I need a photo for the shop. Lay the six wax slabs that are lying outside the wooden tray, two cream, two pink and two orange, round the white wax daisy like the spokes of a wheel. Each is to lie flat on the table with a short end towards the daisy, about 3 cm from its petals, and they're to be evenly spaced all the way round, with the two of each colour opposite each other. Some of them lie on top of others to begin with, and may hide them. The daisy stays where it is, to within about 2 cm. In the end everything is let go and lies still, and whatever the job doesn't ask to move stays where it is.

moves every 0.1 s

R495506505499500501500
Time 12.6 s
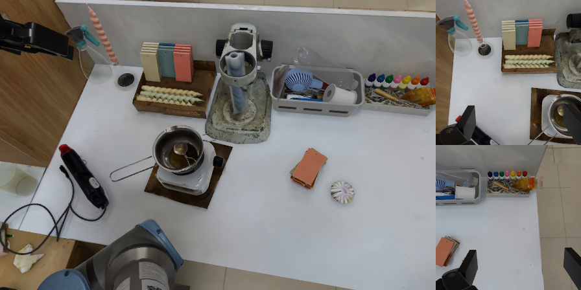C563 R604587310509589546599498483087 L425584340507587548598502481087

R482522517497502504500
R463546533493504507500
R443571543488506509500
R427591543485507510500
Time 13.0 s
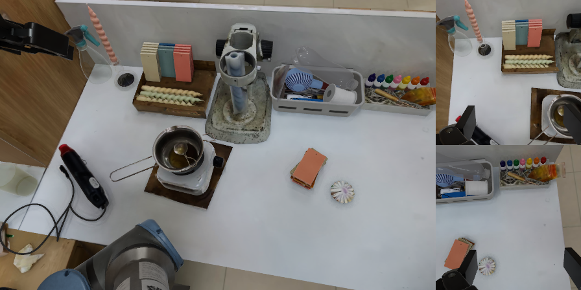C563 R590605322504593536597505478087 L425584340507587548598502481087

R417605534483509510500
R413612520482511508500
R417612504481512505500
R426605489482511502500
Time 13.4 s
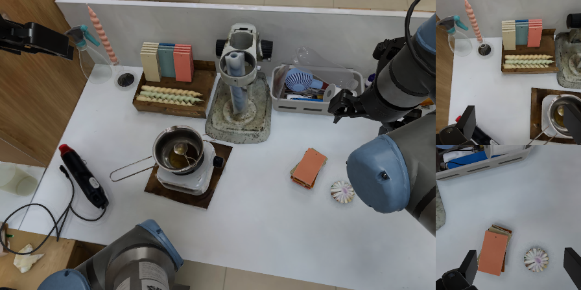C563 R560645328498599514593507463087 L425584340507587548598502481087

R440591480484510500500
R456570478488508499500
R474543484492505499500
R489519492497502499500
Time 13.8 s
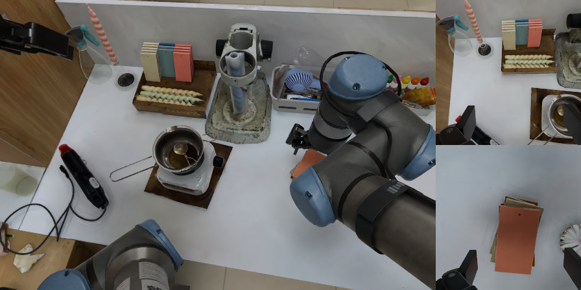C563 R545668322500600500589500454087 L425584340507587548598502481087

R497505498
hold
hold
hold
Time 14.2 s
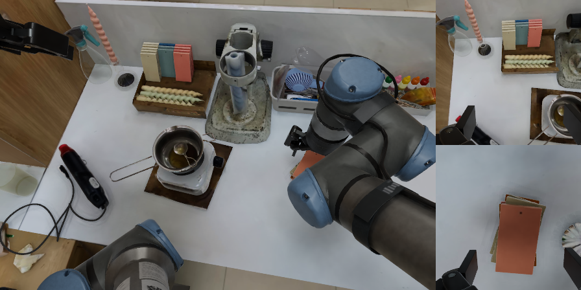C563 R545669321500600500589500454087 L425584340507587548598502481087

R500505501500506500475
R501510503500512500475
R501509502500510500477
R501509501500504500494
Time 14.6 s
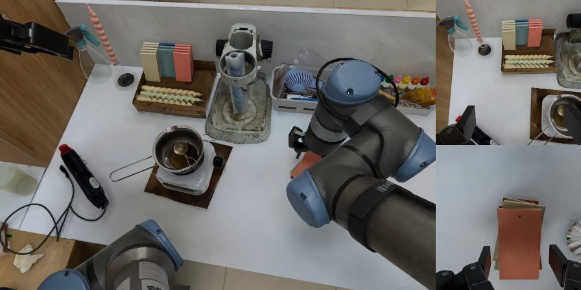C563 R545671322500600500584500446062 L425584340507587548598502481087

R501509500
R501509500
R501508500
R501508500
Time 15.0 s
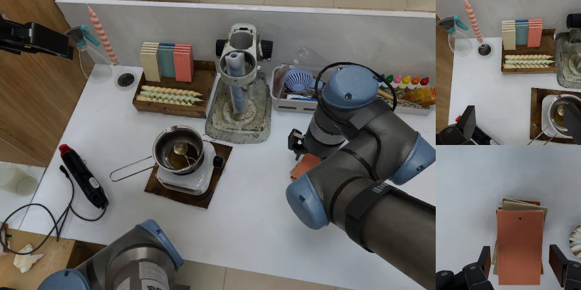C563 R545674322500600500584500446062 L425584340507587548598502481087

R500509500
R501506500
R501504500
R501502500500500500460
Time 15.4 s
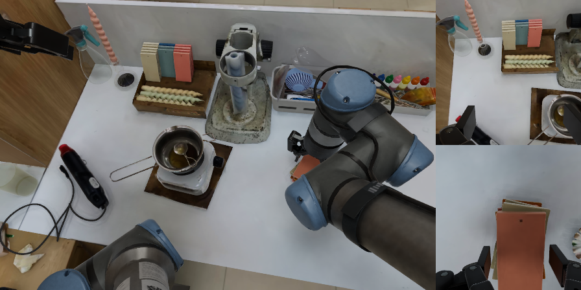C563 R545676322500600500584500446061 L425584340507587548598502481087

R501502500499500500460
R501501500499500500460
R501500500499501500460
R500497500500501500460
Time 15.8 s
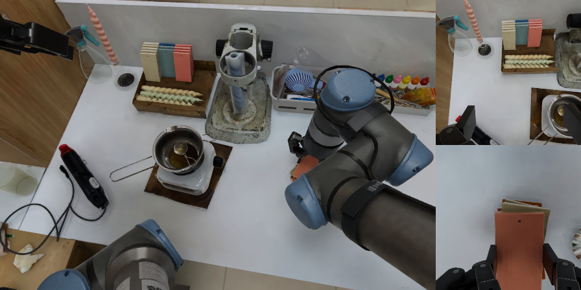C563 R545676322500600500584500446048 L425584340507587548598502481087

R500495500500500500460
R500492500
R500491501
R502488501500507500490
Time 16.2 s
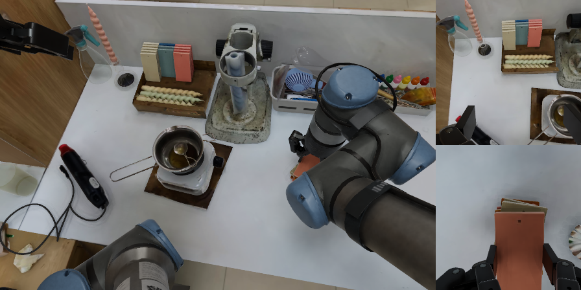C563 R545673322500600500584500445048 L425584340507587548598502481087

R505486501500513500490
R505489500500512500490
R502495500500505500490
hold
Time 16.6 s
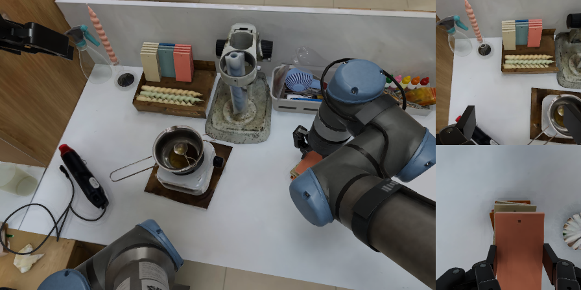C563 R546671322500600500577500436048 L425584340507587548598502481087

hold
hold
R512502502500503500490
R543508504500509500490
R581515503500517500490
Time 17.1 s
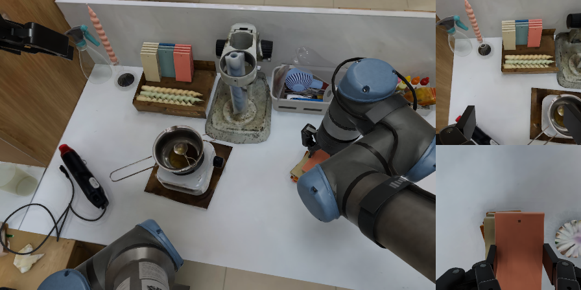C563 R555672323500600500573500431048 L425584340507587548598502481087

R603519495500522500490
R598518487500521500490
R570513486500515500490
R533507492500507500490
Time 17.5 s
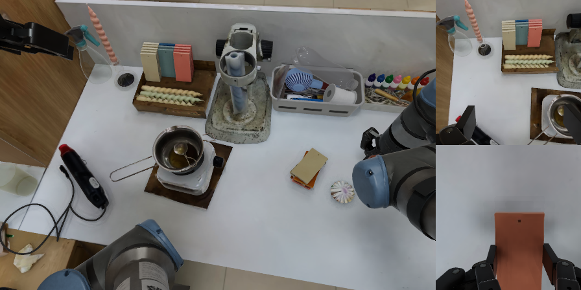C563 R585677319500600500555500417048 L425584340507587548598502481087

R509503497
hold
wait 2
R503505499500507500490
R506510499500513500490
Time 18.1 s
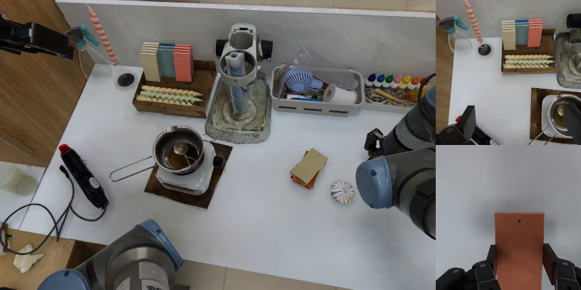C563 R587679319500600500551500414048 L425584340507587548598502481087

R505514499500512500490
R502515500500505500490
R500511500
R500510500
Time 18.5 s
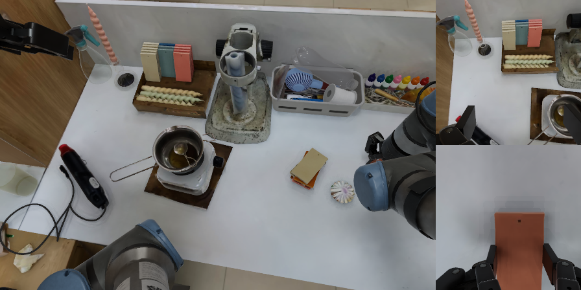C563 R588683319500600500544500410048 L425584340507587548598502481087

R500509500
R500509500
R500506500
R500503500
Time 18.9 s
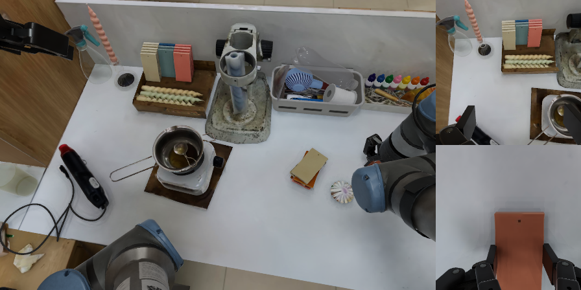C563 R588686319500600500544500410048 L425584340507587548598502481087

R500502500500500500514
R500500500500500500514
R500500499500500500514
R500500499500500500509
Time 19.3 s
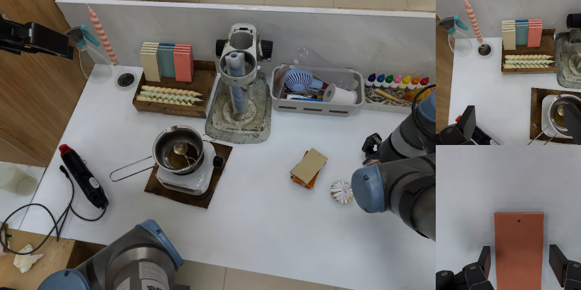C563 R588686319500600500544500410062 L425584340507587548598502481087

R500495499
R500490501
R500486501
R500485501
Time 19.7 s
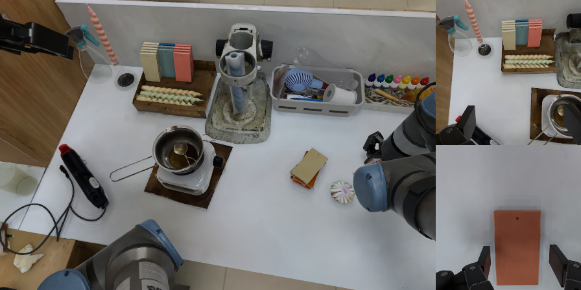C563 R588684319500600500544500410063 L425584340507587548598502481087

R497484501500493500500
R495484501500487500500
R495489502500488500500
R498495501500495500500
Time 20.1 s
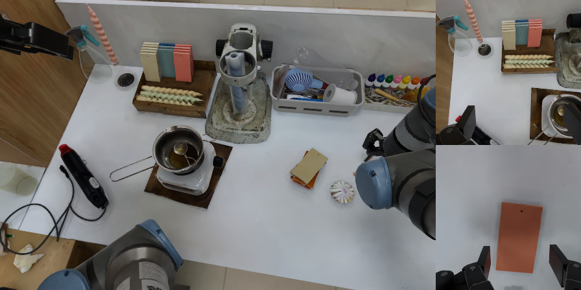C563 R587679319500600500554500416063 L425584340507587548598502481087

hold
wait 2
R488497504500499500500
R459492511500496500500
R423485516500492500500
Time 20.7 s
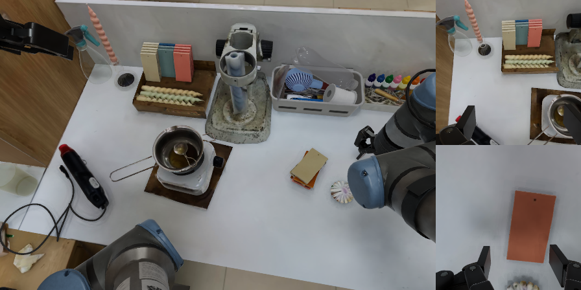C563 R578677321500600500557500418063 L425584340507587548598502481087

R400480514500490500500
R401480506500490500500
R429486500500493500500
R466493498501496500500
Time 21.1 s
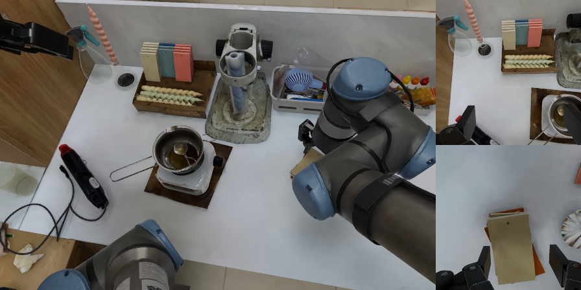C563 R548671323500600500565500424063 L425584340507587548598502481087

R492498499
hold
hold
hold
R498505500500494500500
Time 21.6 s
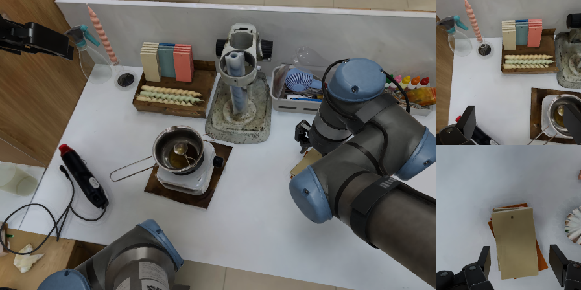C563 R547671323500600500566500425063 L425584340507587548598502481087

R497510501500487500500
R497514500499488500500
R499513500499494500500
R499510499
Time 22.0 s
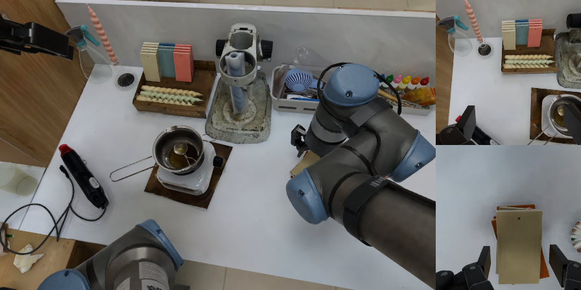C563 R546675323500600500574500433063 L425584340507587548598502481087

R500510500
R500509500
R500509500
R500506499
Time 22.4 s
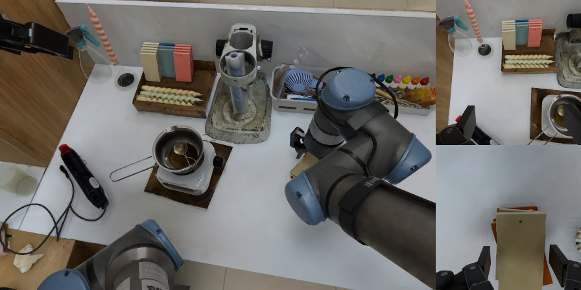C563 R546678324500600500574500433063 L425584340507587548598502481087

R500505499
R500503499500501500460
R500502500500501500460
R500500500500500500460
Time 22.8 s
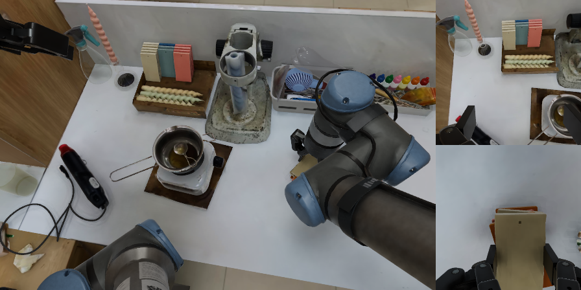C563 R546679323500600500574500433049 L425584340507587548598502481087

R500500500500500500460
R500497500500500500460
R500493500500500500460
R500490500
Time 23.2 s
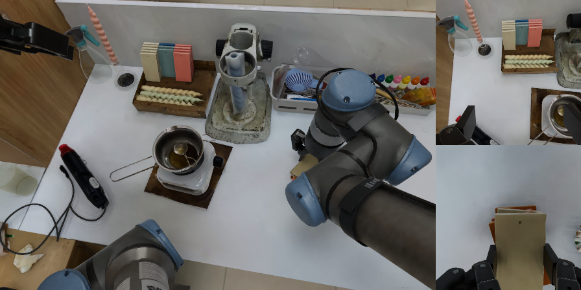C563 R546677323500600500574500433049 L425584340507587548598502481087

R500490501
R501488498500494500490
R502486496500487500490
R501489497500489500490
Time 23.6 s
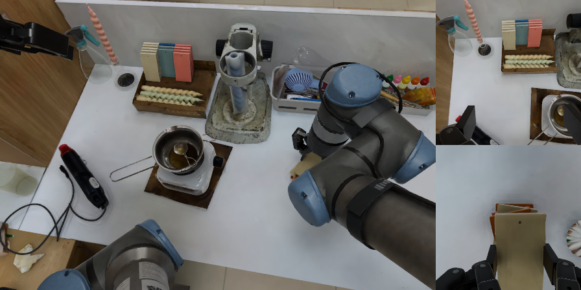C563 R546673322500600500580500440049 L425584340507587548598502481087

R500495499500495500490
hold
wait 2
R502499491500497500490
R510497466500490500490
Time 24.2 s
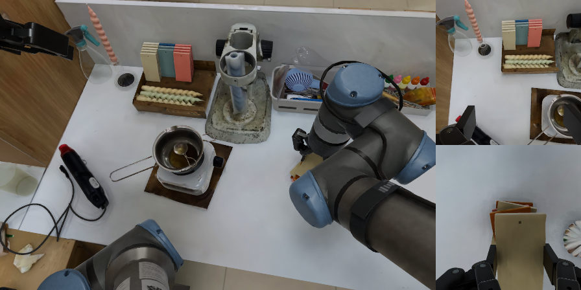C563 R547672320500600500583500444049 L425584340507587548598502481087

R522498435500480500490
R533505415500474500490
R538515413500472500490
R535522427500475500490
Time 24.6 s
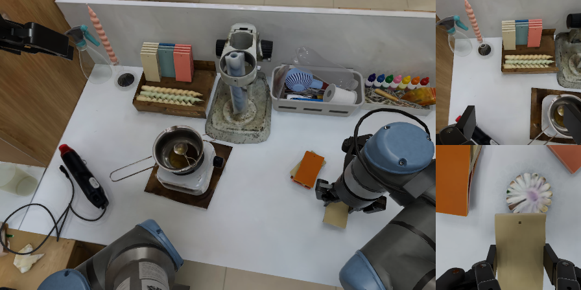C563 R558675292500600500596500471044 L425584340507587548598502481087

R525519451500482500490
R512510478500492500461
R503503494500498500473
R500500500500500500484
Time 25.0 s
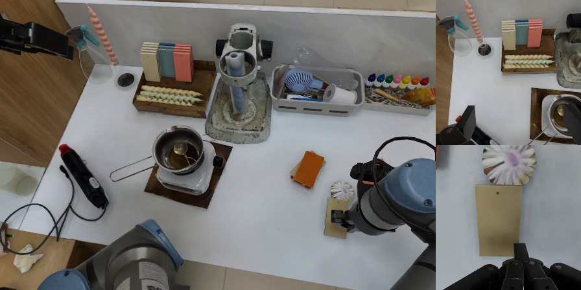C563 R563678283500600500598500483000 L425584340507587548598502481087

hold
hold
R497500504503501500540
R494500509506502500540
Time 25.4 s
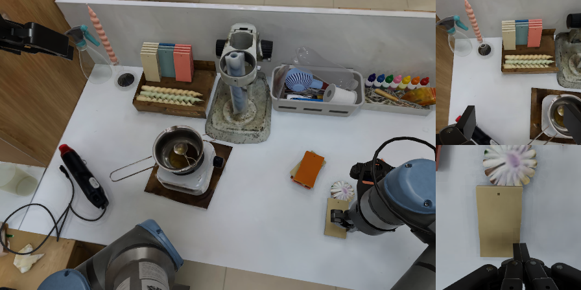C563 R562678284500600502598500482008 L425584340507587548598502481087

R491500512508502499540
R492501512508502499540
R492501512508501499535
R492501512509501500522
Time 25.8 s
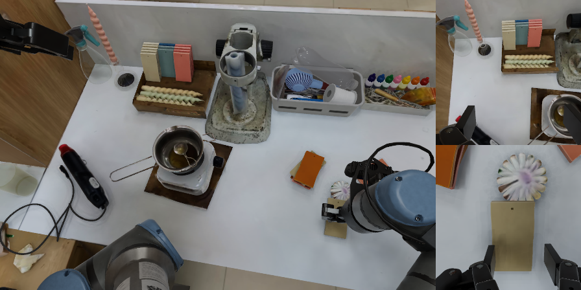C563 R559679288501599512598501480058 L425584340507587548598502481087

R494505509506501500510
R498510505
R501513502
R501510501
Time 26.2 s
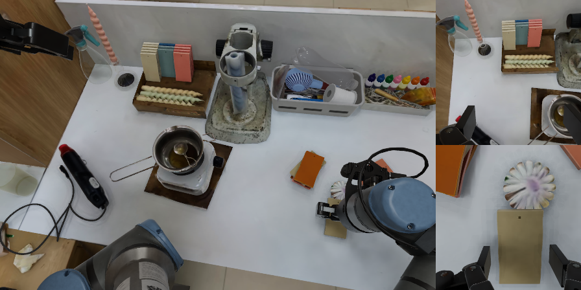C563 R558682290501599516598502479062 L425584340507587548598502481087

R500509501
R501509501
R501509500
R501506500
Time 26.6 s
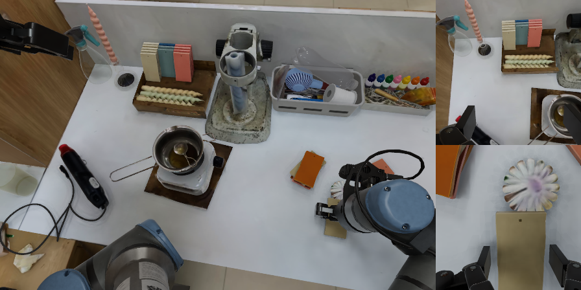C563 R558684291501599516598502479062 L425584340507587548598502481087

R500504500
R500502500499500500460
R501502500499500500460
R501501500500500500460
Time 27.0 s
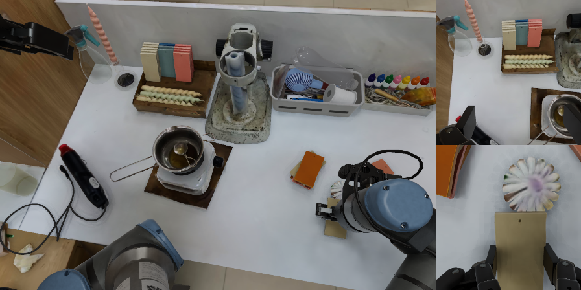C563 R558685291501599516598502480049 L425584340507587548598502481087

R500500500500500500460
R500496499500500500460
R500492499500500500460
R500488500496500500490
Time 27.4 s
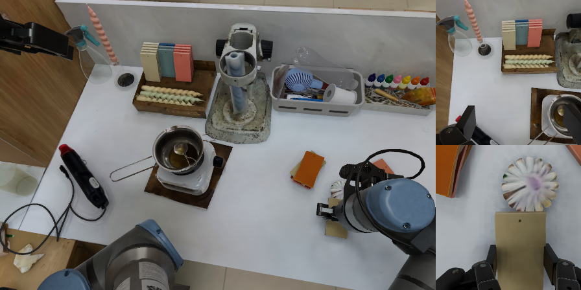C563 R558683290501599516598502480049 L425584340507587548598502481087

R500487500491500501490
R500487500487500501490
R500488499487501501490
R499493499492500500490
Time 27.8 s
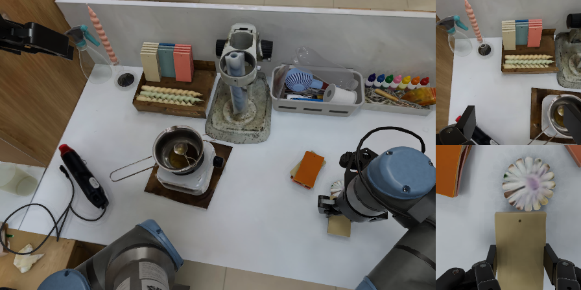C563 R558679290500600502598500479049 L425584340507587548598502481087

R500497500496500501490
hold
hold
hold
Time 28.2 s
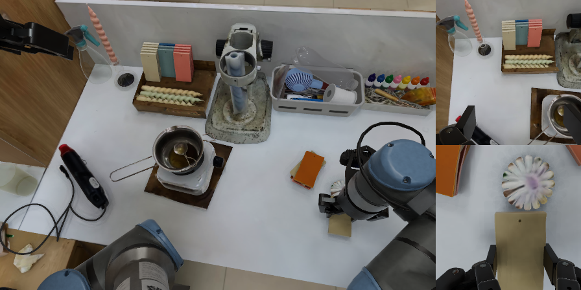C563 R558679290499600500598500480049 L425584340507587548598502481087

hold
R502500496500498500490
R504500491500496500490
R507500487500495499490
R507500487500494499490
R507501487500494500490
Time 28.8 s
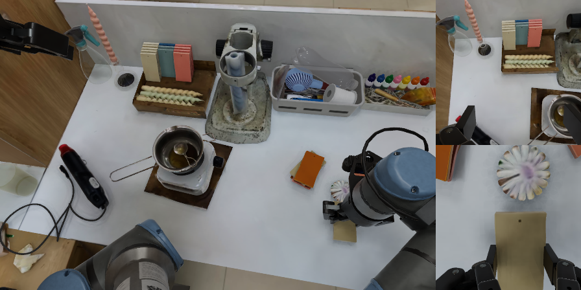C563 R560678286500600500599500486049 L425584340507587548598502481087

R507501487500494500490
R507505488500495500490
R506509489500495500490
R505510492500496500490
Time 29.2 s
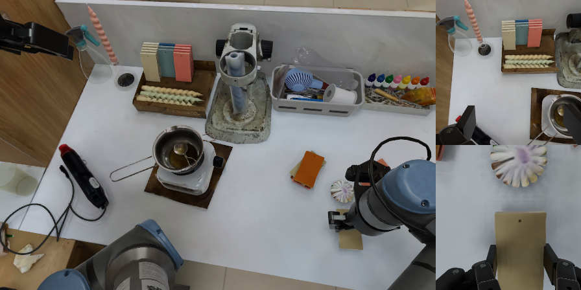C563 R563680282500600500600500492049 L425584340507587548598502481087

R502510495
R501511498
R501510499
R501510499
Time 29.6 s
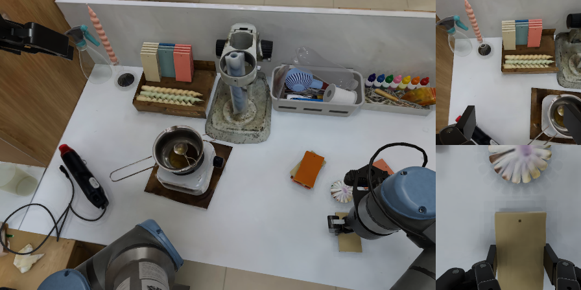C563 R563684282499600500600501494049 L425584340507587548598502481087

R501510500
R501509499
R501505499
R501503499
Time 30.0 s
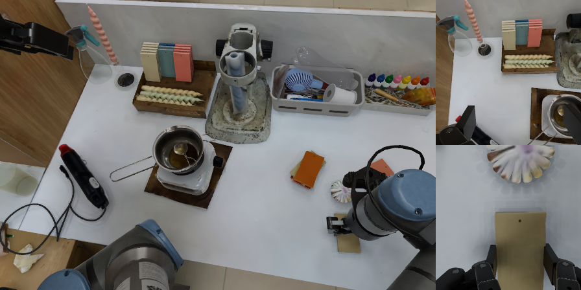C563 R563686282500600500600500494049 L425584340507587548598502481087

R500503500500500500514
R500502500500500500514
R501501499500500500514
R501500499500500500508
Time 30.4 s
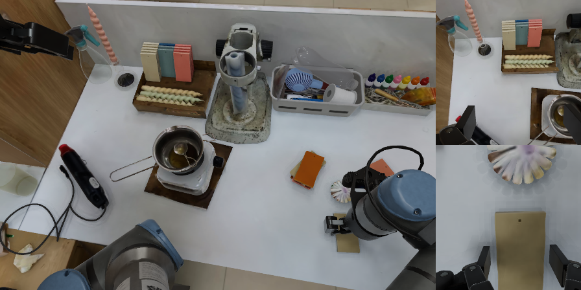C563 R563686282499600500600501494063 L425584340507587548598502481087

R501496499
R501492499
R500488500
R500487500
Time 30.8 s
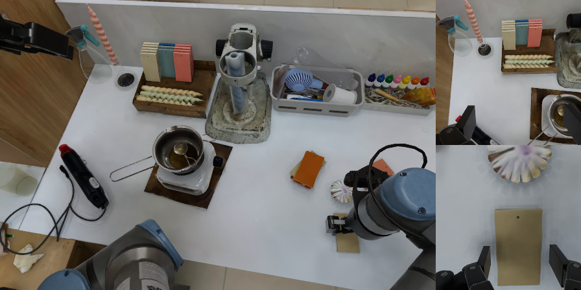C563 R563684282500600500600500494062 L425584340507587548598502481087

R499486502500506500500
R498486504500513500500
R499491504500511500500
R500496502500505500500
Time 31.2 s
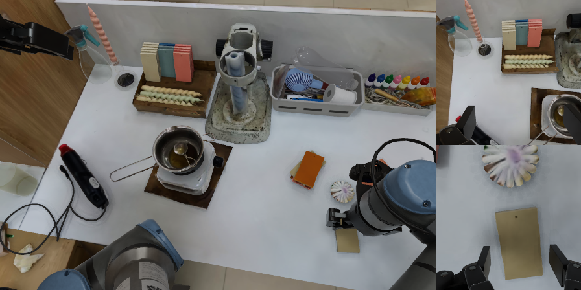C563 R562679283499600500598501483062 L425584340507587548598502481087

hold
hold
hold
R496496507500501500500
R485487527500504500500
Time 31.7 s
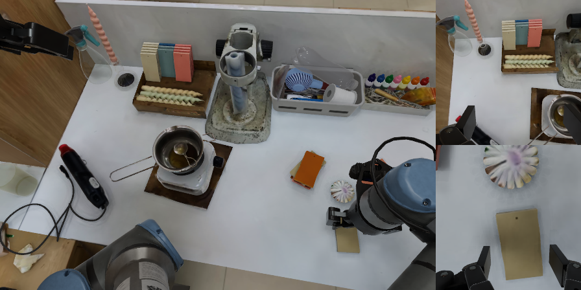C563 R562678284499600500598501482062 L425584340507587548598502481087

R472480553500508499500
R464480576500511499500
R464487585500512500500
R470496579500511500500
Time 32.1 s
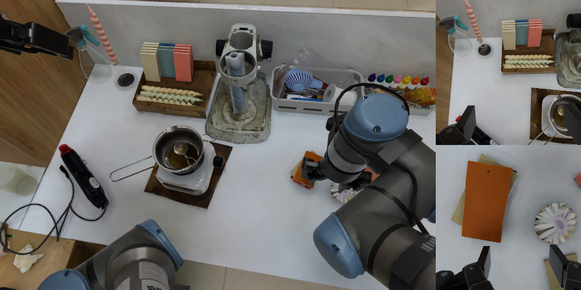C563 R549672311500600500595500469062 L425584340507587548598502481087

R480502555500508500500
R491503526500503500500
R498501506
hold
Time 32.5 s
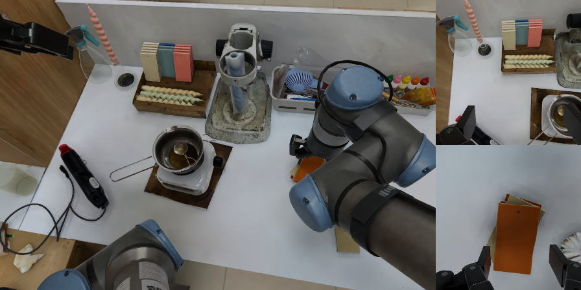C563 R546673321500600500594500465062 L425584340507587548598502481087

hold
hold
R499505502500507500500
R498510504500513500500
R498515503500511500500
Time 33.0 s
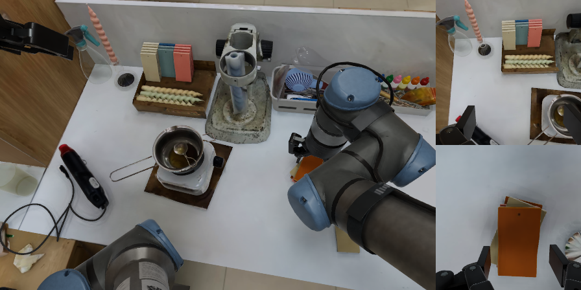C563 R545674322499600500590501456062 L425584340507587548598502481087

R500515501499504500500
R501512499
R501510500
R500510500
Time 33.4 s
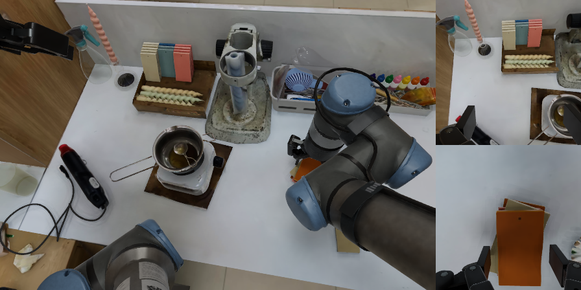C563 R545678322499600500589500455062 L425584340507587548598502481087

R500509500
R501507499
R501504499
R500503499500500499460
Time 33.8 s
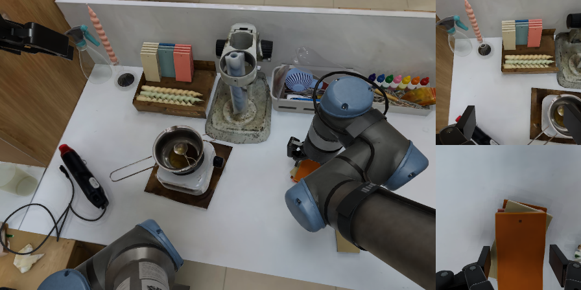C563 R545680322499600500589500455061 L425584340507587548598502481087

R500501500500500499460
R500501500500500499460
R501501500500500500460
R501497500500500500460
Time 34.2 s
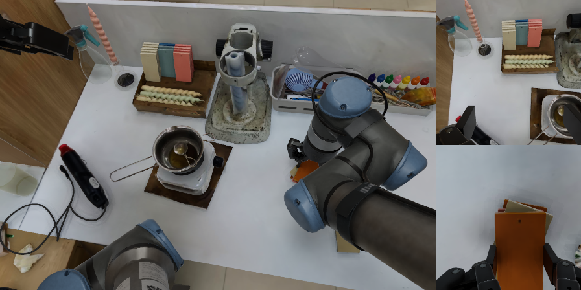C563 R545681322500600500589500455049 L425584340507587548598502481087

R501494500500500500460
R501491499
R500490501
R502487499500507500490
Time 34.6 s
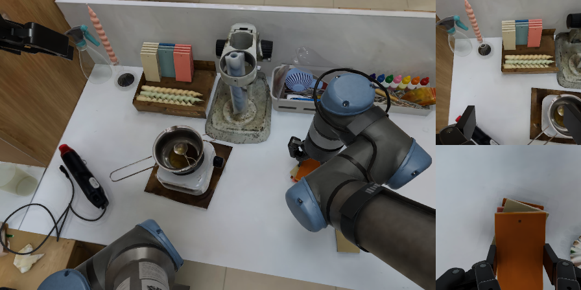C563 R545678321500600500589500455049 L425584340507587548598502481087

R504485498500513500490
R503490498500511500490
R501496500500505500490
hold
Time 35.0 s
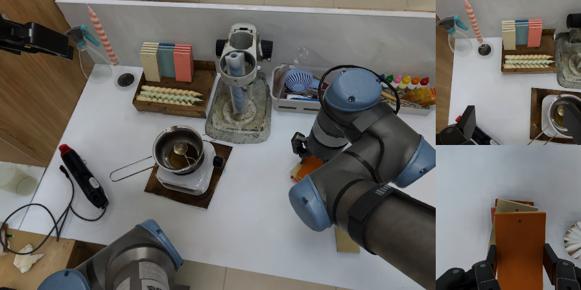C563 R546674321500600500583500445049 L425584340507587548598502481087

hold
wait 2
R502500499500501500490
R507500497500505500490
R514500494500512500490
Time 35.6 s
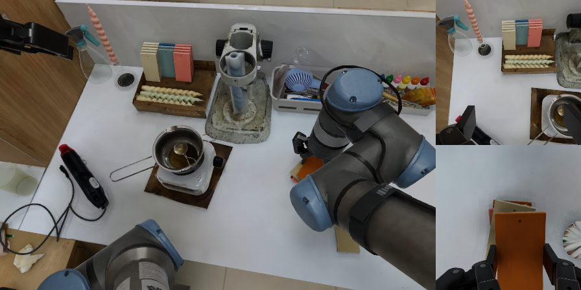C563 R548675321500600500581500441049 L425584340507587548598502481087

R521500490500519500490
R526500487500524500490
R531500484500528500490
R534501481500532500490
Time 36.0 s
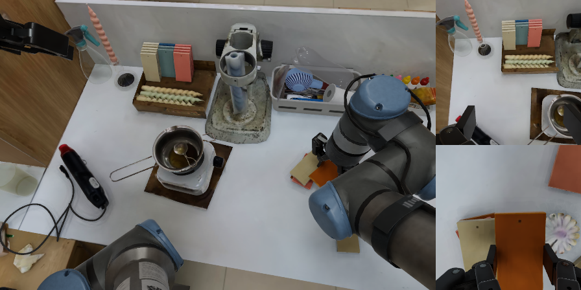C563 R557675316500600500559500419049 L425584340507587548598502481087

R536502478500535500490
R536503476500537500490
R536503475500538500490
R535504474500538500490
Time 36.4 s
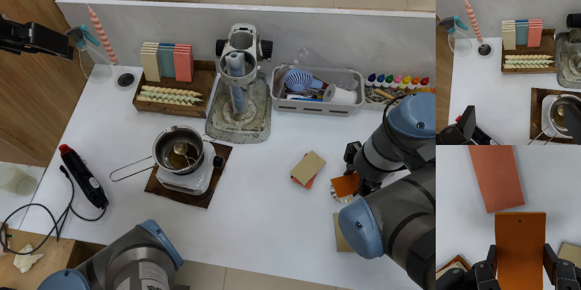C563 R570676307500600500516500401049 L425584340507587548598502481087

R533505474500537500490
R530505475500535500490
R526505476500532500490
R522505478500528500490
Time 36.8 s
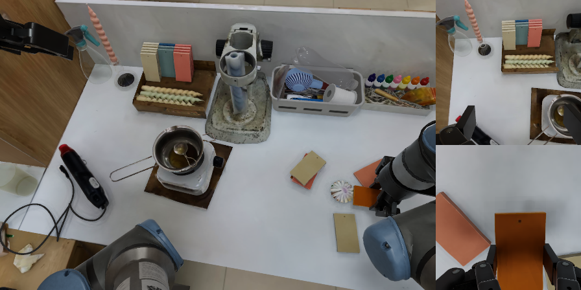C563 R580677298500600500473500404049 L425584340507587548598502481087

R518505481500523500490
R514504486500517500490
R508502491500510500490
R504501496500504500490
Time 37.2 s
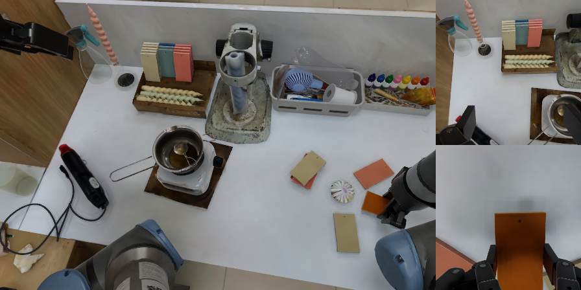C563 R585678294500600500455500411049 L425584340507587548598502481087

hold
hold
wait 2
R502506497500507500490
R504510495500513500490
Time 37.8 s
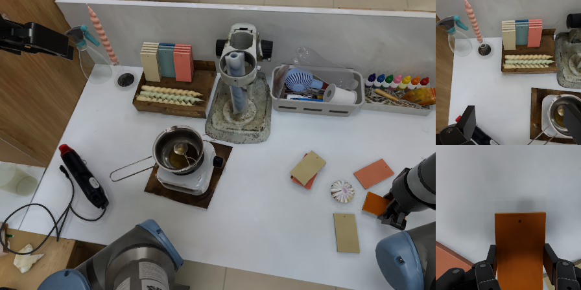C563 R585679293500600500451500413049 L425584340507587548598502481087

R504514496500512500490
R502514499500505500490
R500511500
R500509500
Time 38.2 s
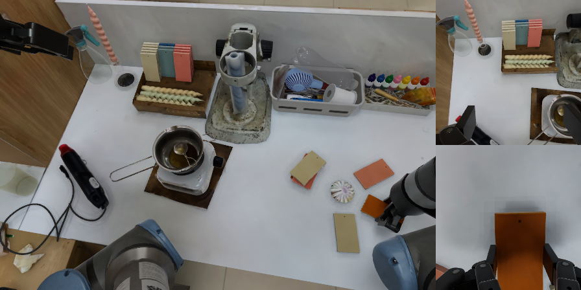C563 R586684293500600500444500417049 L425584340507587548598502481087

R500509500
R500508500
R500505499
R500503500
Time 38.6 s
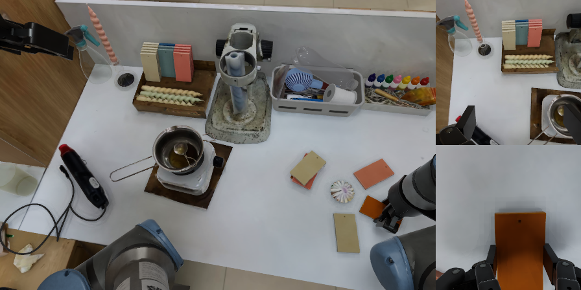C563 R586686293500600500444500417049 L425584340507587548598502481087

R500502500500500500514
R500501500500500500514
R500500499500500500514
R500499499500500500509
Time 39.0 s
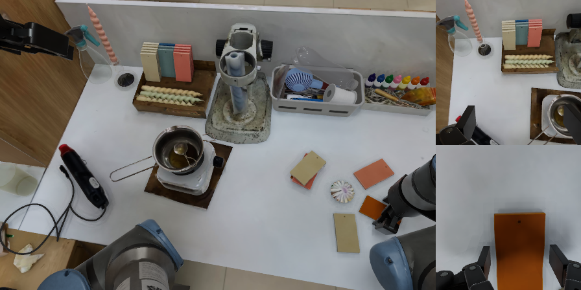C563 R586687293500600500444500417063 L425584340507587548598502481087

R500495500
R500491500
R500487501
R500486501
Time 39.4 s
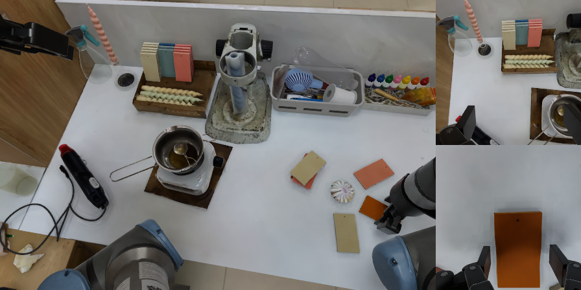C563 R586684292500600500444500417063 L425584340507587548598502481087

R498485503500493500500
R495485504500487500500
R496490503500488500500
R498495502501495500500
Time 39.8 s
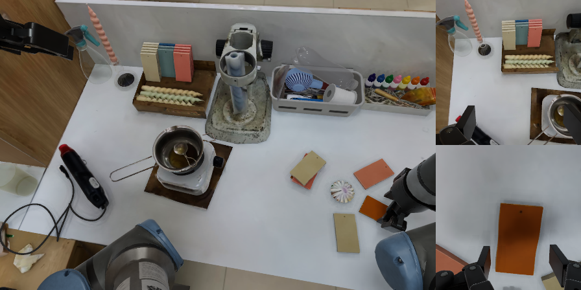C563 R585680293500600500454500411063 L425584340507587548598502481087

hold
hold
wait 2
R498499502500498500500
R492497509500492500500
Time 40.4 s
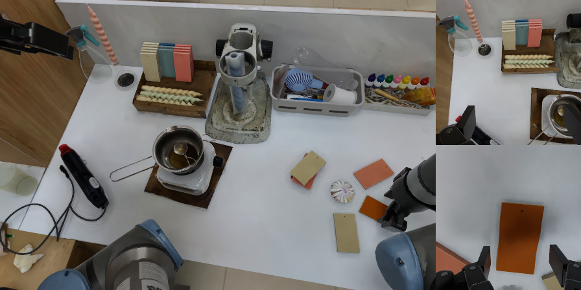C563 R585679294500600500456500410063 L425584340507587548598502481087

R483495519500483500500
R475493528500474500500
R467492534500468500500
R461492538500464500500
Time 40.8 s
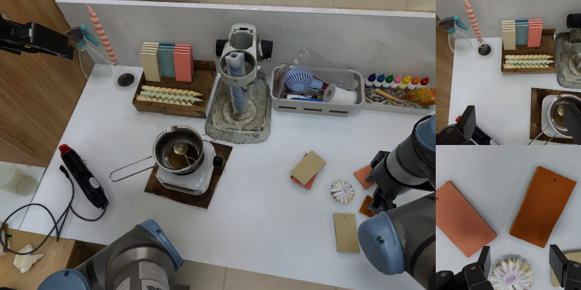C563 R576677304500600500487500401063 L425584340507587548598502481087

R455493540500461500500
R453495539500460500500
R452496536500461500500
R454498531500464500500
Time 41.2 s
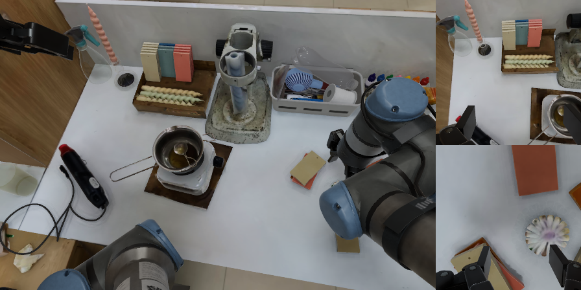C563 R559675318500600500536500407063 L425584340507587548598502481087

R458499526500469500500
R467501519500476500500
R478501512500485500500
R490500505500493500500
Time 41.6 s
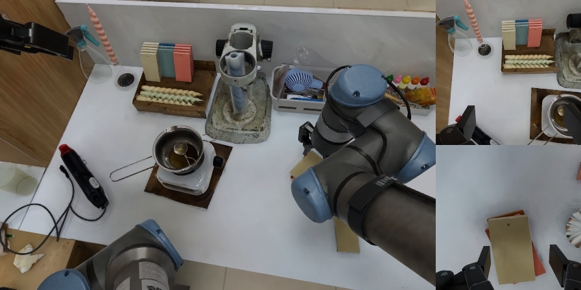C563 R548675324500600500560500420063 L425584340507587548598502481087

R497500502
hold
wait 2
R498504503500494500500
R497509505500487500500
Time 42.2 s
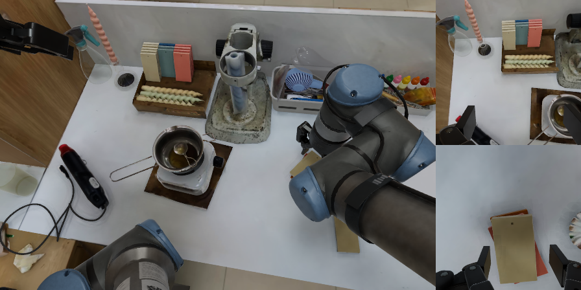C563 R548676325500600500564500423063 L425584340507587548598502481087

R497508504500489500500
R498509502500495500500
R499509500
R500511500
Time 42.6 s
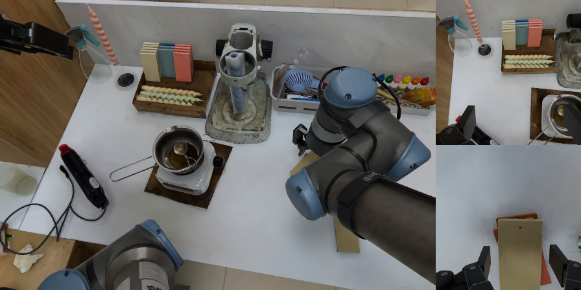C563 R547679326500600500569501428063 L425584340507587548598502481087

R500510499
R500510499
R501509499
R500506499
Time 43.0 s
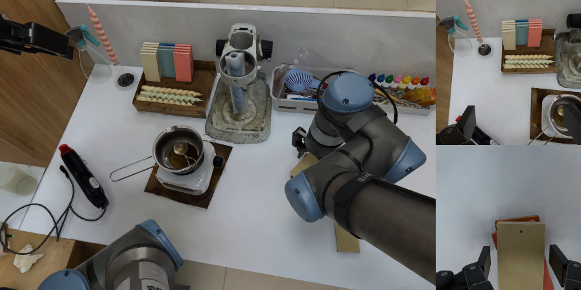C563 R547682326500600500569501428063 L425584340507587548598502481087

R500504499
R500503499499500500460
R500502499499500500460
R500500499500500500460
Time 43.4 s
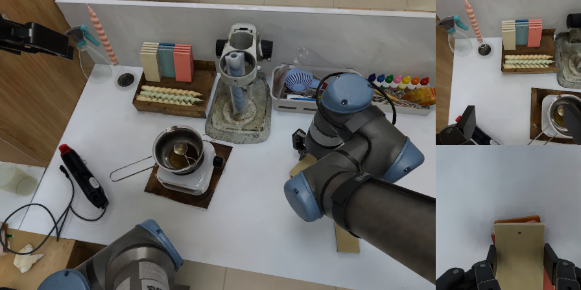C563 R547683325500600500569500428049 L425584340507587548598502481087

R501499500500500500460
R501496500500500500460
R500493500500500500460
R500490500
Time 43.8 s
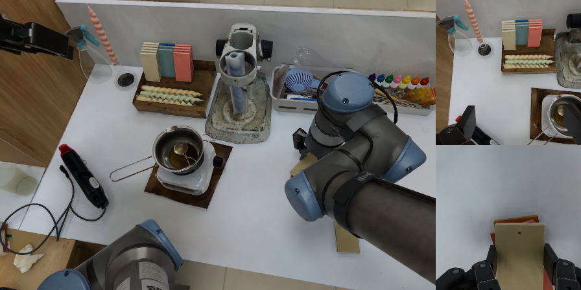C563 R547682325500600500569500428049 L425584340507587548598502481087

R500489500
R502487501500493500490
R504486502500487500490
R504490503500489500490
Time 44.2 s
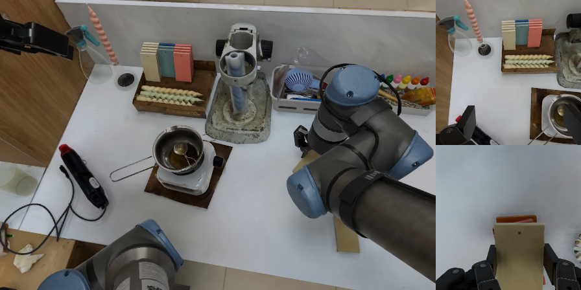C563 R548677326500600500576500435049 L425584340507587548598502481087

R502495501500496500490
hold
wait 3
R505500503500495500490
R510500506500489500490
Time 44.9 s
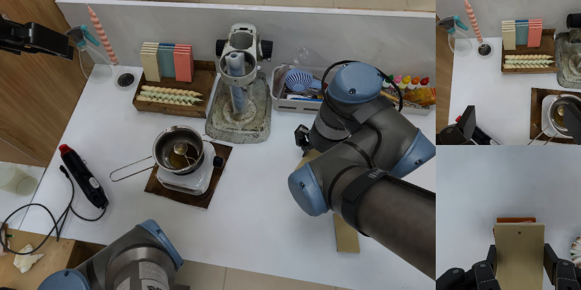C563 R549677326500600500579500439049 L425584340507587548598502481087

R515500508500485500490
R515501507500486500490
R515501507500486500490
R514501508500486500490
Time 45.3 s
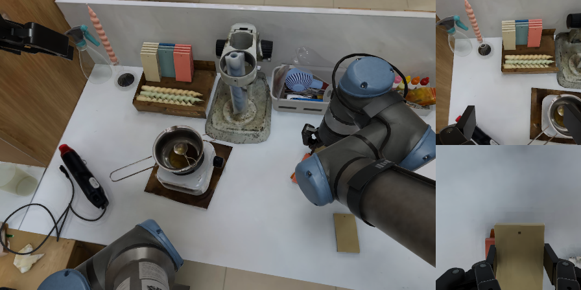C563 R554677329500600500589500454049 L425584340507587548598502481087

R514500508500486500490
R514500508500486500490
R515501507500486500490
R515501507500486500490
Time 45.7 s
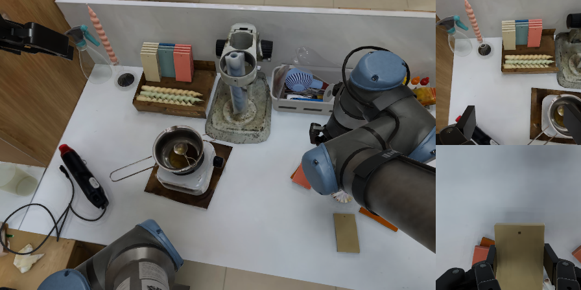C563 R560677332500600500596500471049 L425584340507587548598502481087

R515501507500486500490
R514500508500486500490
R513505507499487500490
R512508506499489500490
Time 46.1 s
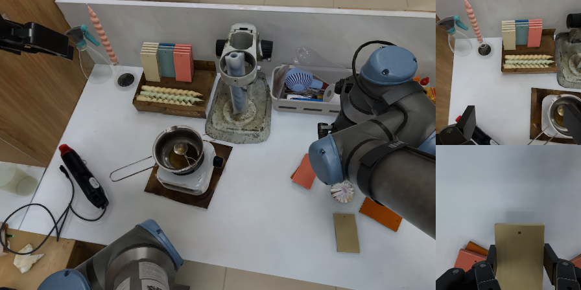C563 R565677334500600500599500488049 L425584340507587548598502481087

R509510505500491500490
R505511503500495500490
R502514501
R501512499
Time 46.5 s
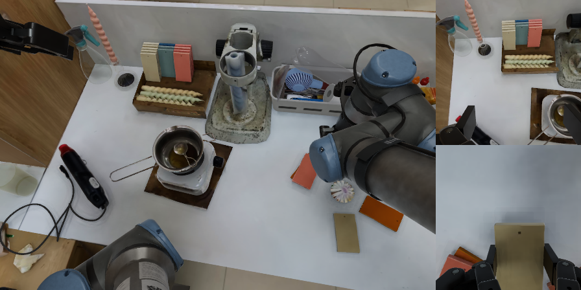C563 R566681335500600500600500494049 L425584340507587548598502481087

R501511500
R501511500
R501514499
R501512499
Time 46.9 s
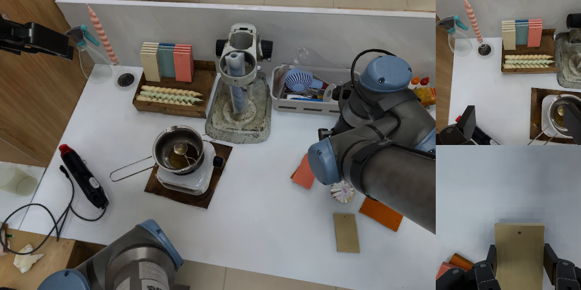C563 R566685335500600500600500494049 L425584340507587548598502481087

R500509499
R500506500
R500503499500500500514
R500502499500500500514
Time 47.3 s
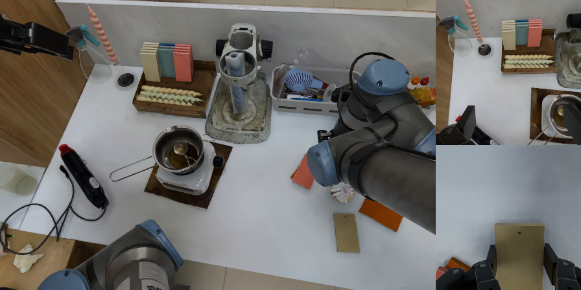C563 R566687335500600500600500494051 L425584340507587548598502481087

R500501499500500500514
R500500500500500500508
R500495500
R500491500
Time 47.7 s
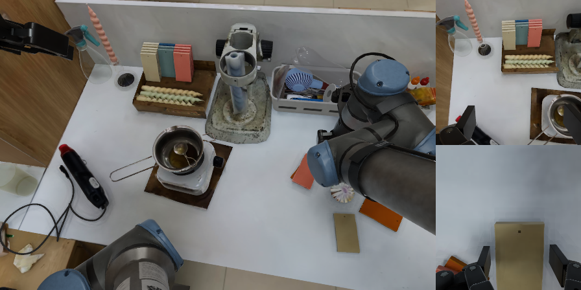C563 R566686335500600500600500494062 L425584340507587548598502481087

R500487500
R500487500
R498486499500506500500
R496485498500513500500
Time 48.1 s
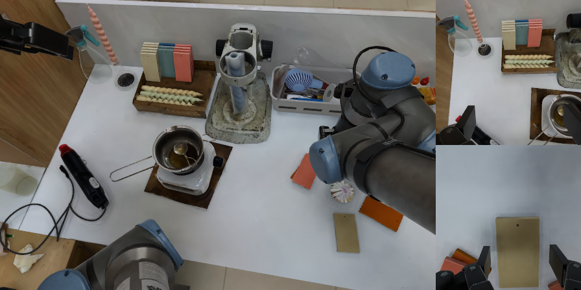C563 R566681335500600499599500489062 L425584340507587548598502481087

R496490498500511500500
R498495500501505500500
hold
hold
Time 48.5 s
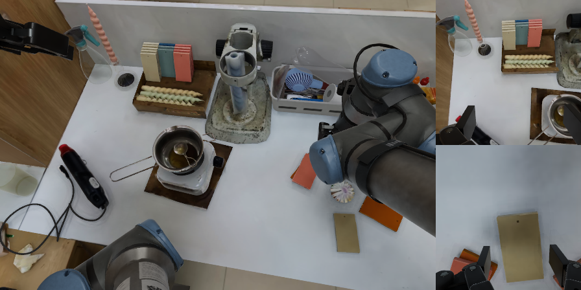C563 R566679335500600500598500482062 L425584340507587548598502481087

hold
hold
R495500497500501500500
R483498491500505500500
R468496483500510500500
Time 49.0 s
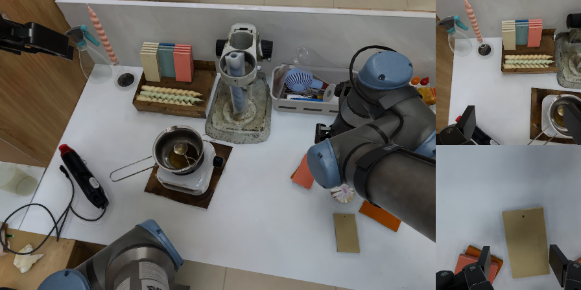C563 R562679333500600500598500479062 L425584340507587548598502481087

R458494476500513500500
R458495473499514500500
R464496475499513500500
R476498482500509500500
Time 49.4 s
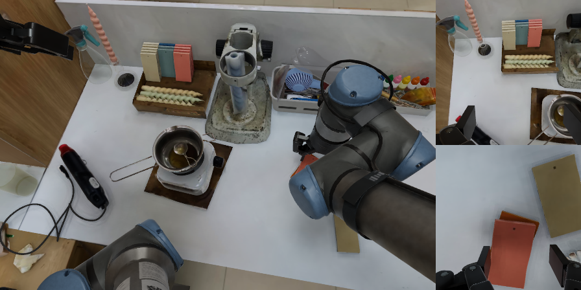C563 R548677324500600500593500463062 L425584340507587548598502481087

R489499491500504500500
R497500497
R500500500
hold
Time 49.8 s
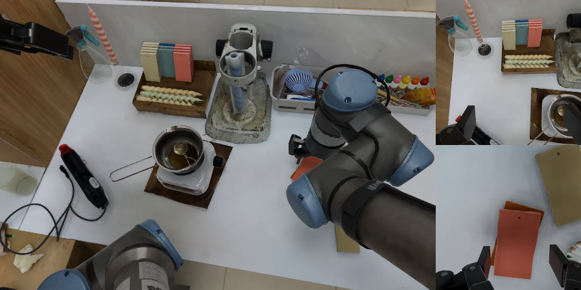C563 R546677323500600500592500461062 L425584340507587548598502481087

hold
R498505499500507500500
R496510498500514500500
R496514498500512500500
R499514499500505500500
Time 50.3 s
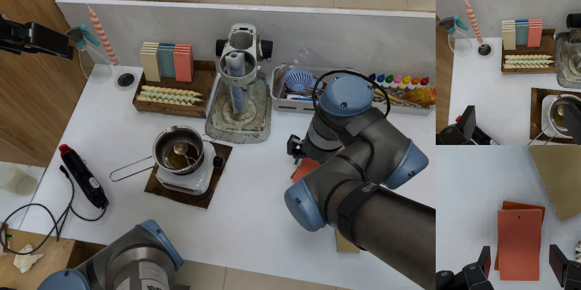C563 R545680322500600500587500450062 L425584340507587548598502481087

R500511499
R500510499
R500509499
R501509500
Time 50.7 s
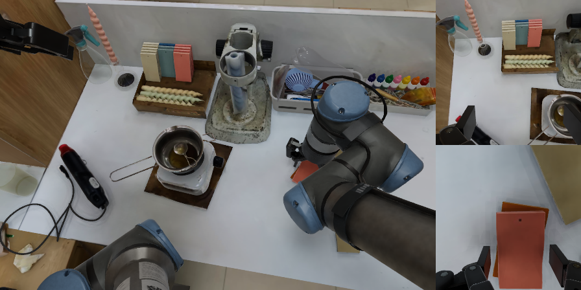C563 R545683322500600500587500450062 L425584340507587548598502481087

R501506500
R501505500
R501503499500500500460
R501502499500500500460
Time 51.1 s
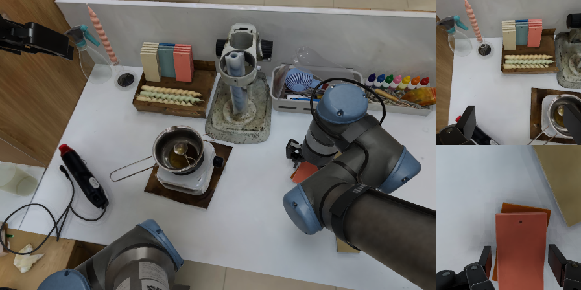C563 R545685322500600500587500450055 L425584340507587548598502481087

R500500500500500500460
R500500500500500500460
R500496500500500500460
R500493500500500500460
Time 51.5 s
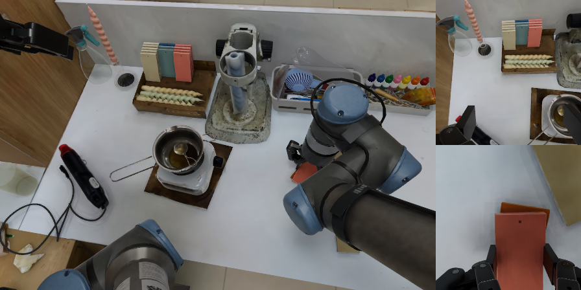C563 R545684322500600500587500450049 L425584340507587548598502481087

R500490500
R500490501
R499488498500506500490
R499486496500513500490
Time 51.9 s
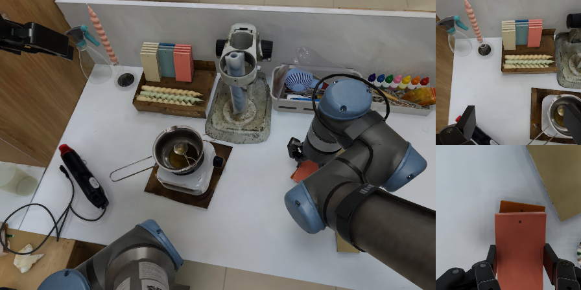C563 R545681321500600500585500447049 L425584340507587548598502481087

R499490496500511500490
R500495499500505500490
hold
hold
R499499497500502500490
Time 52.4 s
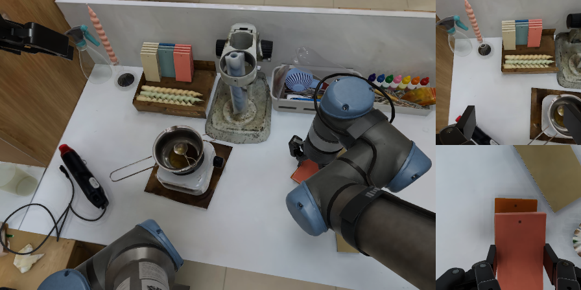C563 R545679321500600500580500441049 L425584340507587548598502481087

R496498488500505500490
R493498475500510500490
R492498464500515500490
R494499458500518500490
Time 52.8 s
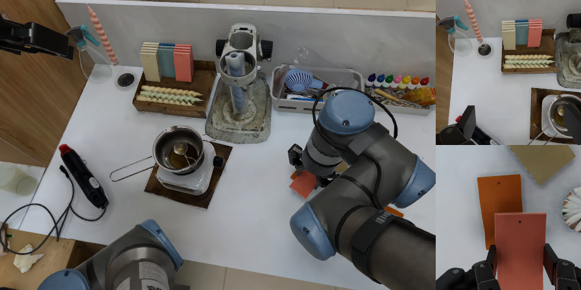C563 R543678311500600500571500430049 L425584340507587548598502481087

R496500458500518500490
R498502461500517500490
R499502468500514500490
R500502479500509500490
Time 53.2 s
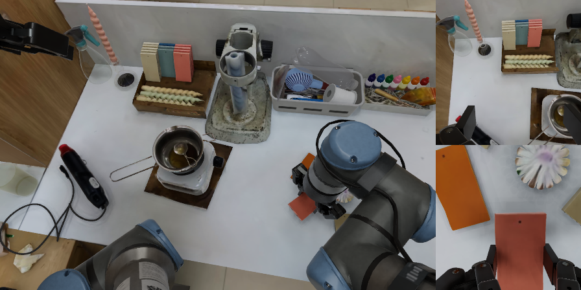C563 R542678298500600500556500417049 L425584340507587548598502481087

R500501491500504500490
R501501498
hold
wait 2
R500506497500506500490
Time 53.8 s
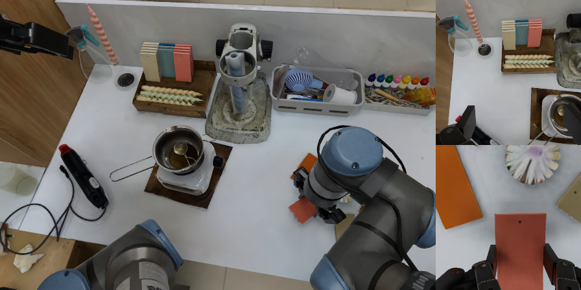C563 R542679297500600500554501416049 L425584340507587548598502481087

R500510495500513500490
R499514495500511500490
R500514498500505499490
R500511499
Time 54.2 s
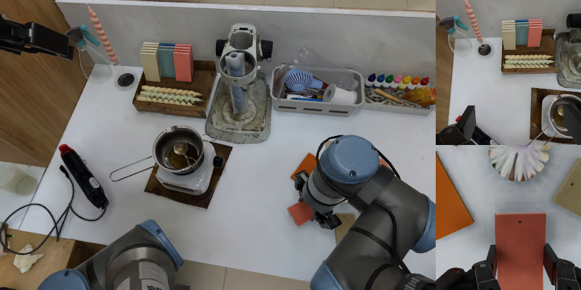C563 R542683296500600501544501410049 L425584340507587548598502481087

R500510499
R499510499
R500509500
R500505500
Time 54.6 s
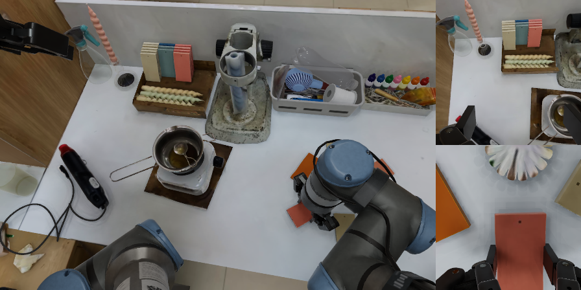C563 R542686296500600500544500410049 L425584340507587548598502481087

R500503500
R500502500499500500514
R500501500499500500514
R500500500500500500514
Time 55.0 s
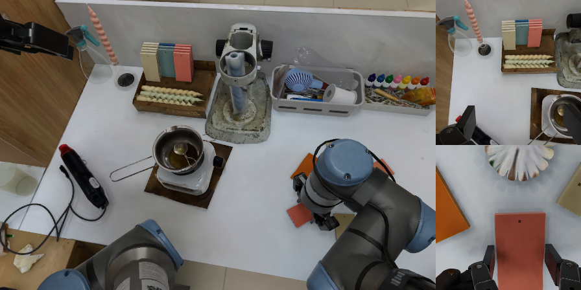C563 R542687296500600500544500410058 L425584340507587548598502481087

R500500500500500500508
R500495500
R500491500
R499487500
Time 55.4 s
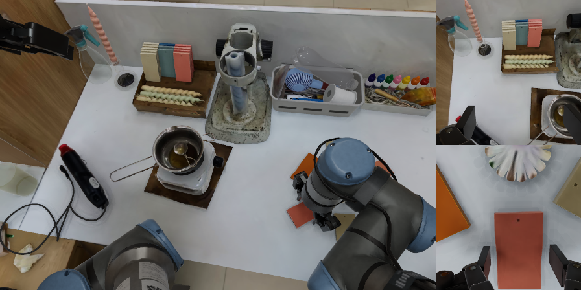C563 R542685295500600500544500410062 L425584340507587548598502481087

R499487500
R500486503500493501500
R500485505500487500500
R500490505500489500500
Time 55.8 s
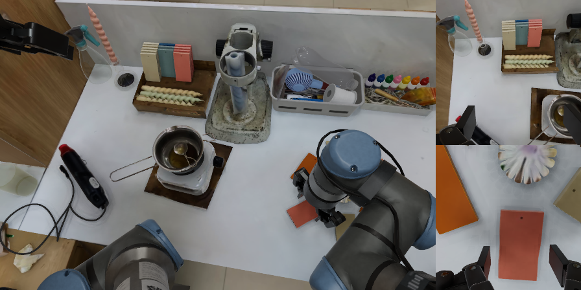C563 R542680296500600500552500415062 L425584340507587548598502481087

R499495502500495500500
hold
hold
hold
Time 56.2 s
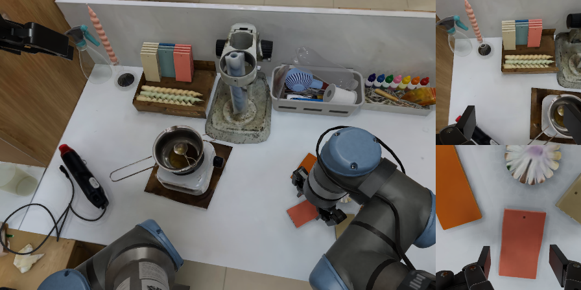C563 R542679297500600500555500416062 L425584340507587548598502481087

R500499505
R500498519500496500500
R501496537500491500500
R504497552500487500500
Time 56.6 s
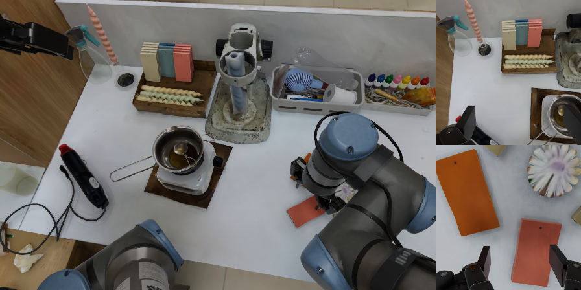C563 R542678305500600500560500420062 L425584340507587548598502481087

R508499556500487500500
R510501551500489500500
R508502535500492500500
R504501517500496500500
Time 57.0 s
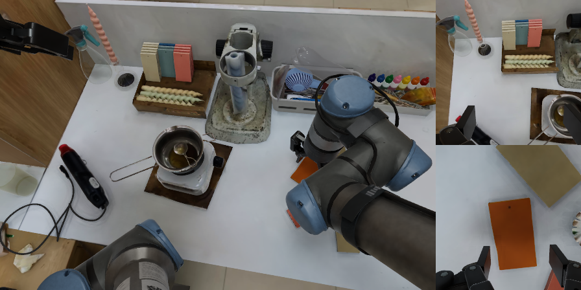C563 R545679321500600500570500429062 L425584340507587548598502481087

R501501504
hold
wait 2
R500505503500494500500
R501510505500487500500
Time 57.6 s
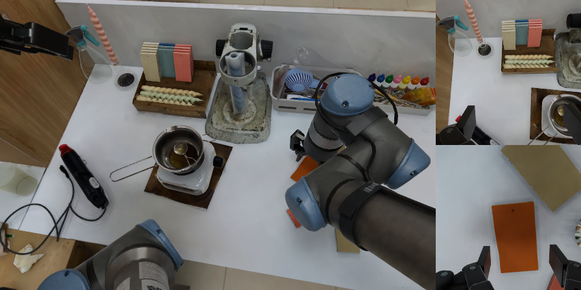C563 R545680322500600500573500432062 L425584340507587548598502481087

R501514505500488500500
R501514502500495500500
R500511500
R501510499
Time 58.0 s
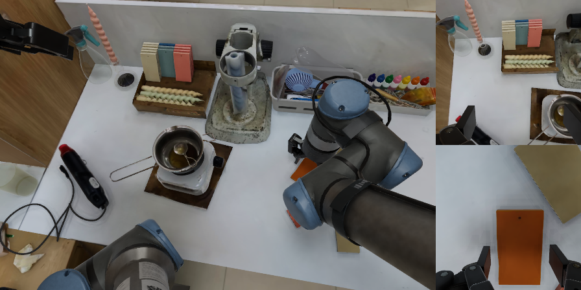C563 R545684323500600500578500437062 L425584340507587548598502481087

R500510500
R501509499
R500506500
R501503499
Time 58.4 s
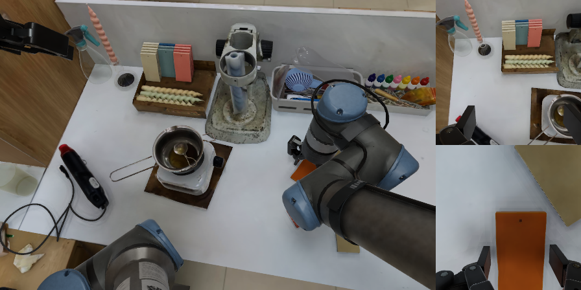C563 R545686323500600500578500437062 L425584340507587548598502481087

R500502500500500500460
R500501499500500500460
R500500500500500500460
R501500499500500500460
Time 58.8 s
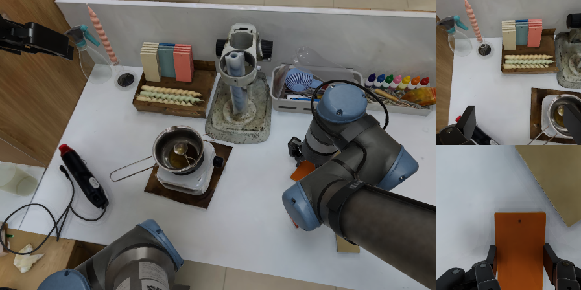C563 R545687323500600500578500437049 L425584340507587548598502481087

R501495499500500500460
R501490499500500500460
R500485500
R499484501
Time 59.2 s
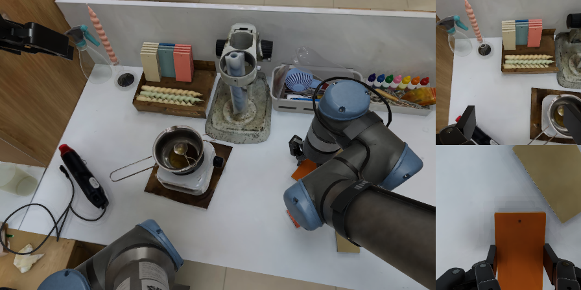C563 R546683323500600500578500437049 L425584340507587548598502481087

R498484499500506500490
R496484497500513500490
R496490497500511500490
R497495499500504500490
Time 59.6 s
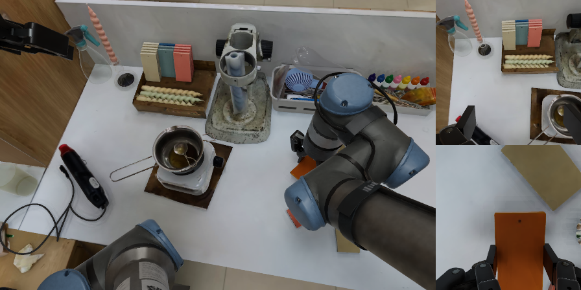C563 R545679322500600500570500429049 L425584340507587548598502481087

hold
hold
R499500500500518500490
R499500500500535500490
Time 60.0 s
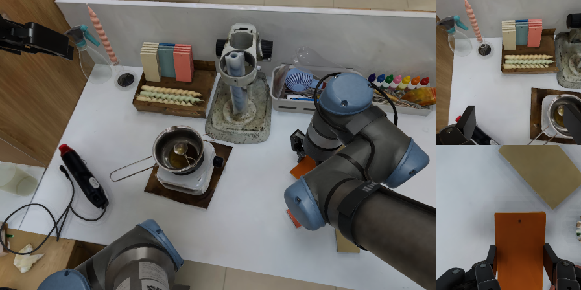C563 R545679322500600500562500421049 L425584340507587548598502481087

R500500500500549500490
R500500500500548500490
R500500500500548500490
R501500500500547500490
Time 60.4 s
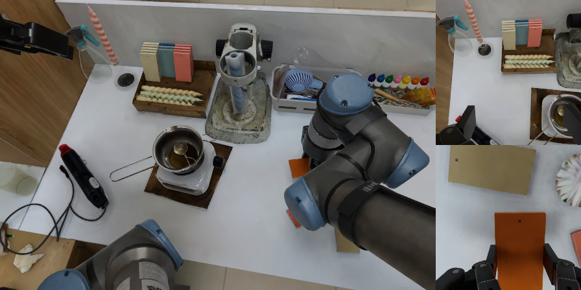C563 R545679322500600500513500401049 L425584340507587548598502481087

R501500500500548500490
R501500499500548500490
R498505497500539500490
R495509495500529500490
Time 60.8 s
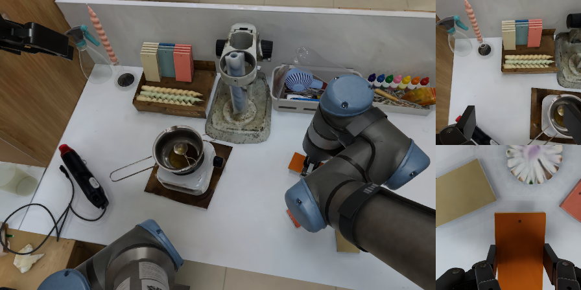C563 R544679322500600500452500412049 L425584340507587548598502481087

R495508496500514500490
R498509498500506499490
R500511500
R500512499
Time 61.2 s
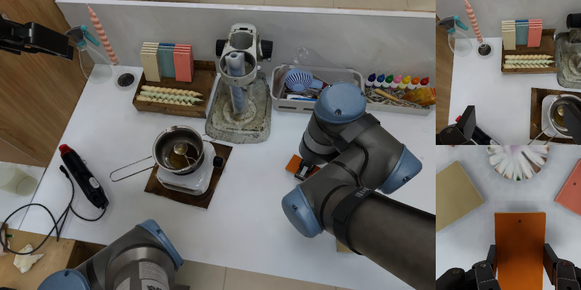C563 R543683321500600500444500417049 L425584340507587548598502481087

R500510499
R500510499
R500508500
R501506500
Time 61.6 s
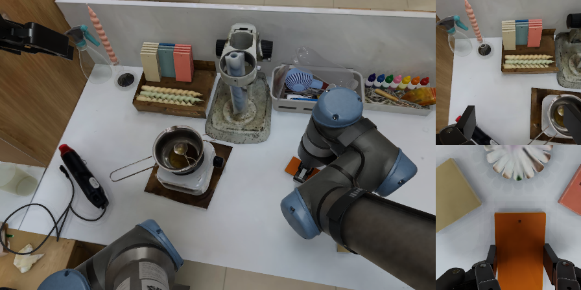C563 R543686321500600500444500417049 L425584340507587548598502481087

R501504499
R501503499500500500514
R501501499500500500514
R500500500500500500514
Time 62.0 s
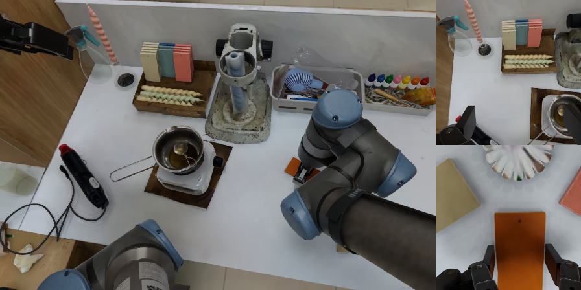C563 R543687321500600500444500417058 L425584340507587548598502481087

R500500500500500500508
R500496500
R500491500
R500487500
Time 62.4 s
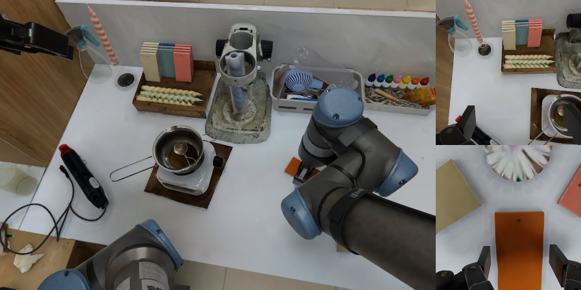C563 R543685321500600500444500417062 L425584340507587548598502481087

R500487500
R500486500
R500485501
R500489501
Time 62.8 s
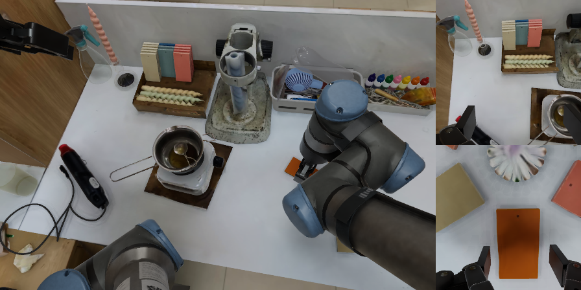C563 R543680321500600500445500417062 L425584340507587548598502481087

R500495500
hold
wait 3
R508496501
R529486502
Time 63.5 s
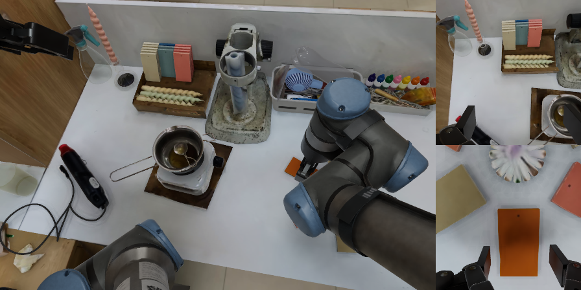C563 R545679321500600500445500417062 L425584340507587548598502481087

R558471502
R584458496
R599450485
R605447471
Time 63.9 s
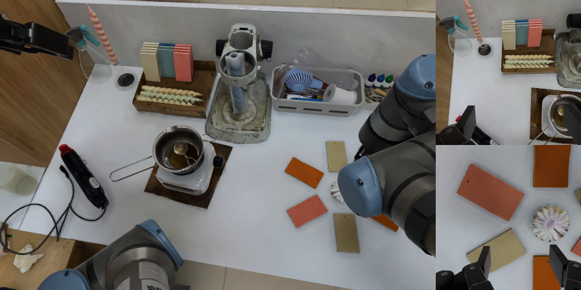C563 R575664318500600500444500417062 L425584340507587548598502481087

R599448460
R585455453
R564465456
R539478468
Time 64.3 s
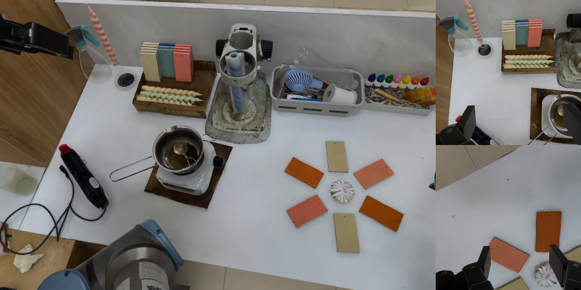C563 R604649302500600500444500417062 L425584340507587548598502481087

R517489486
R504497497
hold
hold
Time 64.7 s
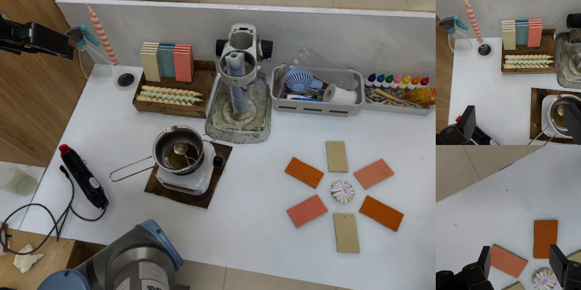C563 R607647300500600500444500417062 L425584340507587548598502481087

hold
hold
hold
hold
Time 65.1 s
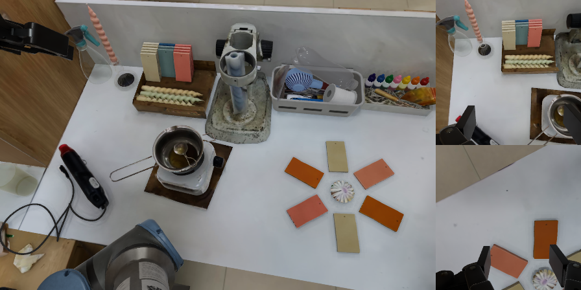C563 R607647300500600500444500417062 L425584340507587548598502481087

hold
hold
hold
hold
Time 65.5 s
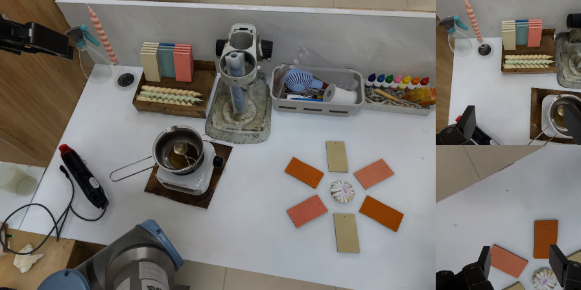C563 R607647300500600500444500417062 L425584340507587548598502481087

hold
hold
hold
hold
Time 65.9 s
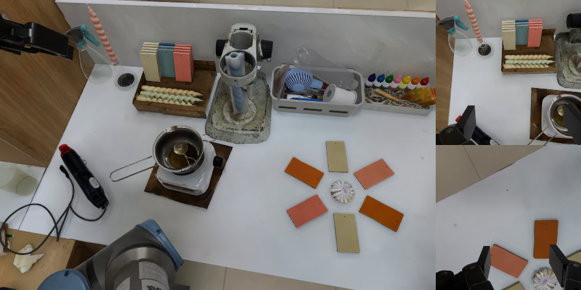C563 R607647300500600500444500417062 L425584340507587548598502481087

done
